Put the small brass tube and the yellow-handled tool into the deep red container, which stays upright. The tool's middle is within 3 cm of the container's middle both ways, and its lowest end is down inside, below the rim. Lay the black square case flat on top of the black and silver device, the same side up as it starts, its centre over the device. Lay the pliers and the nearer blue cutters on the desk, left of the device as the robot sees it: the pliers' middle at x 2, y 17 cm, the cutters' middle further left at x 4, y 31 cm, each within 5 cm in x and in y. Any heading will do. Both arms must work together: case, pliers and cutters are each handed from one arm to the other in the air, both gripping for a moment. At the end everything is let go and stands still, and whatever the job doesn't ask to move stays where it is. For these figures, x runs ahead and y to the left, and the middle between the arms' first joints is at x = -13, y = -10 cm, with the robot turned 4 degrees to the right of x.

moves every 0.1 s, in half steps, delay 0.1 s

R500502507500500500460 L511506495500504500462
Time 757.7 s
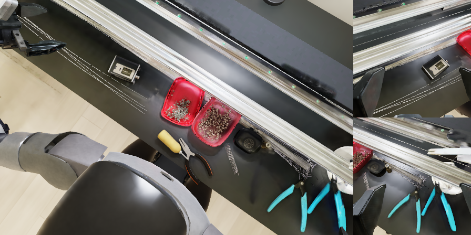C580 R580613223506559580599503490082e541607174 L439619317571559539551497414082e411611261

R497506514500500500460 L521512489500506500462
R493510523500498500468 L544524475500516500476
R490512530498498501487e499494498 L559534466501522502495
R491510524498498501495e498490497 L550528471501520502500e497504480
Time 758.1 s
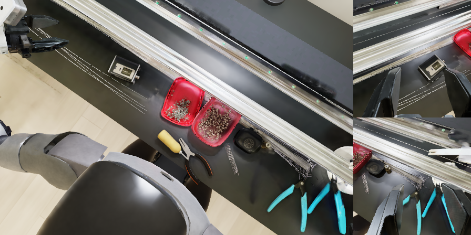C580 R580615225507560580599503489037e541607174 L444623314573559535545497411045e411613259

R487512532 L552530466501524502500e496500479
R486514542499498498500 L557530460503528501500
R483520544 L563530458503532498500
R476528548 L562534452503534501500
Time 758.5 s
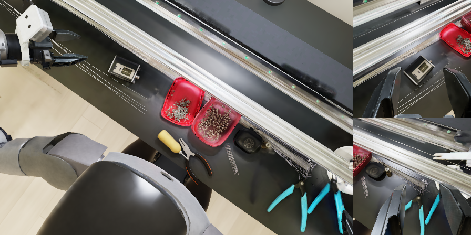C580 R578618231507561579599503489036e541608174 L453628308577559525532497405045e411615256

R470534554497502499500 L560536449501538502500
R474530545 L548530456501532502500
R470538542495504503500 L545530455501534502500
R467544546497506502500 L548534452503536501500
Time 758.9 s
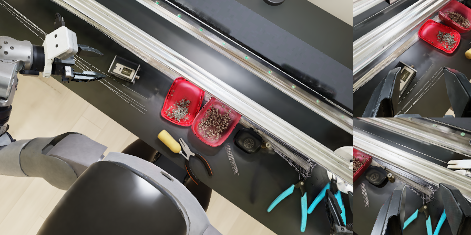C580 R574623239509562578599502487036e543612177 L462634300580559509514497401045e412618256

R469538538 L538528460503530501500
R468546532497504502500 L541530456503530501500e498496501
R469552533497508502500 L545532451501534502500e500494507
R471544530 L540526459500530500500
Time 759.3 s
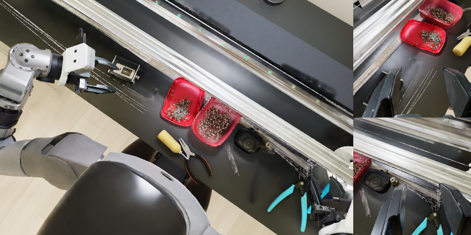C580 R569630246513562578598502482036e544618179 L469639293580559495495498400045e412619256

R468550527497508502500e490524504 L541526456502532499500
R468558525497512499500e482526497 L545532451503536501500
R468544525503508501500 L536526456503532501500
R468544527502510499500 L537528453501534502500
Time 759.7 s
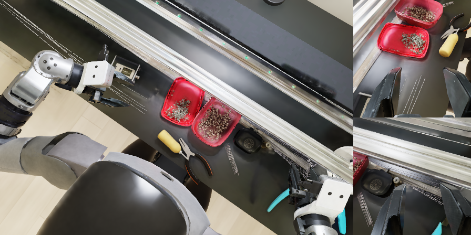C580 R565639250517563576597503476036e542624181 L476643286578559480476499403045e413619259

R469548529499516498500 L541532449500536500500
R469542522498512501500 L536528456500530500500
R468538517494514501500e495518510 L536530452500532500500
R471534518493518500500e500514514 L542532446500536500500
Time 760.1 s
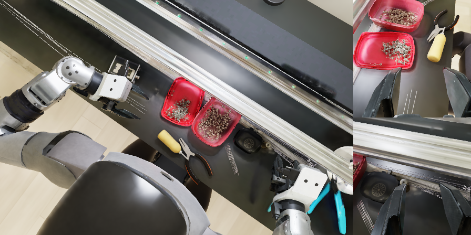C580 R562646253526564572594501466036e540631183 L482648279574559468461499408045e414620264

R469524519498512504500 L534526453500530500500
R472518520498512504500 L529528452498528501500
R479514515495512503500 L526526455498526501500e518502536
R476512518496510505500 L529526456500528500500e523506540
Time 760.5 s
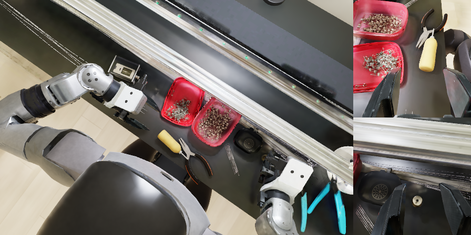C580 R558650256533566567590500456036e540633186 L488652273568559456445501416045e417622270

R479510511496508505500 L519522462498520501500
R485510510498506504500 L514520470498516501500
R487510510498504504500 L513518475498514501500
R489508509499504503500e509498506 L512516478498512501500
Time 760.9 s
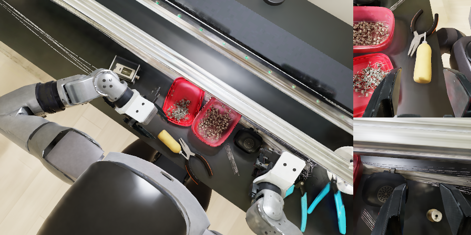C580 R557652257536568564587500451036e541634188 L492655268563559449437501423045e420623275

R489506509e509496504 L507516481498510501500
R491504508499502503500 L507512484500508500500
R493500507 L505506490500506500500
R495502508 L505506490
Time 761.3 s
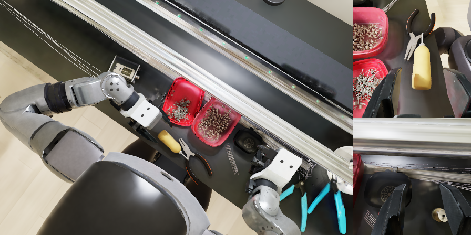C580 R556653258537569562586501449036e542634189 L493657266561559446434500425045e422626276

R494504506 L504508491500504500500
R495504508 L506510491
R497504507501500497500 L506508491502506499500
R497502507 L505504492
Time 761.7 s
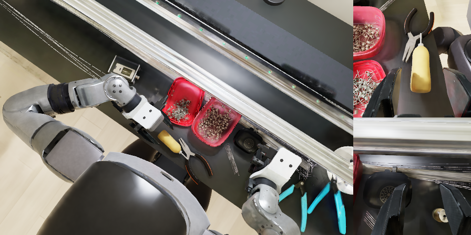C580 R555654258536570562586501449036e542634189 L494659265560559445433499426045e423627276

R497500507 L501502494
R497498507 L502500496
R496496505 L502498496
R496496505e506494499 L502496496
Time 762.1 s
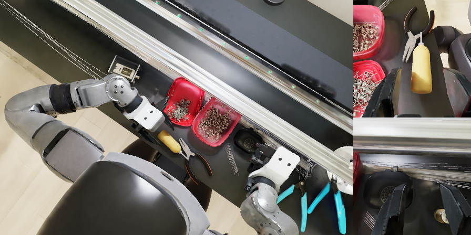C580 R555654259536570561586501448036e542634190 L494660265559559445433499426045e423627277

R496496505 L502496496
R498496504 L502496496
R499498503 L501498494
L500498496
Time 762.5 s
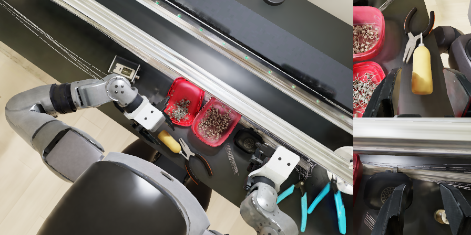C580 R555654259537570562586500448036e542634189 L494659265559559445432500427045e423627277

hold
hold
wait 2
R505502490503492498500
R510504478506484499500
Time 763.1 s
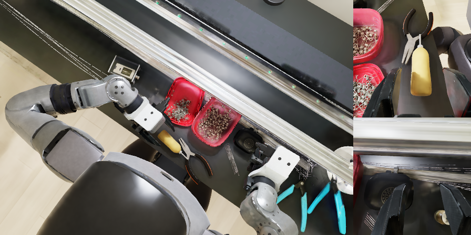C580 R555654259535569563587502450036e540633187 L494659264559559445432500427045e423627277

R520500460510478494500
R520492457513476490500
R521488458513478487500
R518484479511486488500
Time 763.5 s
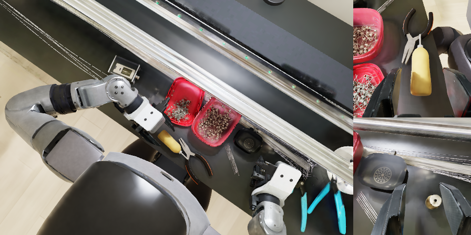C580 R556656251526566570593503463036e533629178 L494659264559559445432500427045e423627277

R512484485511490491500
R506492482507492496500e480470475
R504494476505492497500e479466473
R504492481507492496500
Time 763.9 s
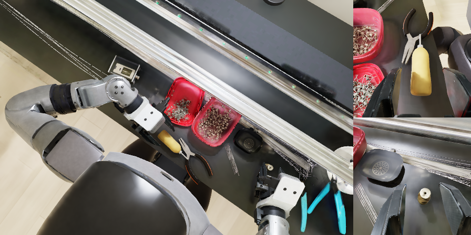C580 R556655248523562575595502469036e529625173 L494659264559559445432500427045e423627277

R505492485507494496500
R506496487
R505502490
R505508490502500499500
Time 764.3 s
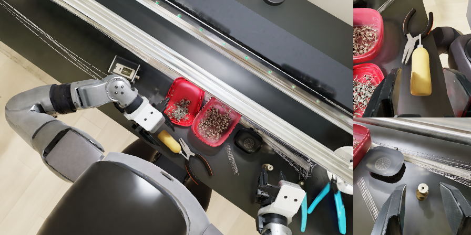C580 R556654246521559578596501473036e527622171 L494659264559559445432500427045e423627277

R503512489503498501500e494488494
R501514490e496486493
R500508493
R501504494
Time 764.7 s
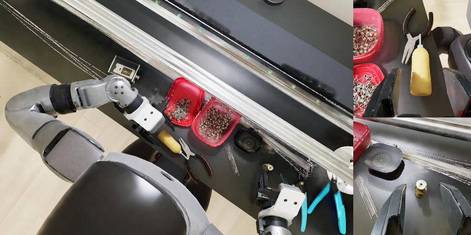C580 R557655245520557579597501474036e526621170 L494659264559559445432500427045e423627277

R501504494
R501504494
R501504494
R501504494
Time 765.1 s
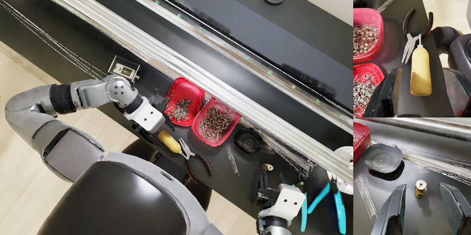C580 R557655245520558579597501474036e526620170 L494659264559559445432500427045e423627277

R501502497
hold
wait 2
R501508506494500501500 L503512498502500503500
R502516511489500502500 L504524495507502507500
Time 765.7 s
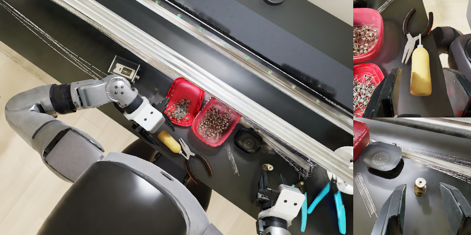C580 R557656245520559578597501474036e527621170 L494660264559559445431500427045e424628277

R500522514490500504500 L505530492505502508500
R497522511493502504500 L504528491504502507500
R499518510495502503500 L505524492
R500516507495500503500 L504520495
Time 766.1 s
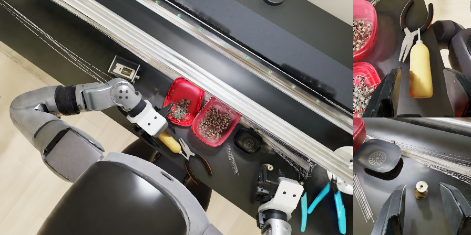C580 R557658247520562576597500474036e530622172 L494664263556563446430500428045e425629277

R499512506 L505516497502500503500
R500510504 L505514497
R501510506e513498506 L505514497
R503510508e515498505 L504514495
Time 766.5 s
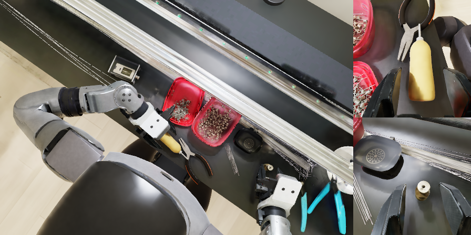C580 R557660248519564574597500474036e531623173 L495666262555565447430500429045e426631277

R501508509 L503512498
R500504507 L503508498
L504504500
L504502500
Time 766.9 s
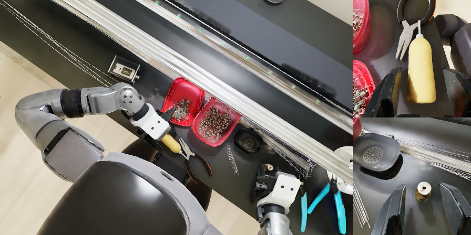C580 R557662249519564574597501474036e533623174 L495668262554565447430500428045e426631277

hold
hold
hold
hold
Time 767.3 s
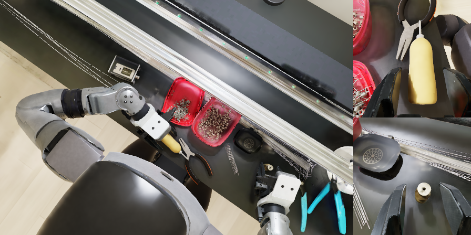C580 R557661249519564575597501474036e533623174 L495668262555565447430500428045e426632277

hold
hold
R500498500498500501464 L500498500500500500464
R500498500498500501464 L500498500500500500464
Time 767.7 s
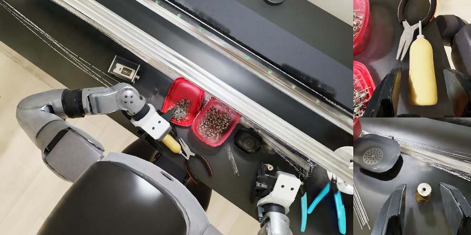C580 R557661249519564575597501474022e533623174 L495668262555565447430500428032e426632277

R500500500498500501478 L500498500500500500478
R500498500499500498487 L500500500500500500483
R500500500499500498487 L500500500500500500483
R500498500500500500487 L500500500500500500483
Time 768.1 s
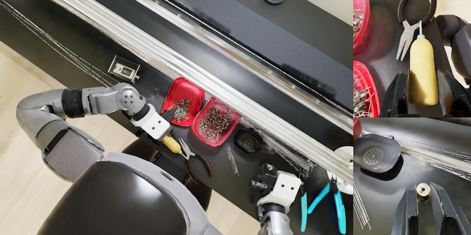C580 R557661249519565574597501474014e533623174 L495668262555565447430500428027e426632277

R501488502 L500494500
R499476503 L500490500
R487458517500496500490 L500486500
R479446530500494500490 L503482501
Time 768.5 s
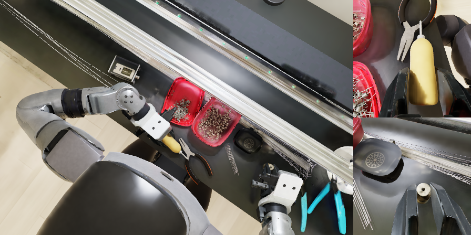C580 R557658250519564574597501475014e536622175 L496667262555565447430500428027e427631277

R462456545497488502490 L503480501500498500490
R451472554495486503490 L504480502
R447486554492486505490 L503482501498496501490
R438500548490486506490 L507482503497494499490
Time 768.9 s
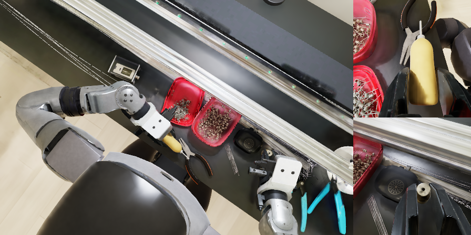C580 R551649261514563576598499483014e544622182 L496664263555565448431500428027e427631278

R432506542488486507490 L508482505497492499490
R431510541490486506490 L509482506498492501490
R426514537492486505490 L510484505498492501490
R424520533493488504490 L512486504497492502490
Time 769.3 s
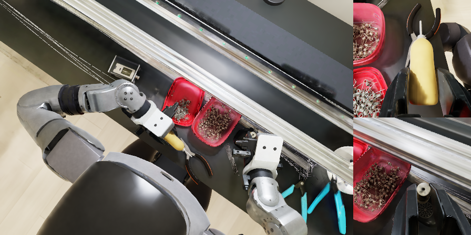C580 R541648270507565576600499491014e552626195 L498661264557565450434500425027e427631279

R425520530495488503490 L511488503496492500490
R437530527497490502490 L509490504497492499490
R454538524498492501490 L507492503497494499490
R472538522 L507492503497494499490
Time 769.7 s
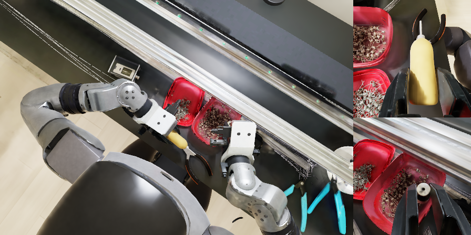C580 R529651275500565576600503497014e552632205 L499660264559564451437498422027e429631280

R482528521502496496490 L507494503
R489524516 L507494503
R494522513 L507496503500496500490
R495520510 L506498501
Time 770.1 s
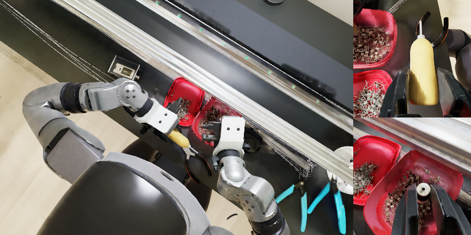C580 R527656278501565576600501498014e549636207 L500659265560564452439498421027e429631281

R495516510 L504498500497496499490e500492507
R496512509 L504496500e500490507
R495512508 L503498498497498499490
R495512508 L506498501
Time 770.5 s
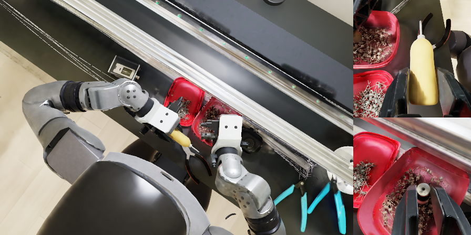C580 R527658279501565576600501498014e547638207 L501658265561564453440498420027e430631281

R495512508 L504498502498496501490
R495510508
R496504505
R496502505
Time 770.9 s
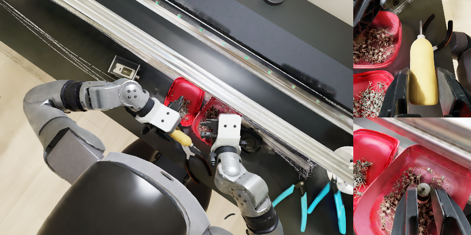C580 R527660280501565576600501498014e547638207 L501658265561564454442497419027e430631282

R495500503
R497500502
R495500503
R495498503
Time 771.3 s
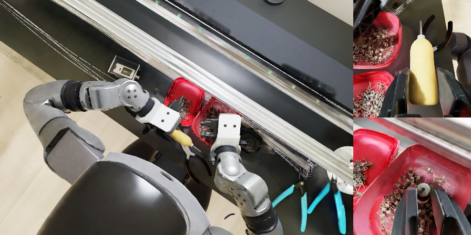C580 R527660280501565576600501498014e547638207 L502658265562564454442497419027e430631282

R497498502
hold
hold
R499498503502500499517 L498500504500496500490
R498500501502500499517 L495498510501494502490
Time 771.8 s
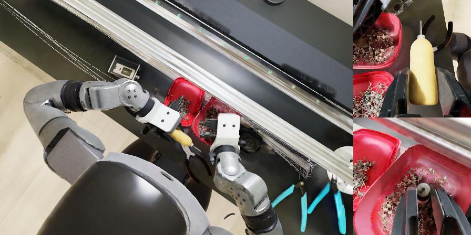C580 R526660280501565576600501498016e547638208 L502658265562564454442497418027e430631281

R500500500500500500514 L491498515501490502490
L489498521500486504490
R501492490 L494496525500482504490
R504482481 L500494526501480506490
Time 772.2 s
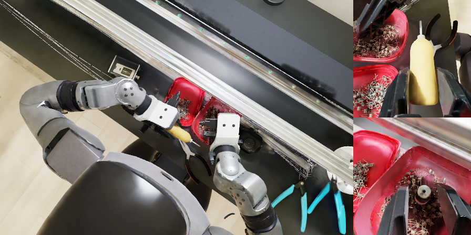C580 R526660280501564577600501499030e547637206 L501657269565564459449497414027e429630281

R521476461 L509496522500478507490
R539476445 L519496519499478506490
R536478456500502500500 L516500511498484504490e517504513
R539482464 L516504507498486504490e517504513
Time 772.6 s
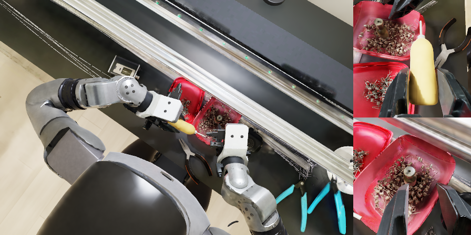C580 R532657271502566575600499498030e549632198 L504656272568566468460497409027e432632282

R547492462502502503500 L523506502497486502490
R567498449499506498500 L529504501497484502490
R550490474505504497500 L517506501498488504490
R550488471505504497500 L514508500498490504490
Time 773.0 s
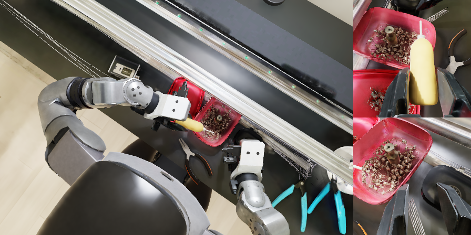C580 R539658263501568574600502496030e548623186 L509655273571565472467496406027e437635284

R553492460 L521508499498488501490
R567494444500506496500 L529504498497486499490
R552488470505504492500 L519506500498490501490e518508503
R552486466505504492500 L514508500498490501490e508502502
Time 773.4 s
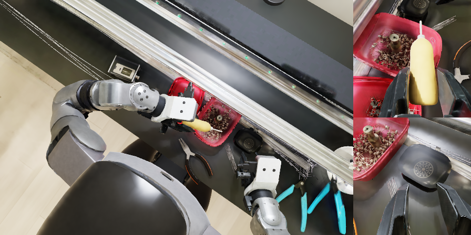C580 R546658255503568573600503493030e543615178 L513655272573564477474495404027e441638284

R551492454502504496500e474458469 L514510500499490498490
R561496436500506496500e464456466 L525504494496488493490
R549490462503502493500 L516504499498490497490
R551490461503502493500 L513506499498490497490
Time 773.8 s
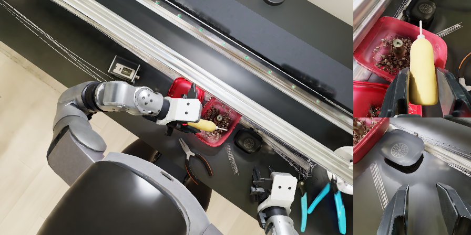C580 R554657246505568574600503491030e539609173 L516655272577561481480495402027e443640283

R550498448 L512512500499490498490
R560502430498506497500 L518510498497488495490e504508491
R548500452499504494500 L514508500500490496490e501502497
R547500450497504495500 L513510499498490497490
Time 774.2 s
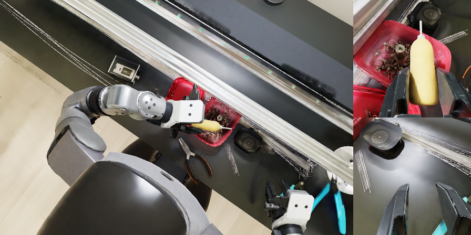C580 R561657238506567574599502489030e535607170 L519657273579560486486496401027e445642281

R548504442 L513512494497490495490
R560506425496506498500 L517514497499488494490
R545504444496506498500 L512512500501492494490
R542504446496506498500 L512510500501494497490
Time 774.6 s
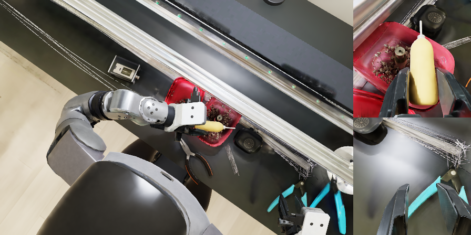C580 R568658229508567574599502488030e533608170 L521658272582557490491495401027e445644279

R540504447496506498500 L507512500501496497490
R542506443496506498500 L507514500499496498490
R537504449496506498500 L506514499501496497490
R526502465 L503508498
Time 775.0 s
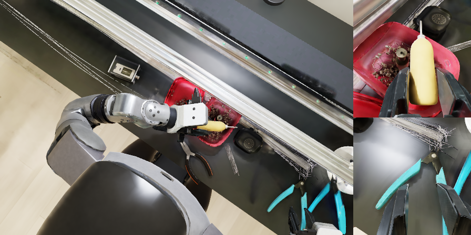C580 R574659222509567573599502486030e533609170 L522660272583556492494495400027e444644278

R520504468 L503508498
R518506472 L503508498
R520508471 L503510498
R515508472 L502508496e496494505
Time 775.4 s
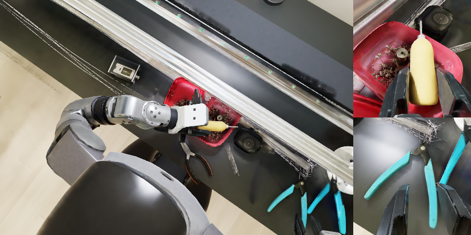C580 R576660219510567573599501486030e533610170 L523661272583555493495495400027e444644278

R515506474 L502508496e497494507
R511504479 L502506496
R508508483 L502504496
R507510484 L503506498
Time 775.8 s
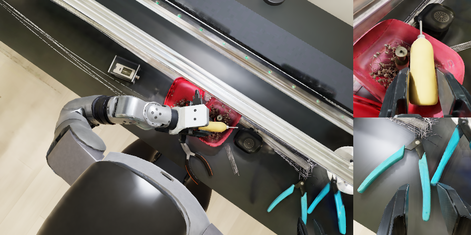C580 R578660217510567573599501486030e534611171 L523662272583555493495495400027e444644278

R509512485 L503506498500500500490
R508512483 L503506498
R505508485
R503504486
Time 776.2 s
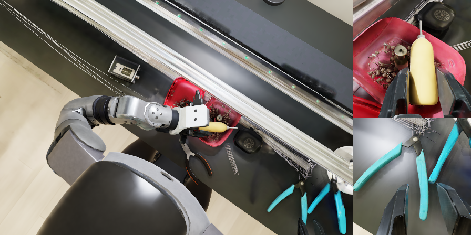C580 R579662216510567573599501486030e535613171 L523663272583556493495495400027e444644278

R503502489
R503502489
R503500489
R504500491
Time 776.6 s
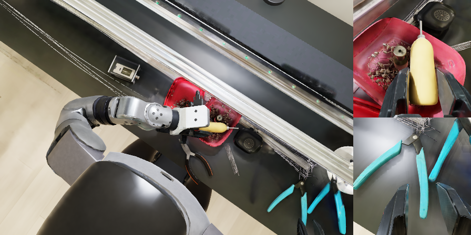C580 R579662216510568573599501485030e534613171 L524663272583556493495495400027e444644278

R504498495
R505498497
hold
hold
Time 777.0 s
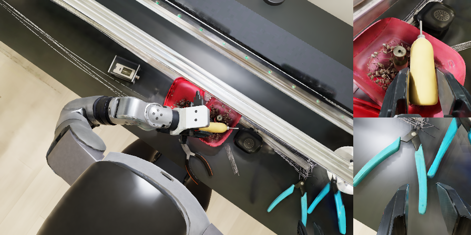C580 R579662215511568572599501484030e534612171 L524663272583555493495495400027e444644278

hold
hold
R501504502496500500500 L500500500500500500514
R500508504494500501500 L500500500499500498507
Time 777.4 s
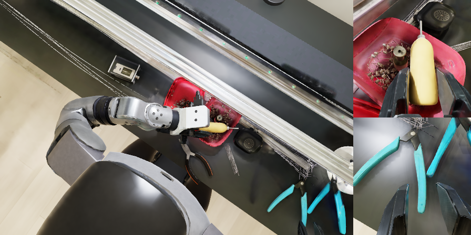C580 R579662215511569572599501485030e535612171 L524663272583555493495495400028e444644278

R500512504492498503500
R498516504494500501500 L496498500
R499518503494500501500 L493496500
R498518501 L493490500500502500500
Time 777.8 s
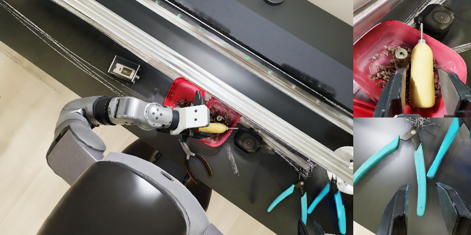C580 R579664216510571570599500485030e536612172 L524662272583555493495495400034e444644278

R498518504497500502500 L493486497
R498518501497500502500 L493488500500504500500
R498516501 L494486499499504498500
R497514499 L496486500501504497500
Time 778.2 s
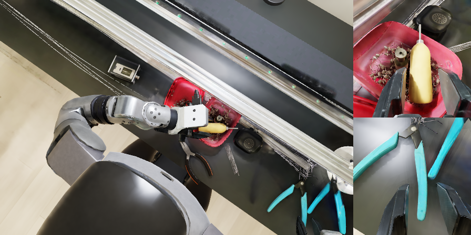C580 R580666217509572569599501486030e537613172 L523661272583554492494495400034e443644279

R497512499 L494484499
R497512499 L494484499501504497500
R498512501497500502500 L494484499499506498500e492486514
R498512501 L494486499e491484515
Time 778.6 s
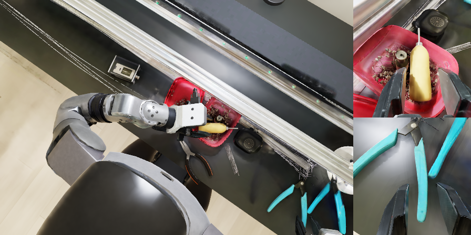C580 R580667217509573568599501487030e537614173 L522659272584554490492495400034e442642280

R498512501 L496486498
R498512501 L497486495498504497500
R497512499 L496486498
R497514499 L495484503501504497500
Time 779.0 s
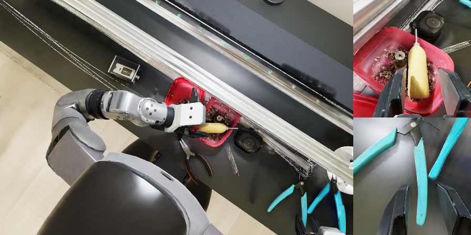C580 R580668218508573568599500487030e538614173 L521657272584553489490495401034e442641281

R496514498 L497486499
R493514497 L498490501
R500500500500500500500 L500500500
L500500500
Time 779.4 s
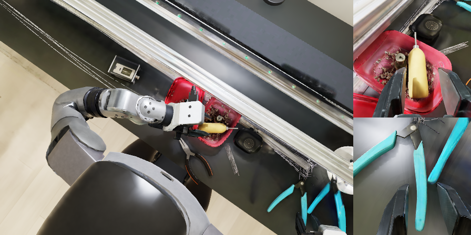C580 R580668218509572569599500488030e538615174 L521656271584553487488494401034e441640282

hold
hold
hold
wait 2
R499502498500500500470 L492500505
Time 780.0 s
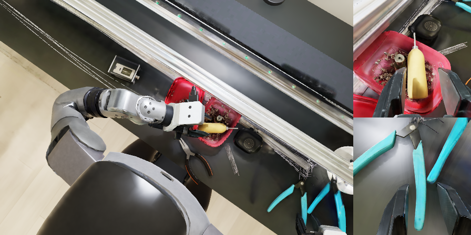C580 R580668218509572569599500488030e538615174 L521655271584552487488495401034e440640282

R499502498500500500470 L484500508501502502500
R500502500500500500483 L471496514502506499500
R500502500500500500492 L465490515502508496500
R500500500500500500492 L451486523503512498500
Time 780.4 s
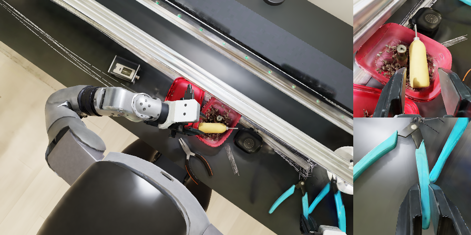C580 R580668218508572569599500488009e538615173 L515657273582555485486494401034e435636281

R498500501500500500492 L444482528504516495500
R488494503 L437482532506518494500
R476488503500498500492 L438480536506516494500
R454476517501490502492 L443478538507516493500
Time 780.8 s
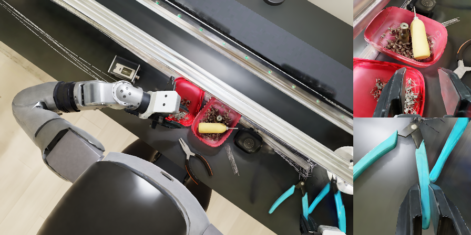C580 R579668217510574567599498487009e537613173 L504656277580555477476494403034e424626279

R442464536503482501492 L449478536507514493500
R451460542506482499492 L464482529507510493500
R453460553508480497492 L471486525508508495500
R448464556506478499492 L473490521507508496500
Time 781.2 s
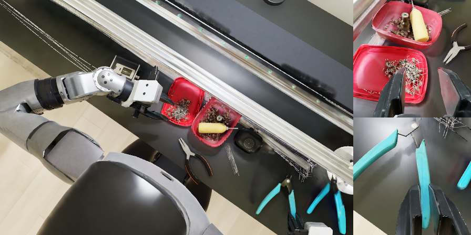C580 R570664221502574567600500497009e534608170 L496654281580553472469496405034e419619275

R438462562504474500492 L470492521506508499500
R454470547504480500492 L478494518504504500500
R452474548504480500492 L482494516504504500500
R446478550504478500492 L482496513
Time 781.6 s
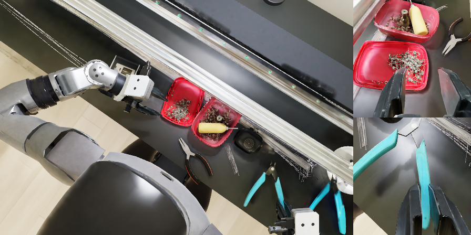C580 R561659229495574567600499509009e535604170 L492653283579553469465498406034e418618274

R433476558504472502492 L481496514503504501500
R450482545504480502492 L484496512
R449486543504480502492 L487496513
R443488549503478501492 L487498510503502501500
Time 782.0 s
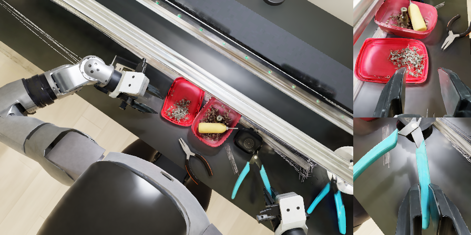C580 R553657236486574566598499522009e538603172 L489653284578553468463498407034e417617273

R427490557502472503492 L486498511
R443492540500480504492e526506519 L489498509
R442496539500480504492e529506524 L491498508
R438498544498478504492 L492498510503500501500
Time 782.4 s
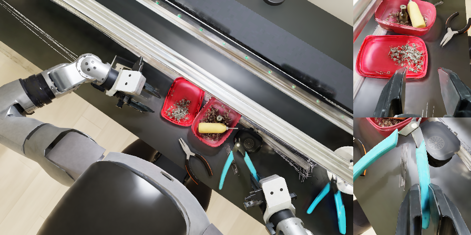C580 R544656245478574564594497535009e544602177 L488653285578553467462498407034e417617273

R424498552498472504492 L490498511
R440502533497482507492 L492498510502500499500
R439508526494484509492 L493498507
R434508534493480507492 L493498507502500499500
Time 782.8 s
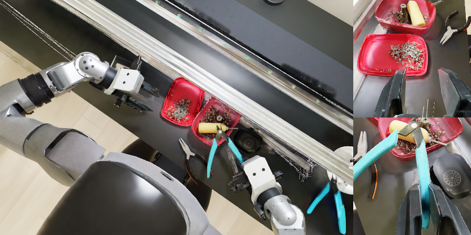C580 R535655254470573561588496547009e552605186 L487653285578553467462499408034e417617272

R422506541492474505492 L493498507
R435520512485482510492 L495498508
R437524509483480506492 L495498508
R438516522488478503492 L495498508503500501500
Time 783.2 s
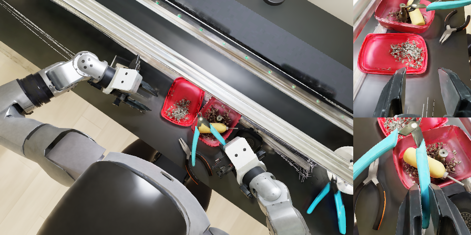C580 R525655262462574556581498558009e557614197 L486653285578553467461499408034e417617272

R425506539494472501492 L495498508
R448514518490480499492 L494498506
R451514519492480498492 L497498507
R445510529494478499492 L496498505
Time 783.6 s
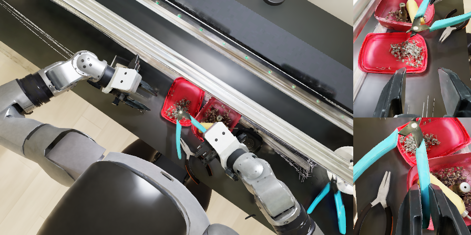C580 R515656268455575549573499568009e558622212 L485653286577554466461499408034e416617272

R429506542498472501492 L495498508
R451508528496482500492 L497498507
R454510529497482499492 L497498507
R454506531502482499492 L498498504
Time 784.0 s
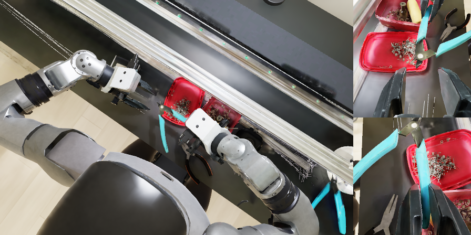C580 R505657274448575541564502577009e556626225 L485653286577554467461499408034e416616272

R447502535504478500492 L498498504
R457502529503482501492 L498498504
R464500525503486501492 L498500504
R469498522504488502492
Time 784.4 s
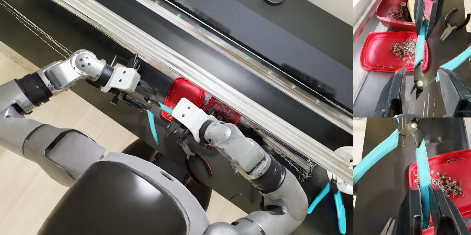C580 R498658279444575537556501583009e553627233 L485653286577554467461500408034e416616272

R473494517504488502492
R477494516506490501492
R478492514506490501492
R483490511506492501492
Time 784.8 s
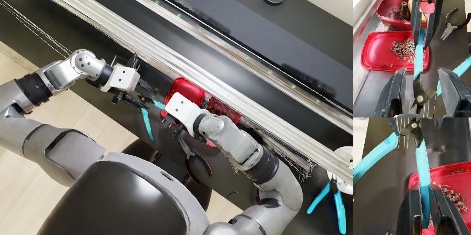C580 R494659282442574534553502585009e551628236 L485653287577554467461500408034e416616272

R485490510506492501492
R484490508506492501492
R483490511506492501492 L499500498
R481488512506492501492 L498500501
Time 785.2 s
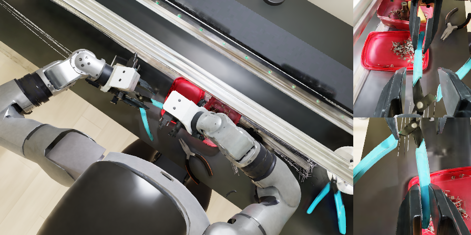C580 R493659282441574533552502586009e550628238 L485653287577554467461500408034e416616272

R485488510506492501492 L500498500
R487488506506494501492
R490488504506494501492
R492488505504496500492
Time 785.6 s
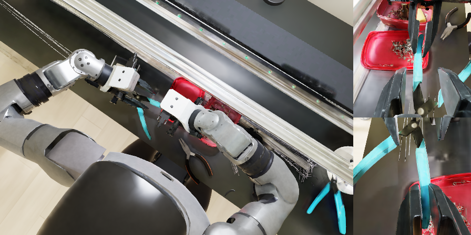C580 R492659283441574533550502586009e549628239 L484653287577554467461500408034e416616272

R492488505504496500492
R493488504504496500492
R494490501
R496492500
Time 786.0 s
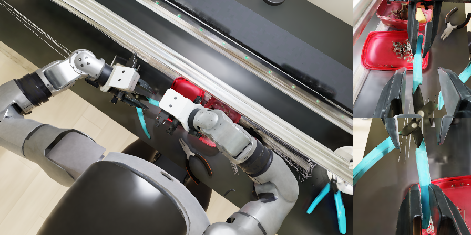C580 R491659284441573533549501587009e549627239 L484653287577554467461500408034e416616272

R497494502
R498496501
hold
hold
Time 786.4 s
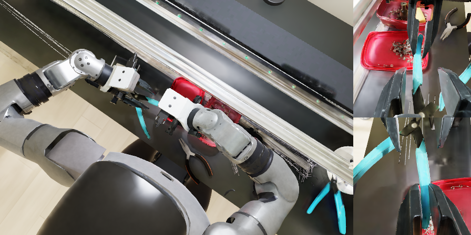C580 R491658284440573533549500587009e549627240 L485652287577554467461500408034e417617272

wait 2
L504510500500502500500
L510520501500504500500
L511530498
L508534495
L506530494498502501500
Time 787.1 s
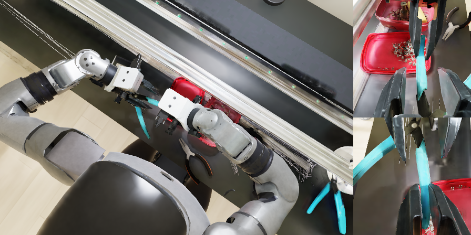C580 R491658284440573533549500587009e549627240 L487655286577554466459500409034e418619273

L504524495
L502520496
L504518495
L505516497
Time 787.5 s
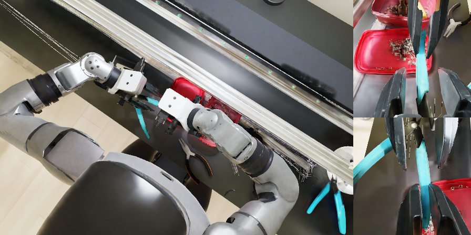C580 R491658284440573533549500587009e549627240 L488658286577553465458500409034e419621274

L505516497
L502514496
L501512497
L499508498
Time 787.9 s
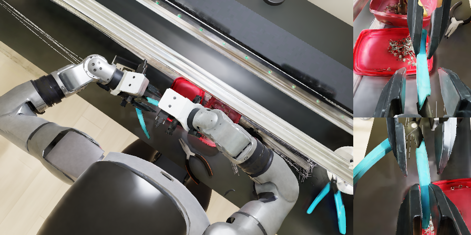C580 R491658284440573533549500587009e549627240 L489659286577553465458500409034e419622274

L500506500
L499504498
L499504498
L499504498
L499504498
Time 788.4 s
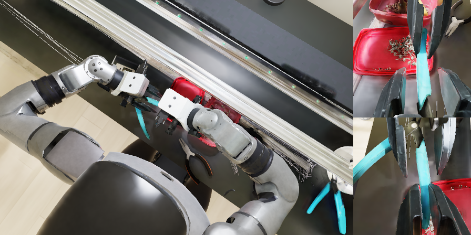C580 R491658284440573533549500587009e549627240 L489660286577554465458500409034e419623274

hold
hold
hold
L500500500498500501467
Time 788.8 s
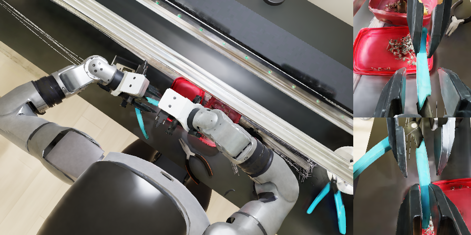C580 R491658284440573533549500587009e549627239 L489660286577554465458500409034e419623274

L500500500498500501467
L500500500500500500481
L501498502500500500490
L501498502500500500490
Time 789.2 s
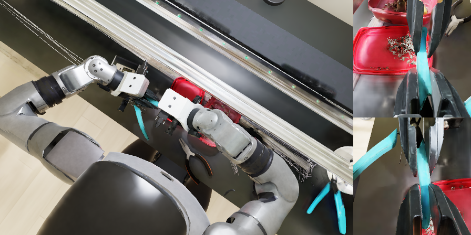C580 R491658283440573533549500587009e549627239 L489660285576554464458500409011e419623274

L500500500500500500490
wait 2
R500500500500500500540
R500500500500500500540
R500502500500500500540
R500502500500500500538
R500502500500500500524
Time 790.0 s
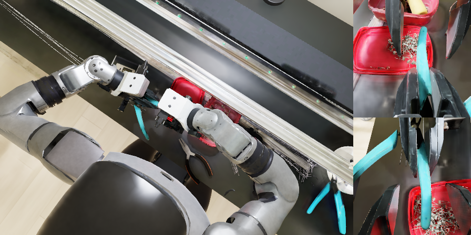C580 R491658284440572533548500587063e549627239 L489660285576554465458500409011e419623274

R502502499500500500511
hold
hold
hold
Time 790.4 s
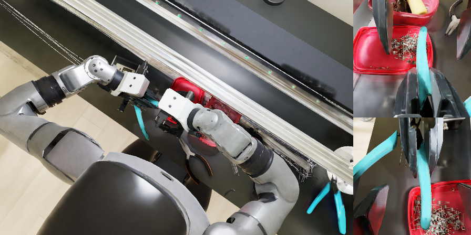C580 R491658284440572533549500587074e550627239 L489660285576554465458500409011e419623274

hold
R510494494 L492498505
R520486490500502500500 L480498510
R539478480500514504500 L458496526500490500490
R553472472504524510500 L442494539502482499490
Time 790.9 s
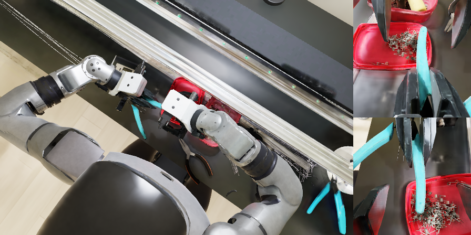C580 R495657282441573535551500586074e552627235 L485661286577554465460498409011e418622272

R555478471507532512500 L434492548503472498490
R547480478510534513500 L435488555507468496490
R529486486509526511500 L451488547507474496490
R531488490511528510500 L450488548505472497490
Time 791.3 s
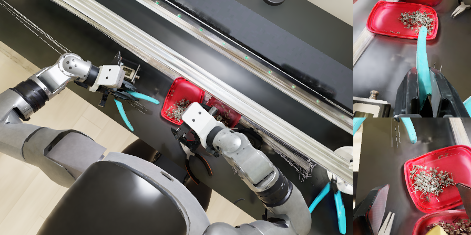C580 R504655277445568548567502574074e555629222 L473661293581555479476498403011e415619267

R535490488512532509500 L443490549503466498490
R529492489509526506500 L453492538502472499490
R530488491511526507500 L453492541503472498490
R535492488512530509500 L444492547503468498490
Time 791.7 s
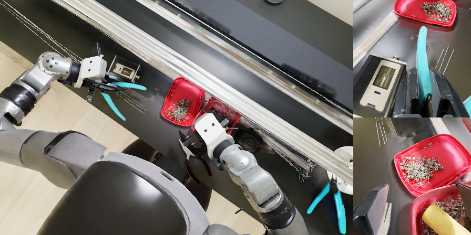C580 R509655275451563561579501562074e554630210 L465660300584554492491500400011e413618263

R530496488510526505500 L452496537502472499490
R534490493514526503500 L448496537502470499490
R539492490515532505500 L441496541502466499490
R533496489509526504500 L449498536502472499490
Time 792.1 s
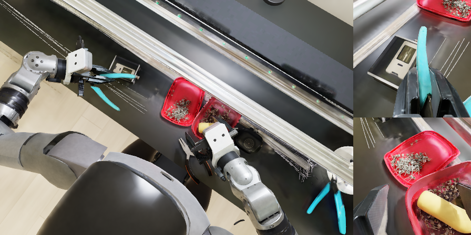C580 R515656271461559571589503546074e552630200 L456660306584554508510500401011e413618261

R534490493514528503500 L448498537503472501490
R538492488515532502500 L438498541500466500490
R529496486511526503500 L448498534502472499490
R531490490513526499500e483484461 L445498537500470500490
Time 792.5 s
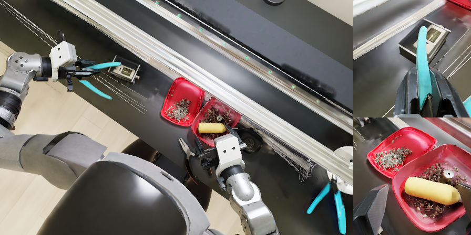C580 R521656269474553581596503529074e547628190 L447660312581554523527500404011e413619260

R538494486513532502500e477482460 L438500541500466500490
R528498485510526501500 L450498533500472500490
R530496488512528500500 L447502535500468500490
R535498485512534500500 L438502541500464500490
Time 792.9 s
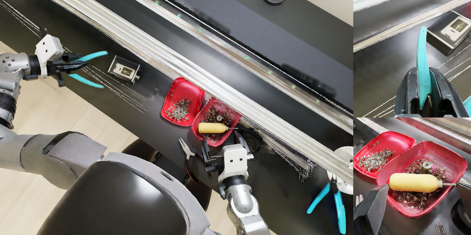C580 R527655267488548587599501513074e543626183 L439661317577555534540500409011e413620260

R527500486508526502500 L448502534500470500490
R529498486510528501500 L443502533500468500490
R533498482512532500500 L438504536500466500490
R526502481507528500500 L446502531500472500490e508516509
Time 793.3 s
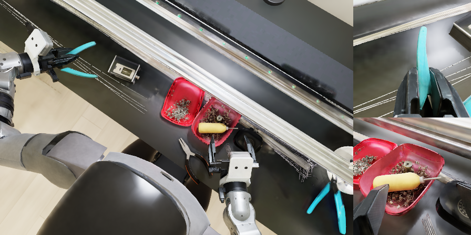C580 R533655265505543590600502494074e538627179 L430661324569554548557501418011e414621262

R525500484508524497500 L449508527500474500490
R524502485506524499500 L453512522498476501490
R524504482507524500500 L450516522497474502490
R515502486504518500500e489498493 L462514514497482502490
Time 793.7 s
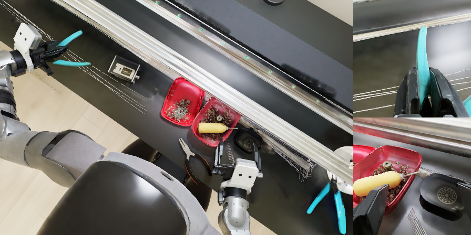C580 R538655262520538591598501479074e533627177 L423662329562553558568501427011e416624264

R513506487504518500500 L473516510497486502490
R510510486504518502500 L478518507498490504490
R512512485504518502500 L482518504498494504490
R510512486501514502500 L483518503497494502490
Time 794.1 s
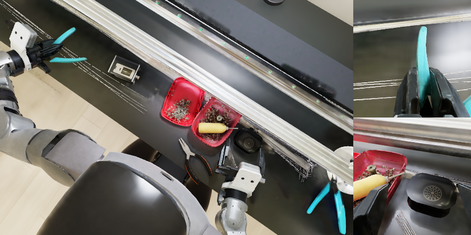C580 R542655261530534589595500468074e531628176 L419665331557553563574501432011e417626267

R505510490501512502500 L486516500
R502512492501508502500 L489516497
R499514494499506503500 L493516497
R499518494 L493516497499498503490
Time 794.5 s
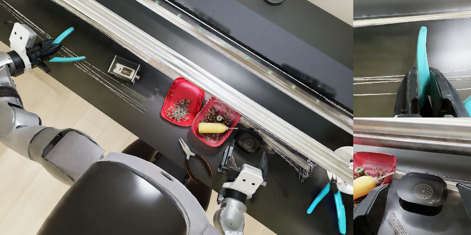C580 R544656260536532588593500462074e529629176 L418667332556553563575500434011e419627269

R497516495499504503500 L495516496
R495512496 L498512497
R491508496 L498506497
R491506496 L498504497
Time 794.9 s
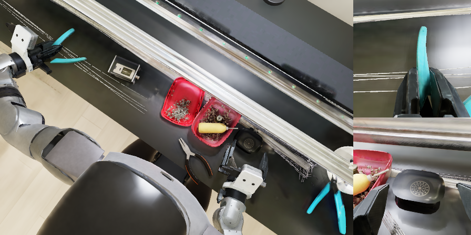C580 R545658260538532587592500460074e528630176 L418668332555553564575501434011e419628270

R491506496
R491506496
R493504497 L499504498
R494502499
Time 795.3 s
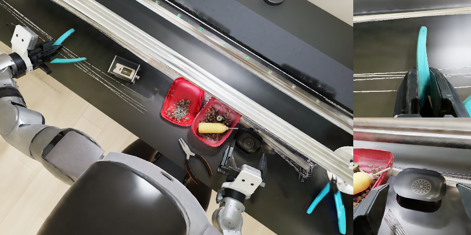C580 R544658260537532587592501460074e528630176 L418668332555553564575501434011e419628270

hold
hold
hold
hold
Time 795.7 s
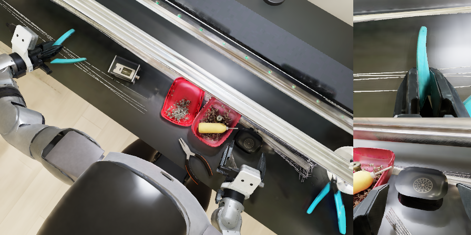C580 R543658260537533587592501460074e528630176 L418668332555554564575501434011e419628270

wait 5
R501506502497500502500 L499500498498500501514
R503514505493498504500 L499500498498500501512
R506522510492498505500 L500488500500500500509
R509526511492498505500 L498478501
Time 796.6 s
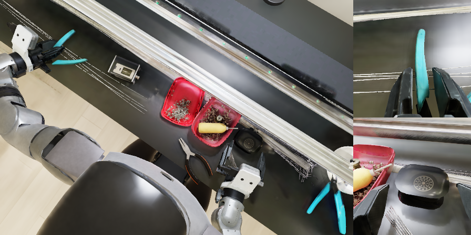C580 R544660261536535586592501461074e528631177 L418668331555555563575501433021e419627269

R509522506492500503500 L499478503
R507518503 L504472507
R505512504 L504470507505500497500
R503512505 L504470507
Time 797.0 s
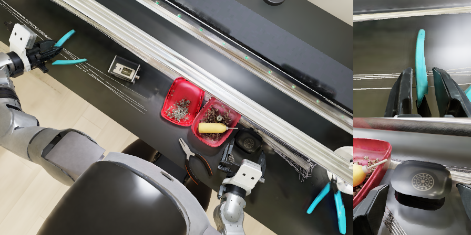C580 R545663261536538585592500461074e529632178 L417666331555556562575500434021e417626267

R503510505 L505472508505500497500
R502510503498500501500 L503476508505500497500
R502508503 L501476506
R501508506 L501476506
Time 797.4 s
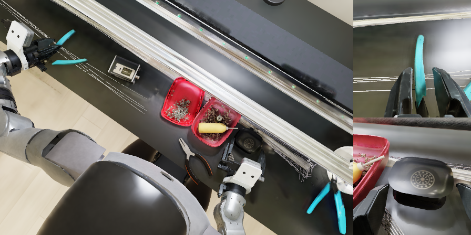C580 R545664262536539585592500461074e529633179 L417664331555556562575499434021e416624266

R503510505 L503474505
R502508503 L501478506
R501504502 L501482506
L501486506
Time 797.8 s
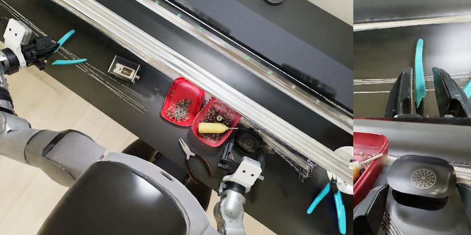C580 R545665262536539584592500460074e529634180 L418662331555556562575499434021e415623265

L501488506
L501488506
L502492503
L501494502
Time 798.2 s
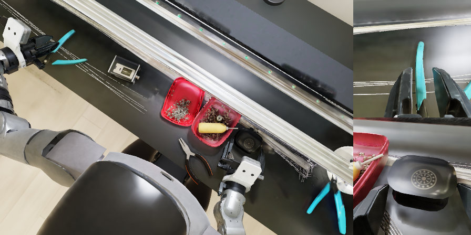C580 R545665263536539585592500461074e529634180 L418661332555555563575500434021e415623265

hold
hold
hold
hold
R500500500500500500473 L509500492501506502540
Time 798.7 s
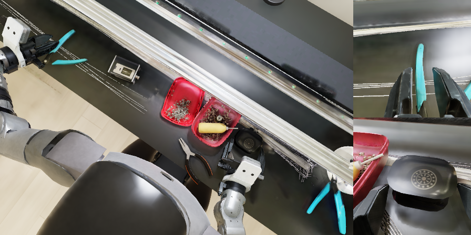C580 R545665263536539585592500461074e529634180 L418660332555554563575500434021e415623265

R500500500498500501473 L519498486501512502540
R502500499498500501481 L538494474500522500540
R502500499500500500481 L553494465501528497527
R502500499500500500481 L564492455501536497515
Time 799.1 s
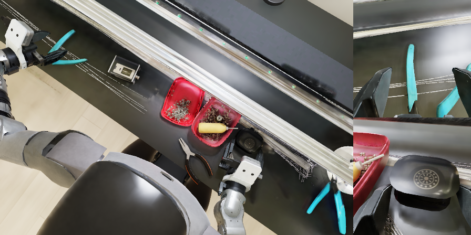C580 R545665263536539585592501461067e529634180 L422660328561556557568501426076e414621263

L572488453502538496505
R499490491500498500490 L572486453502540499500
R496482482500494500490 L571488451501538497500
R480458475504482500490 L569488452501538497500
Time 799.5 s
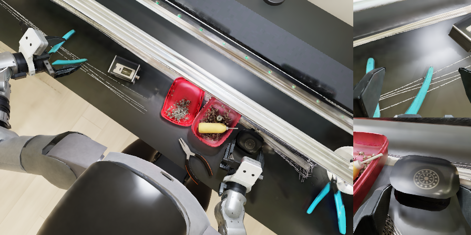C580 R545665261535541584593500462067e530631178 L434658319573555541549500413081e413619259

R471438476509472499490 L568490451501538497500
R460430485511464498490 L566490452502538499500
R458430498512460500490 L564492451502538499500
R456440509512456500490 L562494452500536500500
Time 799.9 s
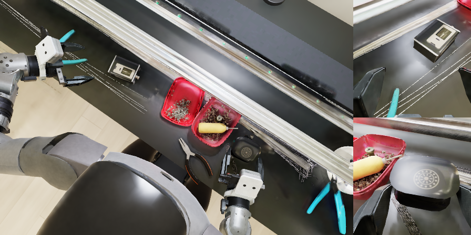C580 R539656257517539591598500481067e534621174 L446656311581554524528500404081e412618257

R456452513510456501490 L562494452500536500500
R455466523508456502490 L559494451501536502500
R452478530507456503490 L558494452500534500500
R450490533507456503490 L556494453500534500500
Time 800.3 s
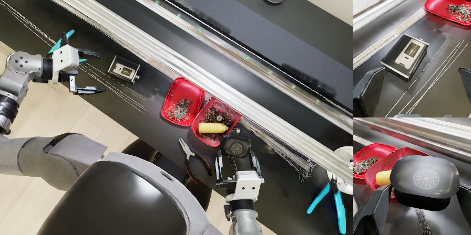C580 R532649260492534594600499509067e539617176 L456654303584554506507501400081e412616257

R446504531500456504490 L556496453500534500500
R444516530498458504490 L552496456498532501500
R440518533495458503490 L552496458498530501500
R436522530495456503490 L550496459498530501500e505508516
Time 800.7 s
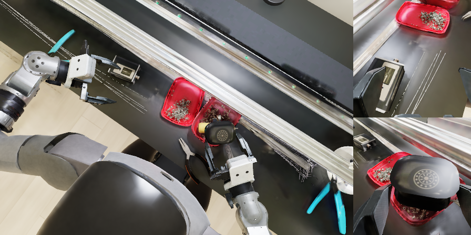C580 R522648267467531589594500535067e545623183 L466653295584554489487500401081e412615260

R434522527492456503490 L550496459500528500500e506510517
R432524523491456501490 L543498464500526500500
R429522523492456498490 L537500465499524503500
R428522521492456498490 L531500474499518503500
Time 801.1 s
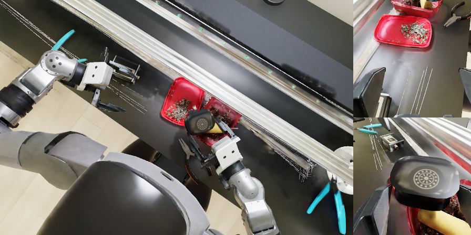C580 R510650273443532576580501560067e549630195 L474652289581554475470501405081e413615263

R430522520491456496490 L526500477498514501500
R435522517492458495490 L518500484498510501500
R444520516492464495490 L514500489500508500500
R456516513495470496490 L509500492
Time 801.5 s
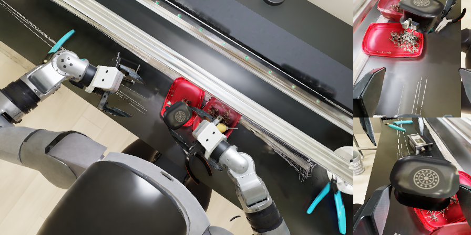C580 R498652277426534558562502578067e550635208 L477651286578554469463500407081e413615266

R465512512495476496490 L508500495
R474510511498480497490 L507500496500502500500
R479508511498484497490e490510532 L505502497
R483506511499488498490e490510525 L505500497
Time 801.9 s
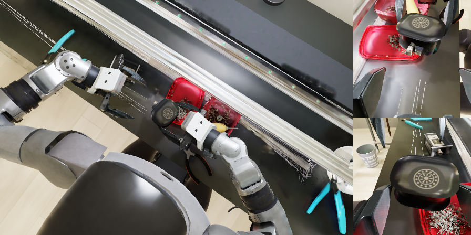C580 R493654278420537547552503586067e549637216 L478651285578554468462500408081e414615267

R487502510501490497490 L503500498499502498500
R497498511502496496490
R494498509503494498490 L503500501
R491498508502494499490 L503500501
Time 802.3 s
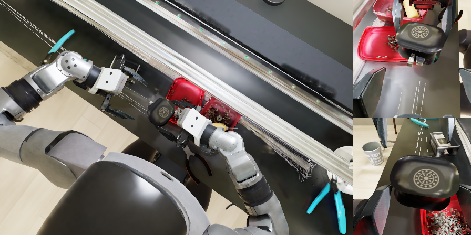C580 R491655279418538543548504588067e548638219 L478651285578554467461500408081e414615267

R489498512502492499490
R487496510502490499490 L502500499500502500500
R494498509502494499490
R497496507
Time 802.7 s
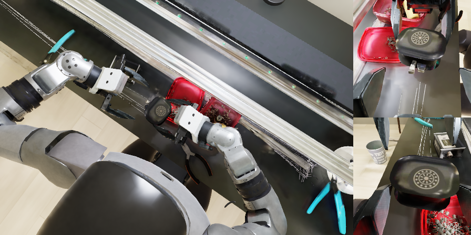C580 R489655280416538539544504590067e547638221 L479651285578554467461500408081e414615267

R499494506
R499494506
R499494506
R499494506
R500494504
R499496503
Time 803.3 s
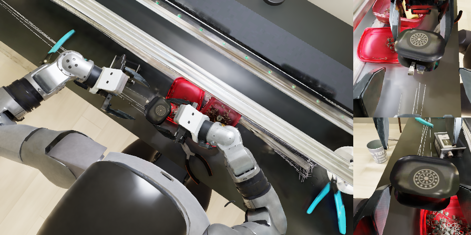C580 R489655280416538539544503590067e547638222 L479651285578554467461500408081e414615267

hold
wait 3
L511508495
L522516493
L528520488
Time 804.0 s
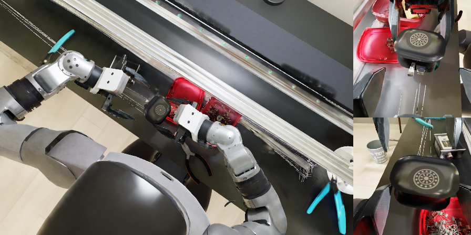C580 R489655280416538539544503590067e547638222 L480652285578554467461500408081e414616268

L524518485
L519516486
L516512488
L513510490
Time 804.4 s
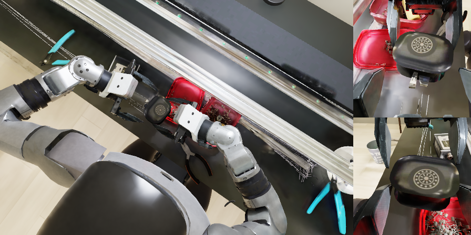C580 R489655280416538539544503590067e547638222 L484655283577554467461500408081e415617270

L509506492
L509506492
L509506492
L511506491
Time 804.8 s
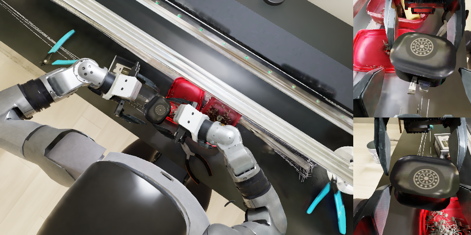C580 R489655280416538539544503590067e547638222 L485656283577554466460499408081e416618271

L512506493499502498500
L509504492
L504502495
hold
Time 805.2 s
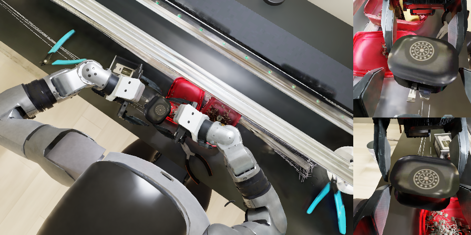C580 R489655280416538539544503590067e547638222 L487657282577554466459499409081e417619271

hold
hold
L503500498502500499468
L503500498500500500468
L502500496500500500480
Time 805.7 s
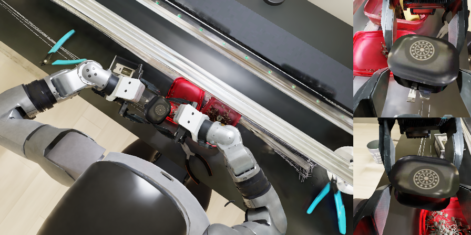C580 R489655280416538539543503590067e547638222 L487657282577554466460500408067e417619271

L502498496500502500483
L501498497500502500483
L501498497500502500483
R500498500500500500515
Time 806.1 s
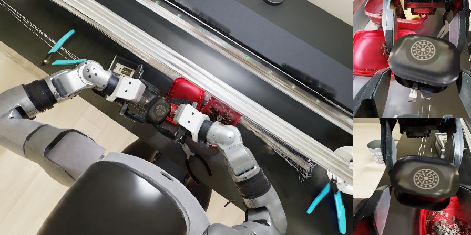C580 R489655280416538539543503590067e547638222 L487657282577554466460500408067e417619271

R500498500502500499515
R500498500502500499512
hold
hold
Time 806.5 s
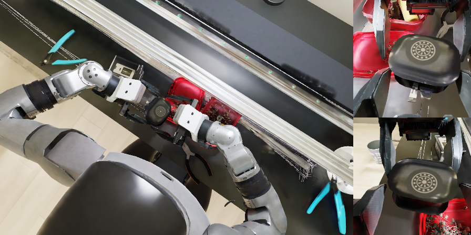C580 R489655280416538539543503590080e548638222 L487657281577554465459499409067e417619271

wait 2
R511496495 L493500507
R520488490 L485500510
R540478477497508499500 L470498521502494499490
R553472465496514500500 L463498528502492499490
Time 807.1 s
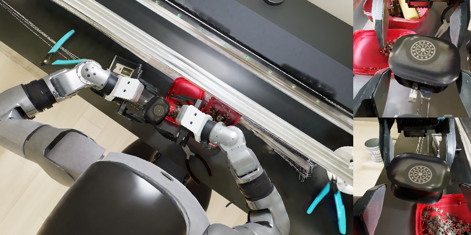C580 R493653279418539541545501589081e549636219 L485657282576555466460499409067e416618270

R541476472497512499500 L474496526501492497490
R539482469498518497500 L469494538501486497490
R546490460495526496500 L459494551499478498490
R546496460494526494500 L460494549502478499490
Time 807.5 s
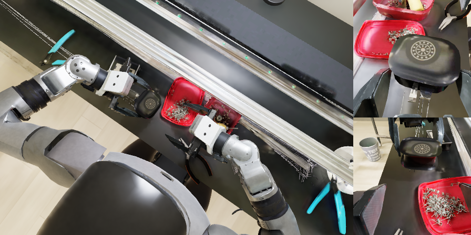C580 R501651272424543549555502583081e553631209 L479657288579554471466499406067e415618268

R540494461496526493500 L459494556502476499490
R543500455495528492500 L455494561502474499490
R539504457493524493500 L460496553499476498490
R535502457495524492500 L457494555499474498490
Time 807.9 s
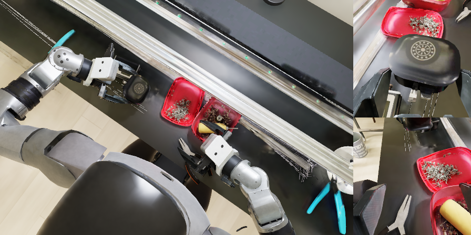C580 R509652264436550558568503573081e553624195 L472656297582554482479500402067e414617267

R539508452491528489500 L452494558500472500490
R534510456490524492500 L459494551502476499490
R527510464493520493500e484458458 L468498543502480499490
R524514466493520493500e483462466 L474500535501482497490
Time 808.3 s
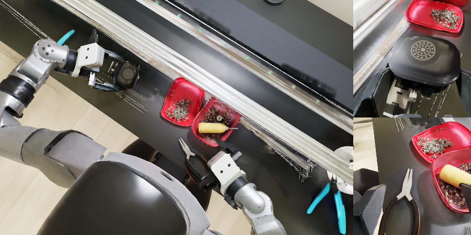C580 R514654256447556564578503562081e551615186 L465656305583555493491500400067e414618267

R523520462489518490500 L475502532500484500490
R519512474494512490500 L482502523500488500490
R513512480496510493500 L490506518500492500490
R509516480494510494500 L493510511500494500490
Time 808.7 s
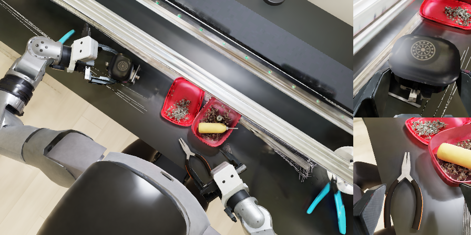C580 R518657251456562565584502554081e548610182 L463656310584554499498500400067e415619267

R507518481492508495500 L494514509
R506518482492506495500 L492516505500496500490
R504516483493504497500 L493514504
R500514486493504500500 L494510501
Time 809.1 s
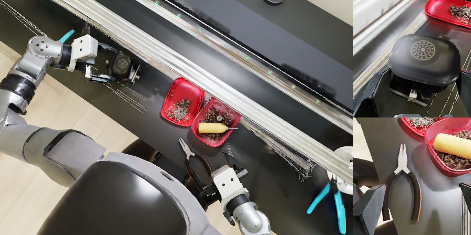C580 R519659249461564566586500551081e548608180 L462658311584553500500500400067e415620268

R500514488494502501500 L497508502
R498518489494502501500e504498502 L497510502
R497522488493502500500e502502503 L498512501498496501490
R497520488493502500500 L497512499
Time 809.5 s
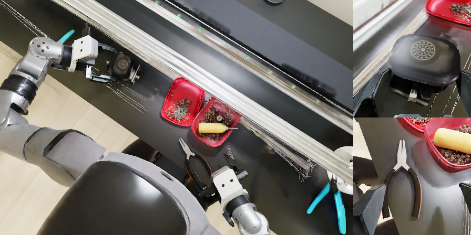C580 R519660249462565566587500550081e548608180 L462659311585553500500500400067e416621268

R497516488494502501500 L497508499
R497514488494502501500 L497506499
R498510489 L497506499
R498510489 L497504499
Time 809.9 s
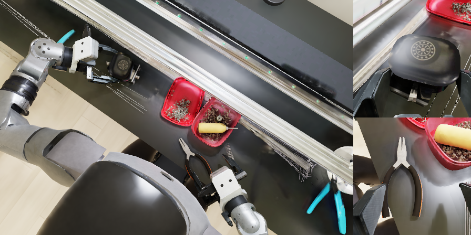C580 R519661249463565566587500549081e548609181 L462660311584554501501500400067e416621268

R498508489 L498504501
R496508490
R497506492
R499506494
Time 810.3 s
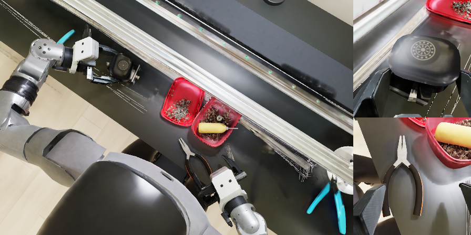C580 R519662248463566565587501549081e548609181 L462660311584554501501500400067e416622268

R500504496
hold
hold
hold
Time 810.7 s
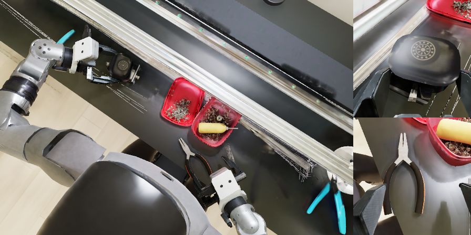C580 R519662248463567565587501549081e548609181 L462660311584554501501499400067e416622268

R498504501497500499460 L500500500500500500516
R498508504496498498460 L500500500500500500516
R498512504493498497460 L500500500500500500512
R495510503494500499479 L497496499
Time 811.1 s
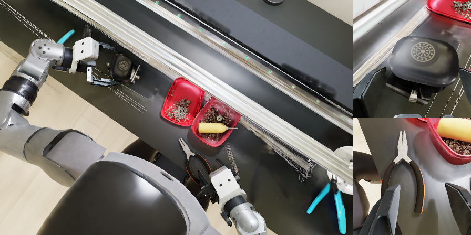C580 R519663248463568563587501550036e548610181 L462660311584554501501500400081e416622268

R494512501494500499492 L493492500
R495510503 L491488501
R495510503497500499500 L492484503
R497510502497500499500 L492484503
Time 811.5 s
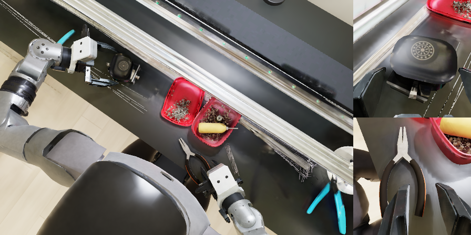C580 R518665249463570561587502550028e548613182 L461659311584554501502500400081e416621267

R499508503 L494488501
R499506503 L496488500
R499506503e508502509 L493488500
R499506503e508502509 L493486500
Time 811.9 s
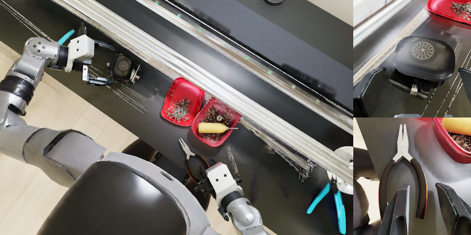C580 R518666249464571561587502550028e548614183 L460658311584554502502499400081e415620267

R497506502498500501500 L493484500
R497506502 L494484501
R498506504 L494484501
R499506503 L494486501
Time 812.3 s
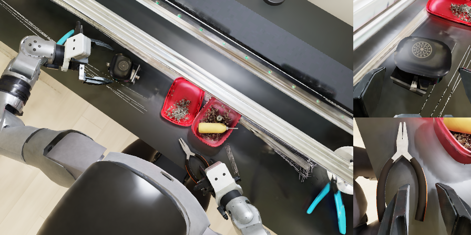C580 R518667249464571560586502550028e549615184 L459656311584554501502500400081e415619267

R499506503 L493486500
R498506504 L493486500
R498506504 L491484501
R499508503 L494486501
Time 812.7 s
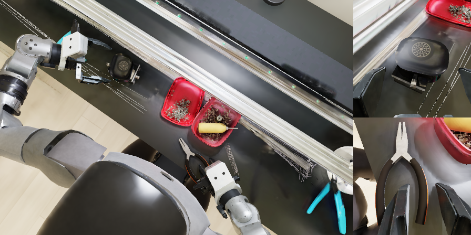C580 R517668250463570561587502550028e549616184 L457654311584554501502500400081e414618267

R502508499 L497490502e498484504
R503508498 L498494501e498486504
R504506495
R500500500500500500500 L500500500
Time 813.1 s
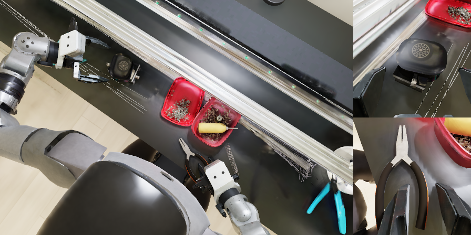C580 R517668251463570561587502550028e549617184 L457653311584554501502500400081e414616267

hold
hold
hold
hold
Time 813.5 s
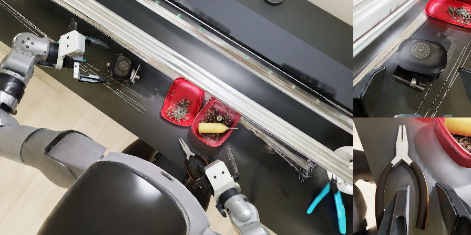C580 R517668251463570561587502550028e549617184 L457653311584554501502500400081e414616267

hold
hold
R500500500500500500471 L509500492500504500460
R502500499500500500471 L517500485500510500460
R503500501500500500485 L535496469500520500465
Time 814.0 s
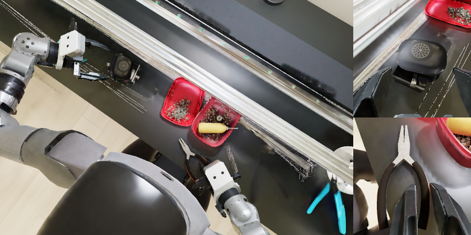C580 R516668250462570561586503551009e549617184 L458653310584554500500499400048e414616267

R503500501500500500492 L545496458501528502484
R502502499499500498491 L556496446501534502494
R502500499499500498492 L560498441501536502500
R503488501 L558500438498536501500
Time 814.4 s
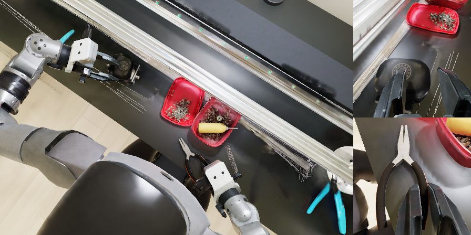C580 R517668250462570561586503551009e549616184 L467652302583554485482500402033e414615268

R507476503 L556500439500536500500
R508450516505492504491 L553504441501534502500
R503426531514484510491 L550504441501532502500
R484426554516474514491 L539506450499526503500
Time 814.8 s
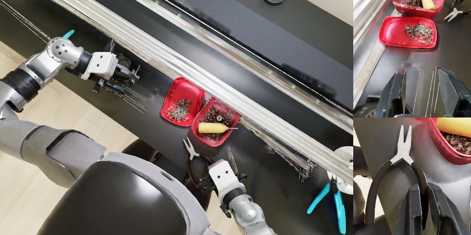C580 R520663251462571559585501553009e551614187 L476652293578554469463501407033e415614271

R467438568516468514492 L530506458498522501500
R462460557509472511491 L520506471498516501500
R456488539495476508491 L514506477498512501500
R450496545493480504492 L510506482501508502500
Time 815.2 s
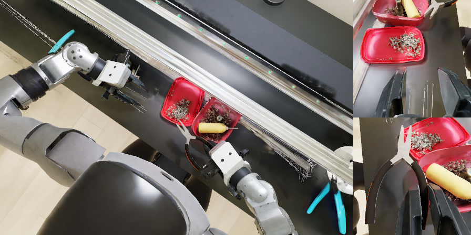C580 R516655263450564558575499566009e556619197 L480652287575553461454500411033e417614273

R439498554492478503492 L511504484501508502500
R460506530491486501491 L507502489501506502500
R466512528490486499491 L505502490
R467512534493486497491 L506502491500504500500
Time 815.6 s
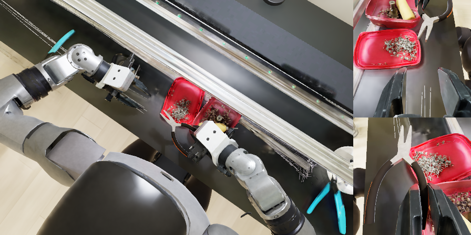C580 R508655270444567549567502574009e557626213 L481653286574553459451500413033e417614274

R460504546497482499492 L506502491
R470508535496486498491 L505502492500506500500
R476506529499490498491 L504502491
R476502522502490499491 L503502493
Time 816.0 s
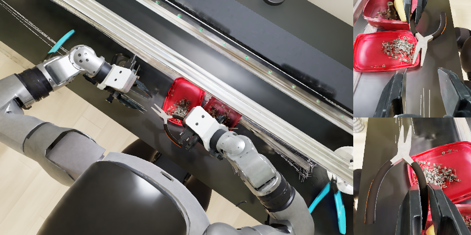C580 R502657277441569542561503579009e555628223 L482653285573553457450500413033e417615274

R479500520502490499491 L503502493
R481496519502490499491 L504502495
R483494518503492501492 L504500495
R489492512504494500492 L502500496
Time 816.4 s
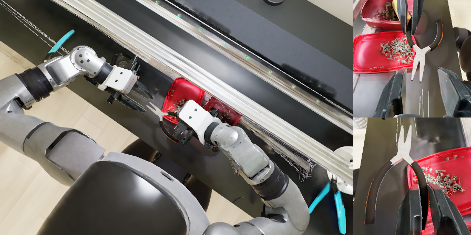C580 R500658279440570539558504582009e554629227 L482653284573553457449499414033e417615274

R489490512506494501491 L502500496503504501500
R484490512506494501491 L502500496
R482490513506494501492 L502500496
R482490513506494501491 L502502496
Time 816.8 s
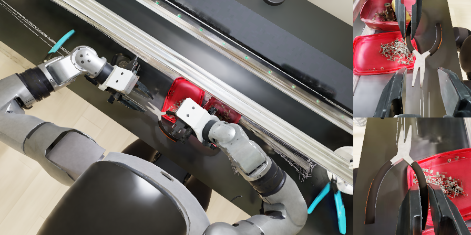C580 R498659279440571537556504583009e553629229 L483653284572554456448500414033e417615274

R489488512506494501491
R490488511506496501491
R492486510506496501491
R492484510507496503491
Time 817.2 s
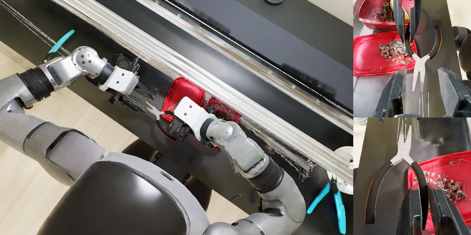C580 R498660280440571536556504583009e553629230 L483653284572554456448500415033e417615275

R492486510506498501491
R491484508507496503492
R494488506
R498490504
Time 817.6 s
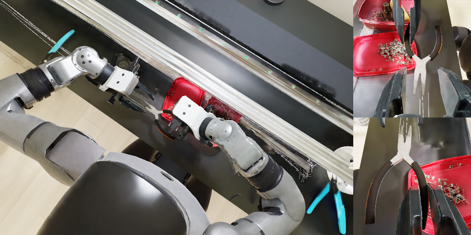C580 R497659280439570537555503584009e553629231 L483653284572554456448500415033e417615275

R498494504
R499496503
hold
hold
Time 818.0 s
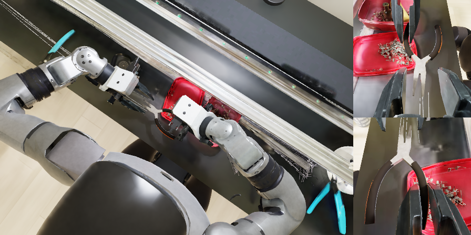C580 R497658281439570537554503584009e553628231 L483653284572554456448500415033e418616275

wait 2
L503508498500506500500
L507516496500512500500
L505516497498510501500
L501520494497506502500
L501518494497504502500
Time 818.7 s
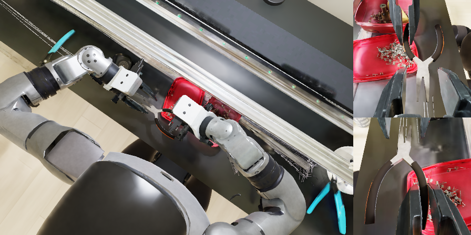C580 R497658281439570537554503584009e553628231 L485655283570553452443501418033e419618276

L502518496498504501500
L502516496501504502500
L501512497
L501510497
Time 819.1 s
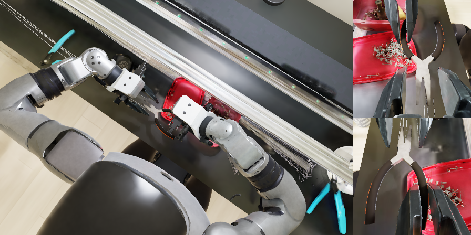C580 R497658281439570537554503584009e553628231 L485657282568554451441500419033e420620277

L503510498
L503510498500502500500
L502508499
L500506500
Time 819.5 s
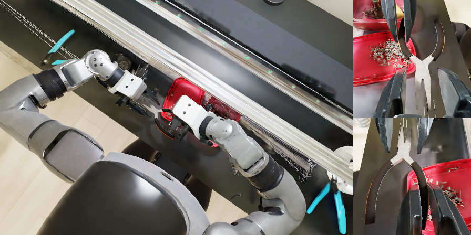C580 R497658281439570537554503584009e553628231 L486659282568554450441500420033e421621277

hold
hold
hold
hold
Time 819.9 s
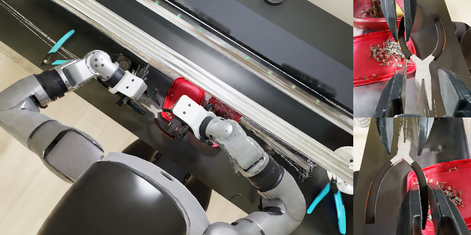C580 R497658281439570537554503584009e553628231 L486659282568554450440500420033e421622277

L500500500500500500468
L500500500500500500468
L500498500500500500482
L499498498499500498487
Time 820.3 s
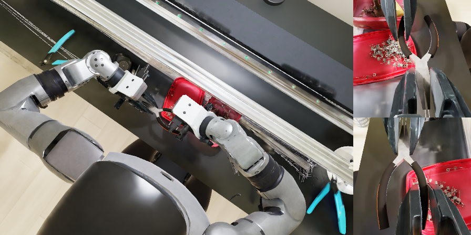C580 R497658281439570538554502584009e553628231 L486659282568554450441500419014e421622277

L500498500499500498487
L500498500500500500487
R499500498500500500519
R500500500500500500519
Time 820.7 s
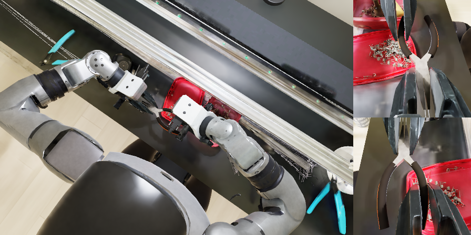C580 R497658281439570537554502584012e553628231 L486659282568554450441500419014e421622277

R501502502499502498515
R503504501
R504504500
R504502500
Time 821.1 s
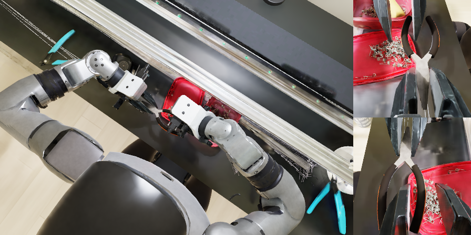C580 R497658281439570537554502584027e553629231 L486659282568554450441500420014e421622277

hold
R507498496
R512492493
R520484483 L490496504
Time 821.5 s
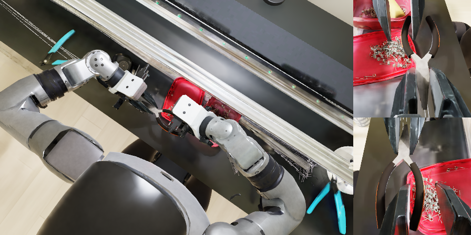C580 R498657281440570538555502584027e553628230 L486659282568554450441500420014e421621277

R522478475501500502500 L480492510
R530472458502504503500 L457490522501492497490
R533468447503506505500 L437494532500482496490
R521474458503504505500 L453494527502486496490
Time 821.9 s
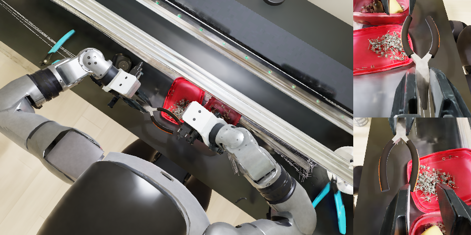C580 R505654274441570540558502581027e557625223 L479659283569553452444497417014e419619274

R523476465504504507500 L454498529506482494490
R531480462504506507500 L442506524504476495490
R540484461503508505500 L437512523502472496490
R544482473509506506500 L436506526504468495490
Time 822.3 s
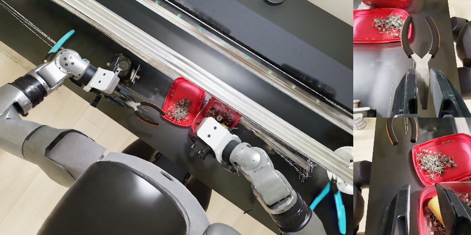C580 R511651267442568544562502578027e559620210 L469660287576553461456498410014e415617268

R559486477510508508500 L430504524503464498490
R556490488509508504500 L443504519503472498490
R557488490511510503500 L444502520504470500490
R562490485510510505500 L436506519503464501490e491488470
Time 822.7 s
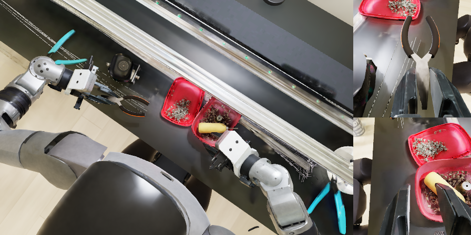C580 R519650264441564549566503575027e558615198 L459661290582552476472500404014e413616262

R551496487507508503500 L447506514501470502490e492486479
R537490496507504500500 L453506515503474501490
R529494494504504500500 L455506514503476501490
R530500488 L448510511501474502490
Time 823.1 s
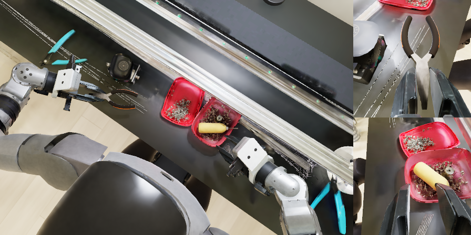C580 R527649261442561554569503572027e556611193 L451662292585553491489501401014e412615259

R522500493503504501500 L459510506499482503490
R517500494 L469516503499486503490
R516502492500502500500 L475520501499490503490
R516502492500502500500 L478522499498490501490
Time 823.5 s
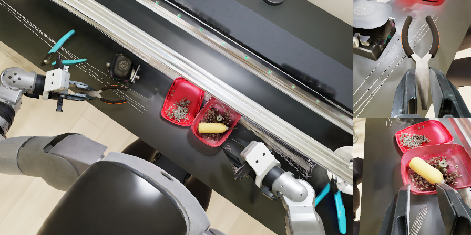C580 R530649260442560556571502571027e555610191 L446663294585553499497502400014e412617257

R515502493 L481522496497494502490
R512504493 L482520494497494502490e501500506
R512504493499502498500 L487520494e501498509
R512504493 L490520495
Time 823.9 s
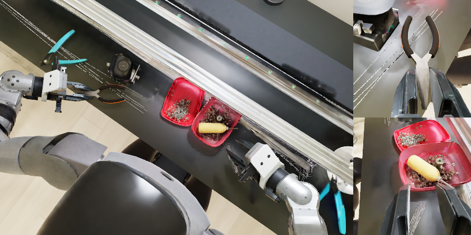C580 R531648260442559557571502570027e555609190 L444665294585553500499502400014e412619258

R512504493499504498500 L491520494
R510504494e496504493 L491518494
R508504495e496506493 L490514492
R508502497 L492512491
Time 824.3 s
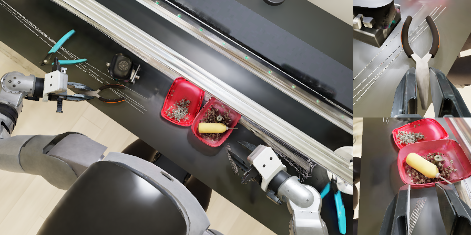C580 R532648259443558558572501569027e555609189 L444667295585552502501502400014e413620259

R507504496 L492510491
R504506495 L493510493
R502506496 L493508493
R502506496 L495508492
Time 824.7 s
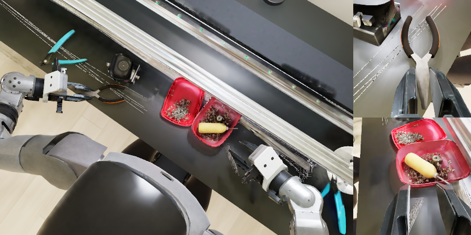C580 R533648259444559558572501569027e554609189 L444667294585552502501502400014e413620259

R502504496 L496506493
R501504497 L497504495
L496502498
hold
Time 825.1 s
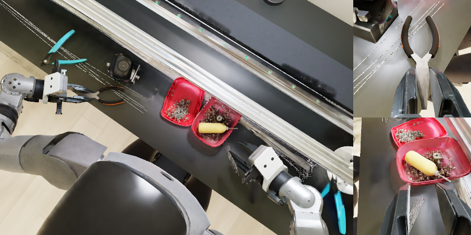C580 R533649259444559558573502569027e554609189 L443668294585553501500501400014e413620258

hold
hold
hold
L500500500500500500514
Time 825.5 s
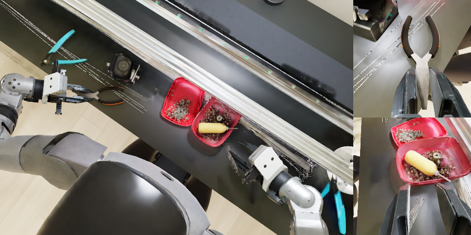C580 R533649259444560558572502569027e554609189 L443668294585553501501501400014e413620258

L500500500500500500513
L500500500500500500510
hold
hold
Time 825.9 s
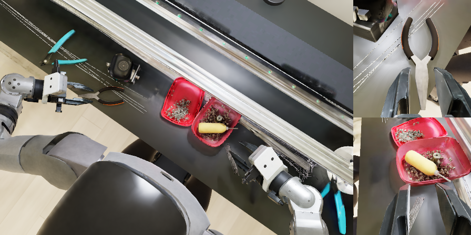C580 R533649259444560558572502569027e554609189 L443668294585553501501501400025e413619258

hold
L500488500
L500474500500496500500
L495450503500484500500
L493432511503472498500
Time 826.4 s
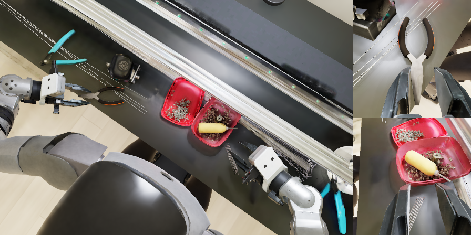C580 R533649259444560558572502569027e554609189 L441665292583555503504499400025e411615256

L493428516505470497500
L498432520508472495500
L500446519507480496500
L501458516507484496500
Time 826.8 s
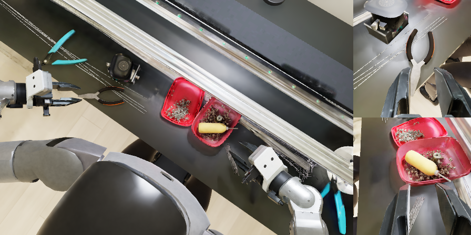C580 R533649259444560558572502569027e554609189 L439655292582555517521499402025e410604252

L501476513505490497500
L501488509503494498500
L500494504
L499496503
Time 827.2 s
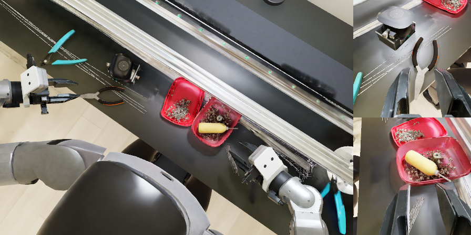C580 R533649259444560558572502569027e554609189 L439652294582554521524501403025e410601250

hold
hold
hold
hold
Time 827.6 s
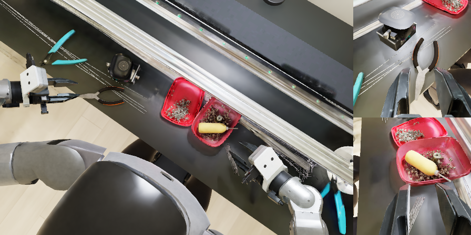C580 R533649259444560558572502569027e554609189 L439652294582554521525501403025e410601250

hold
hold
hold
hold
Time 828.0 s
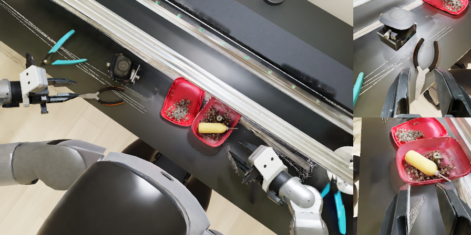C580 R533649259444559558572502569027e554609189 L439652294581554521525501403025e410601250

hold
hold
hold
hold
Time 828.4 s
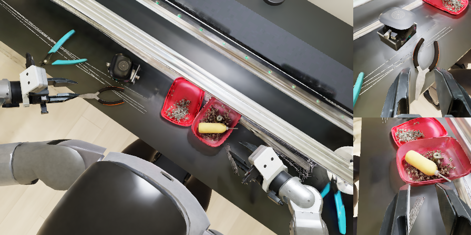C580 R533649259444559558572502569027e554609189 L439652294581554521525501403025e410601250

hold
hold
hold
hold
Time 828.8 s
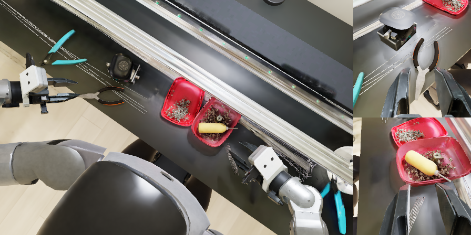C580 R533649259444559558572502569027e554609189 L439652294581554521525501403025e410601250

done
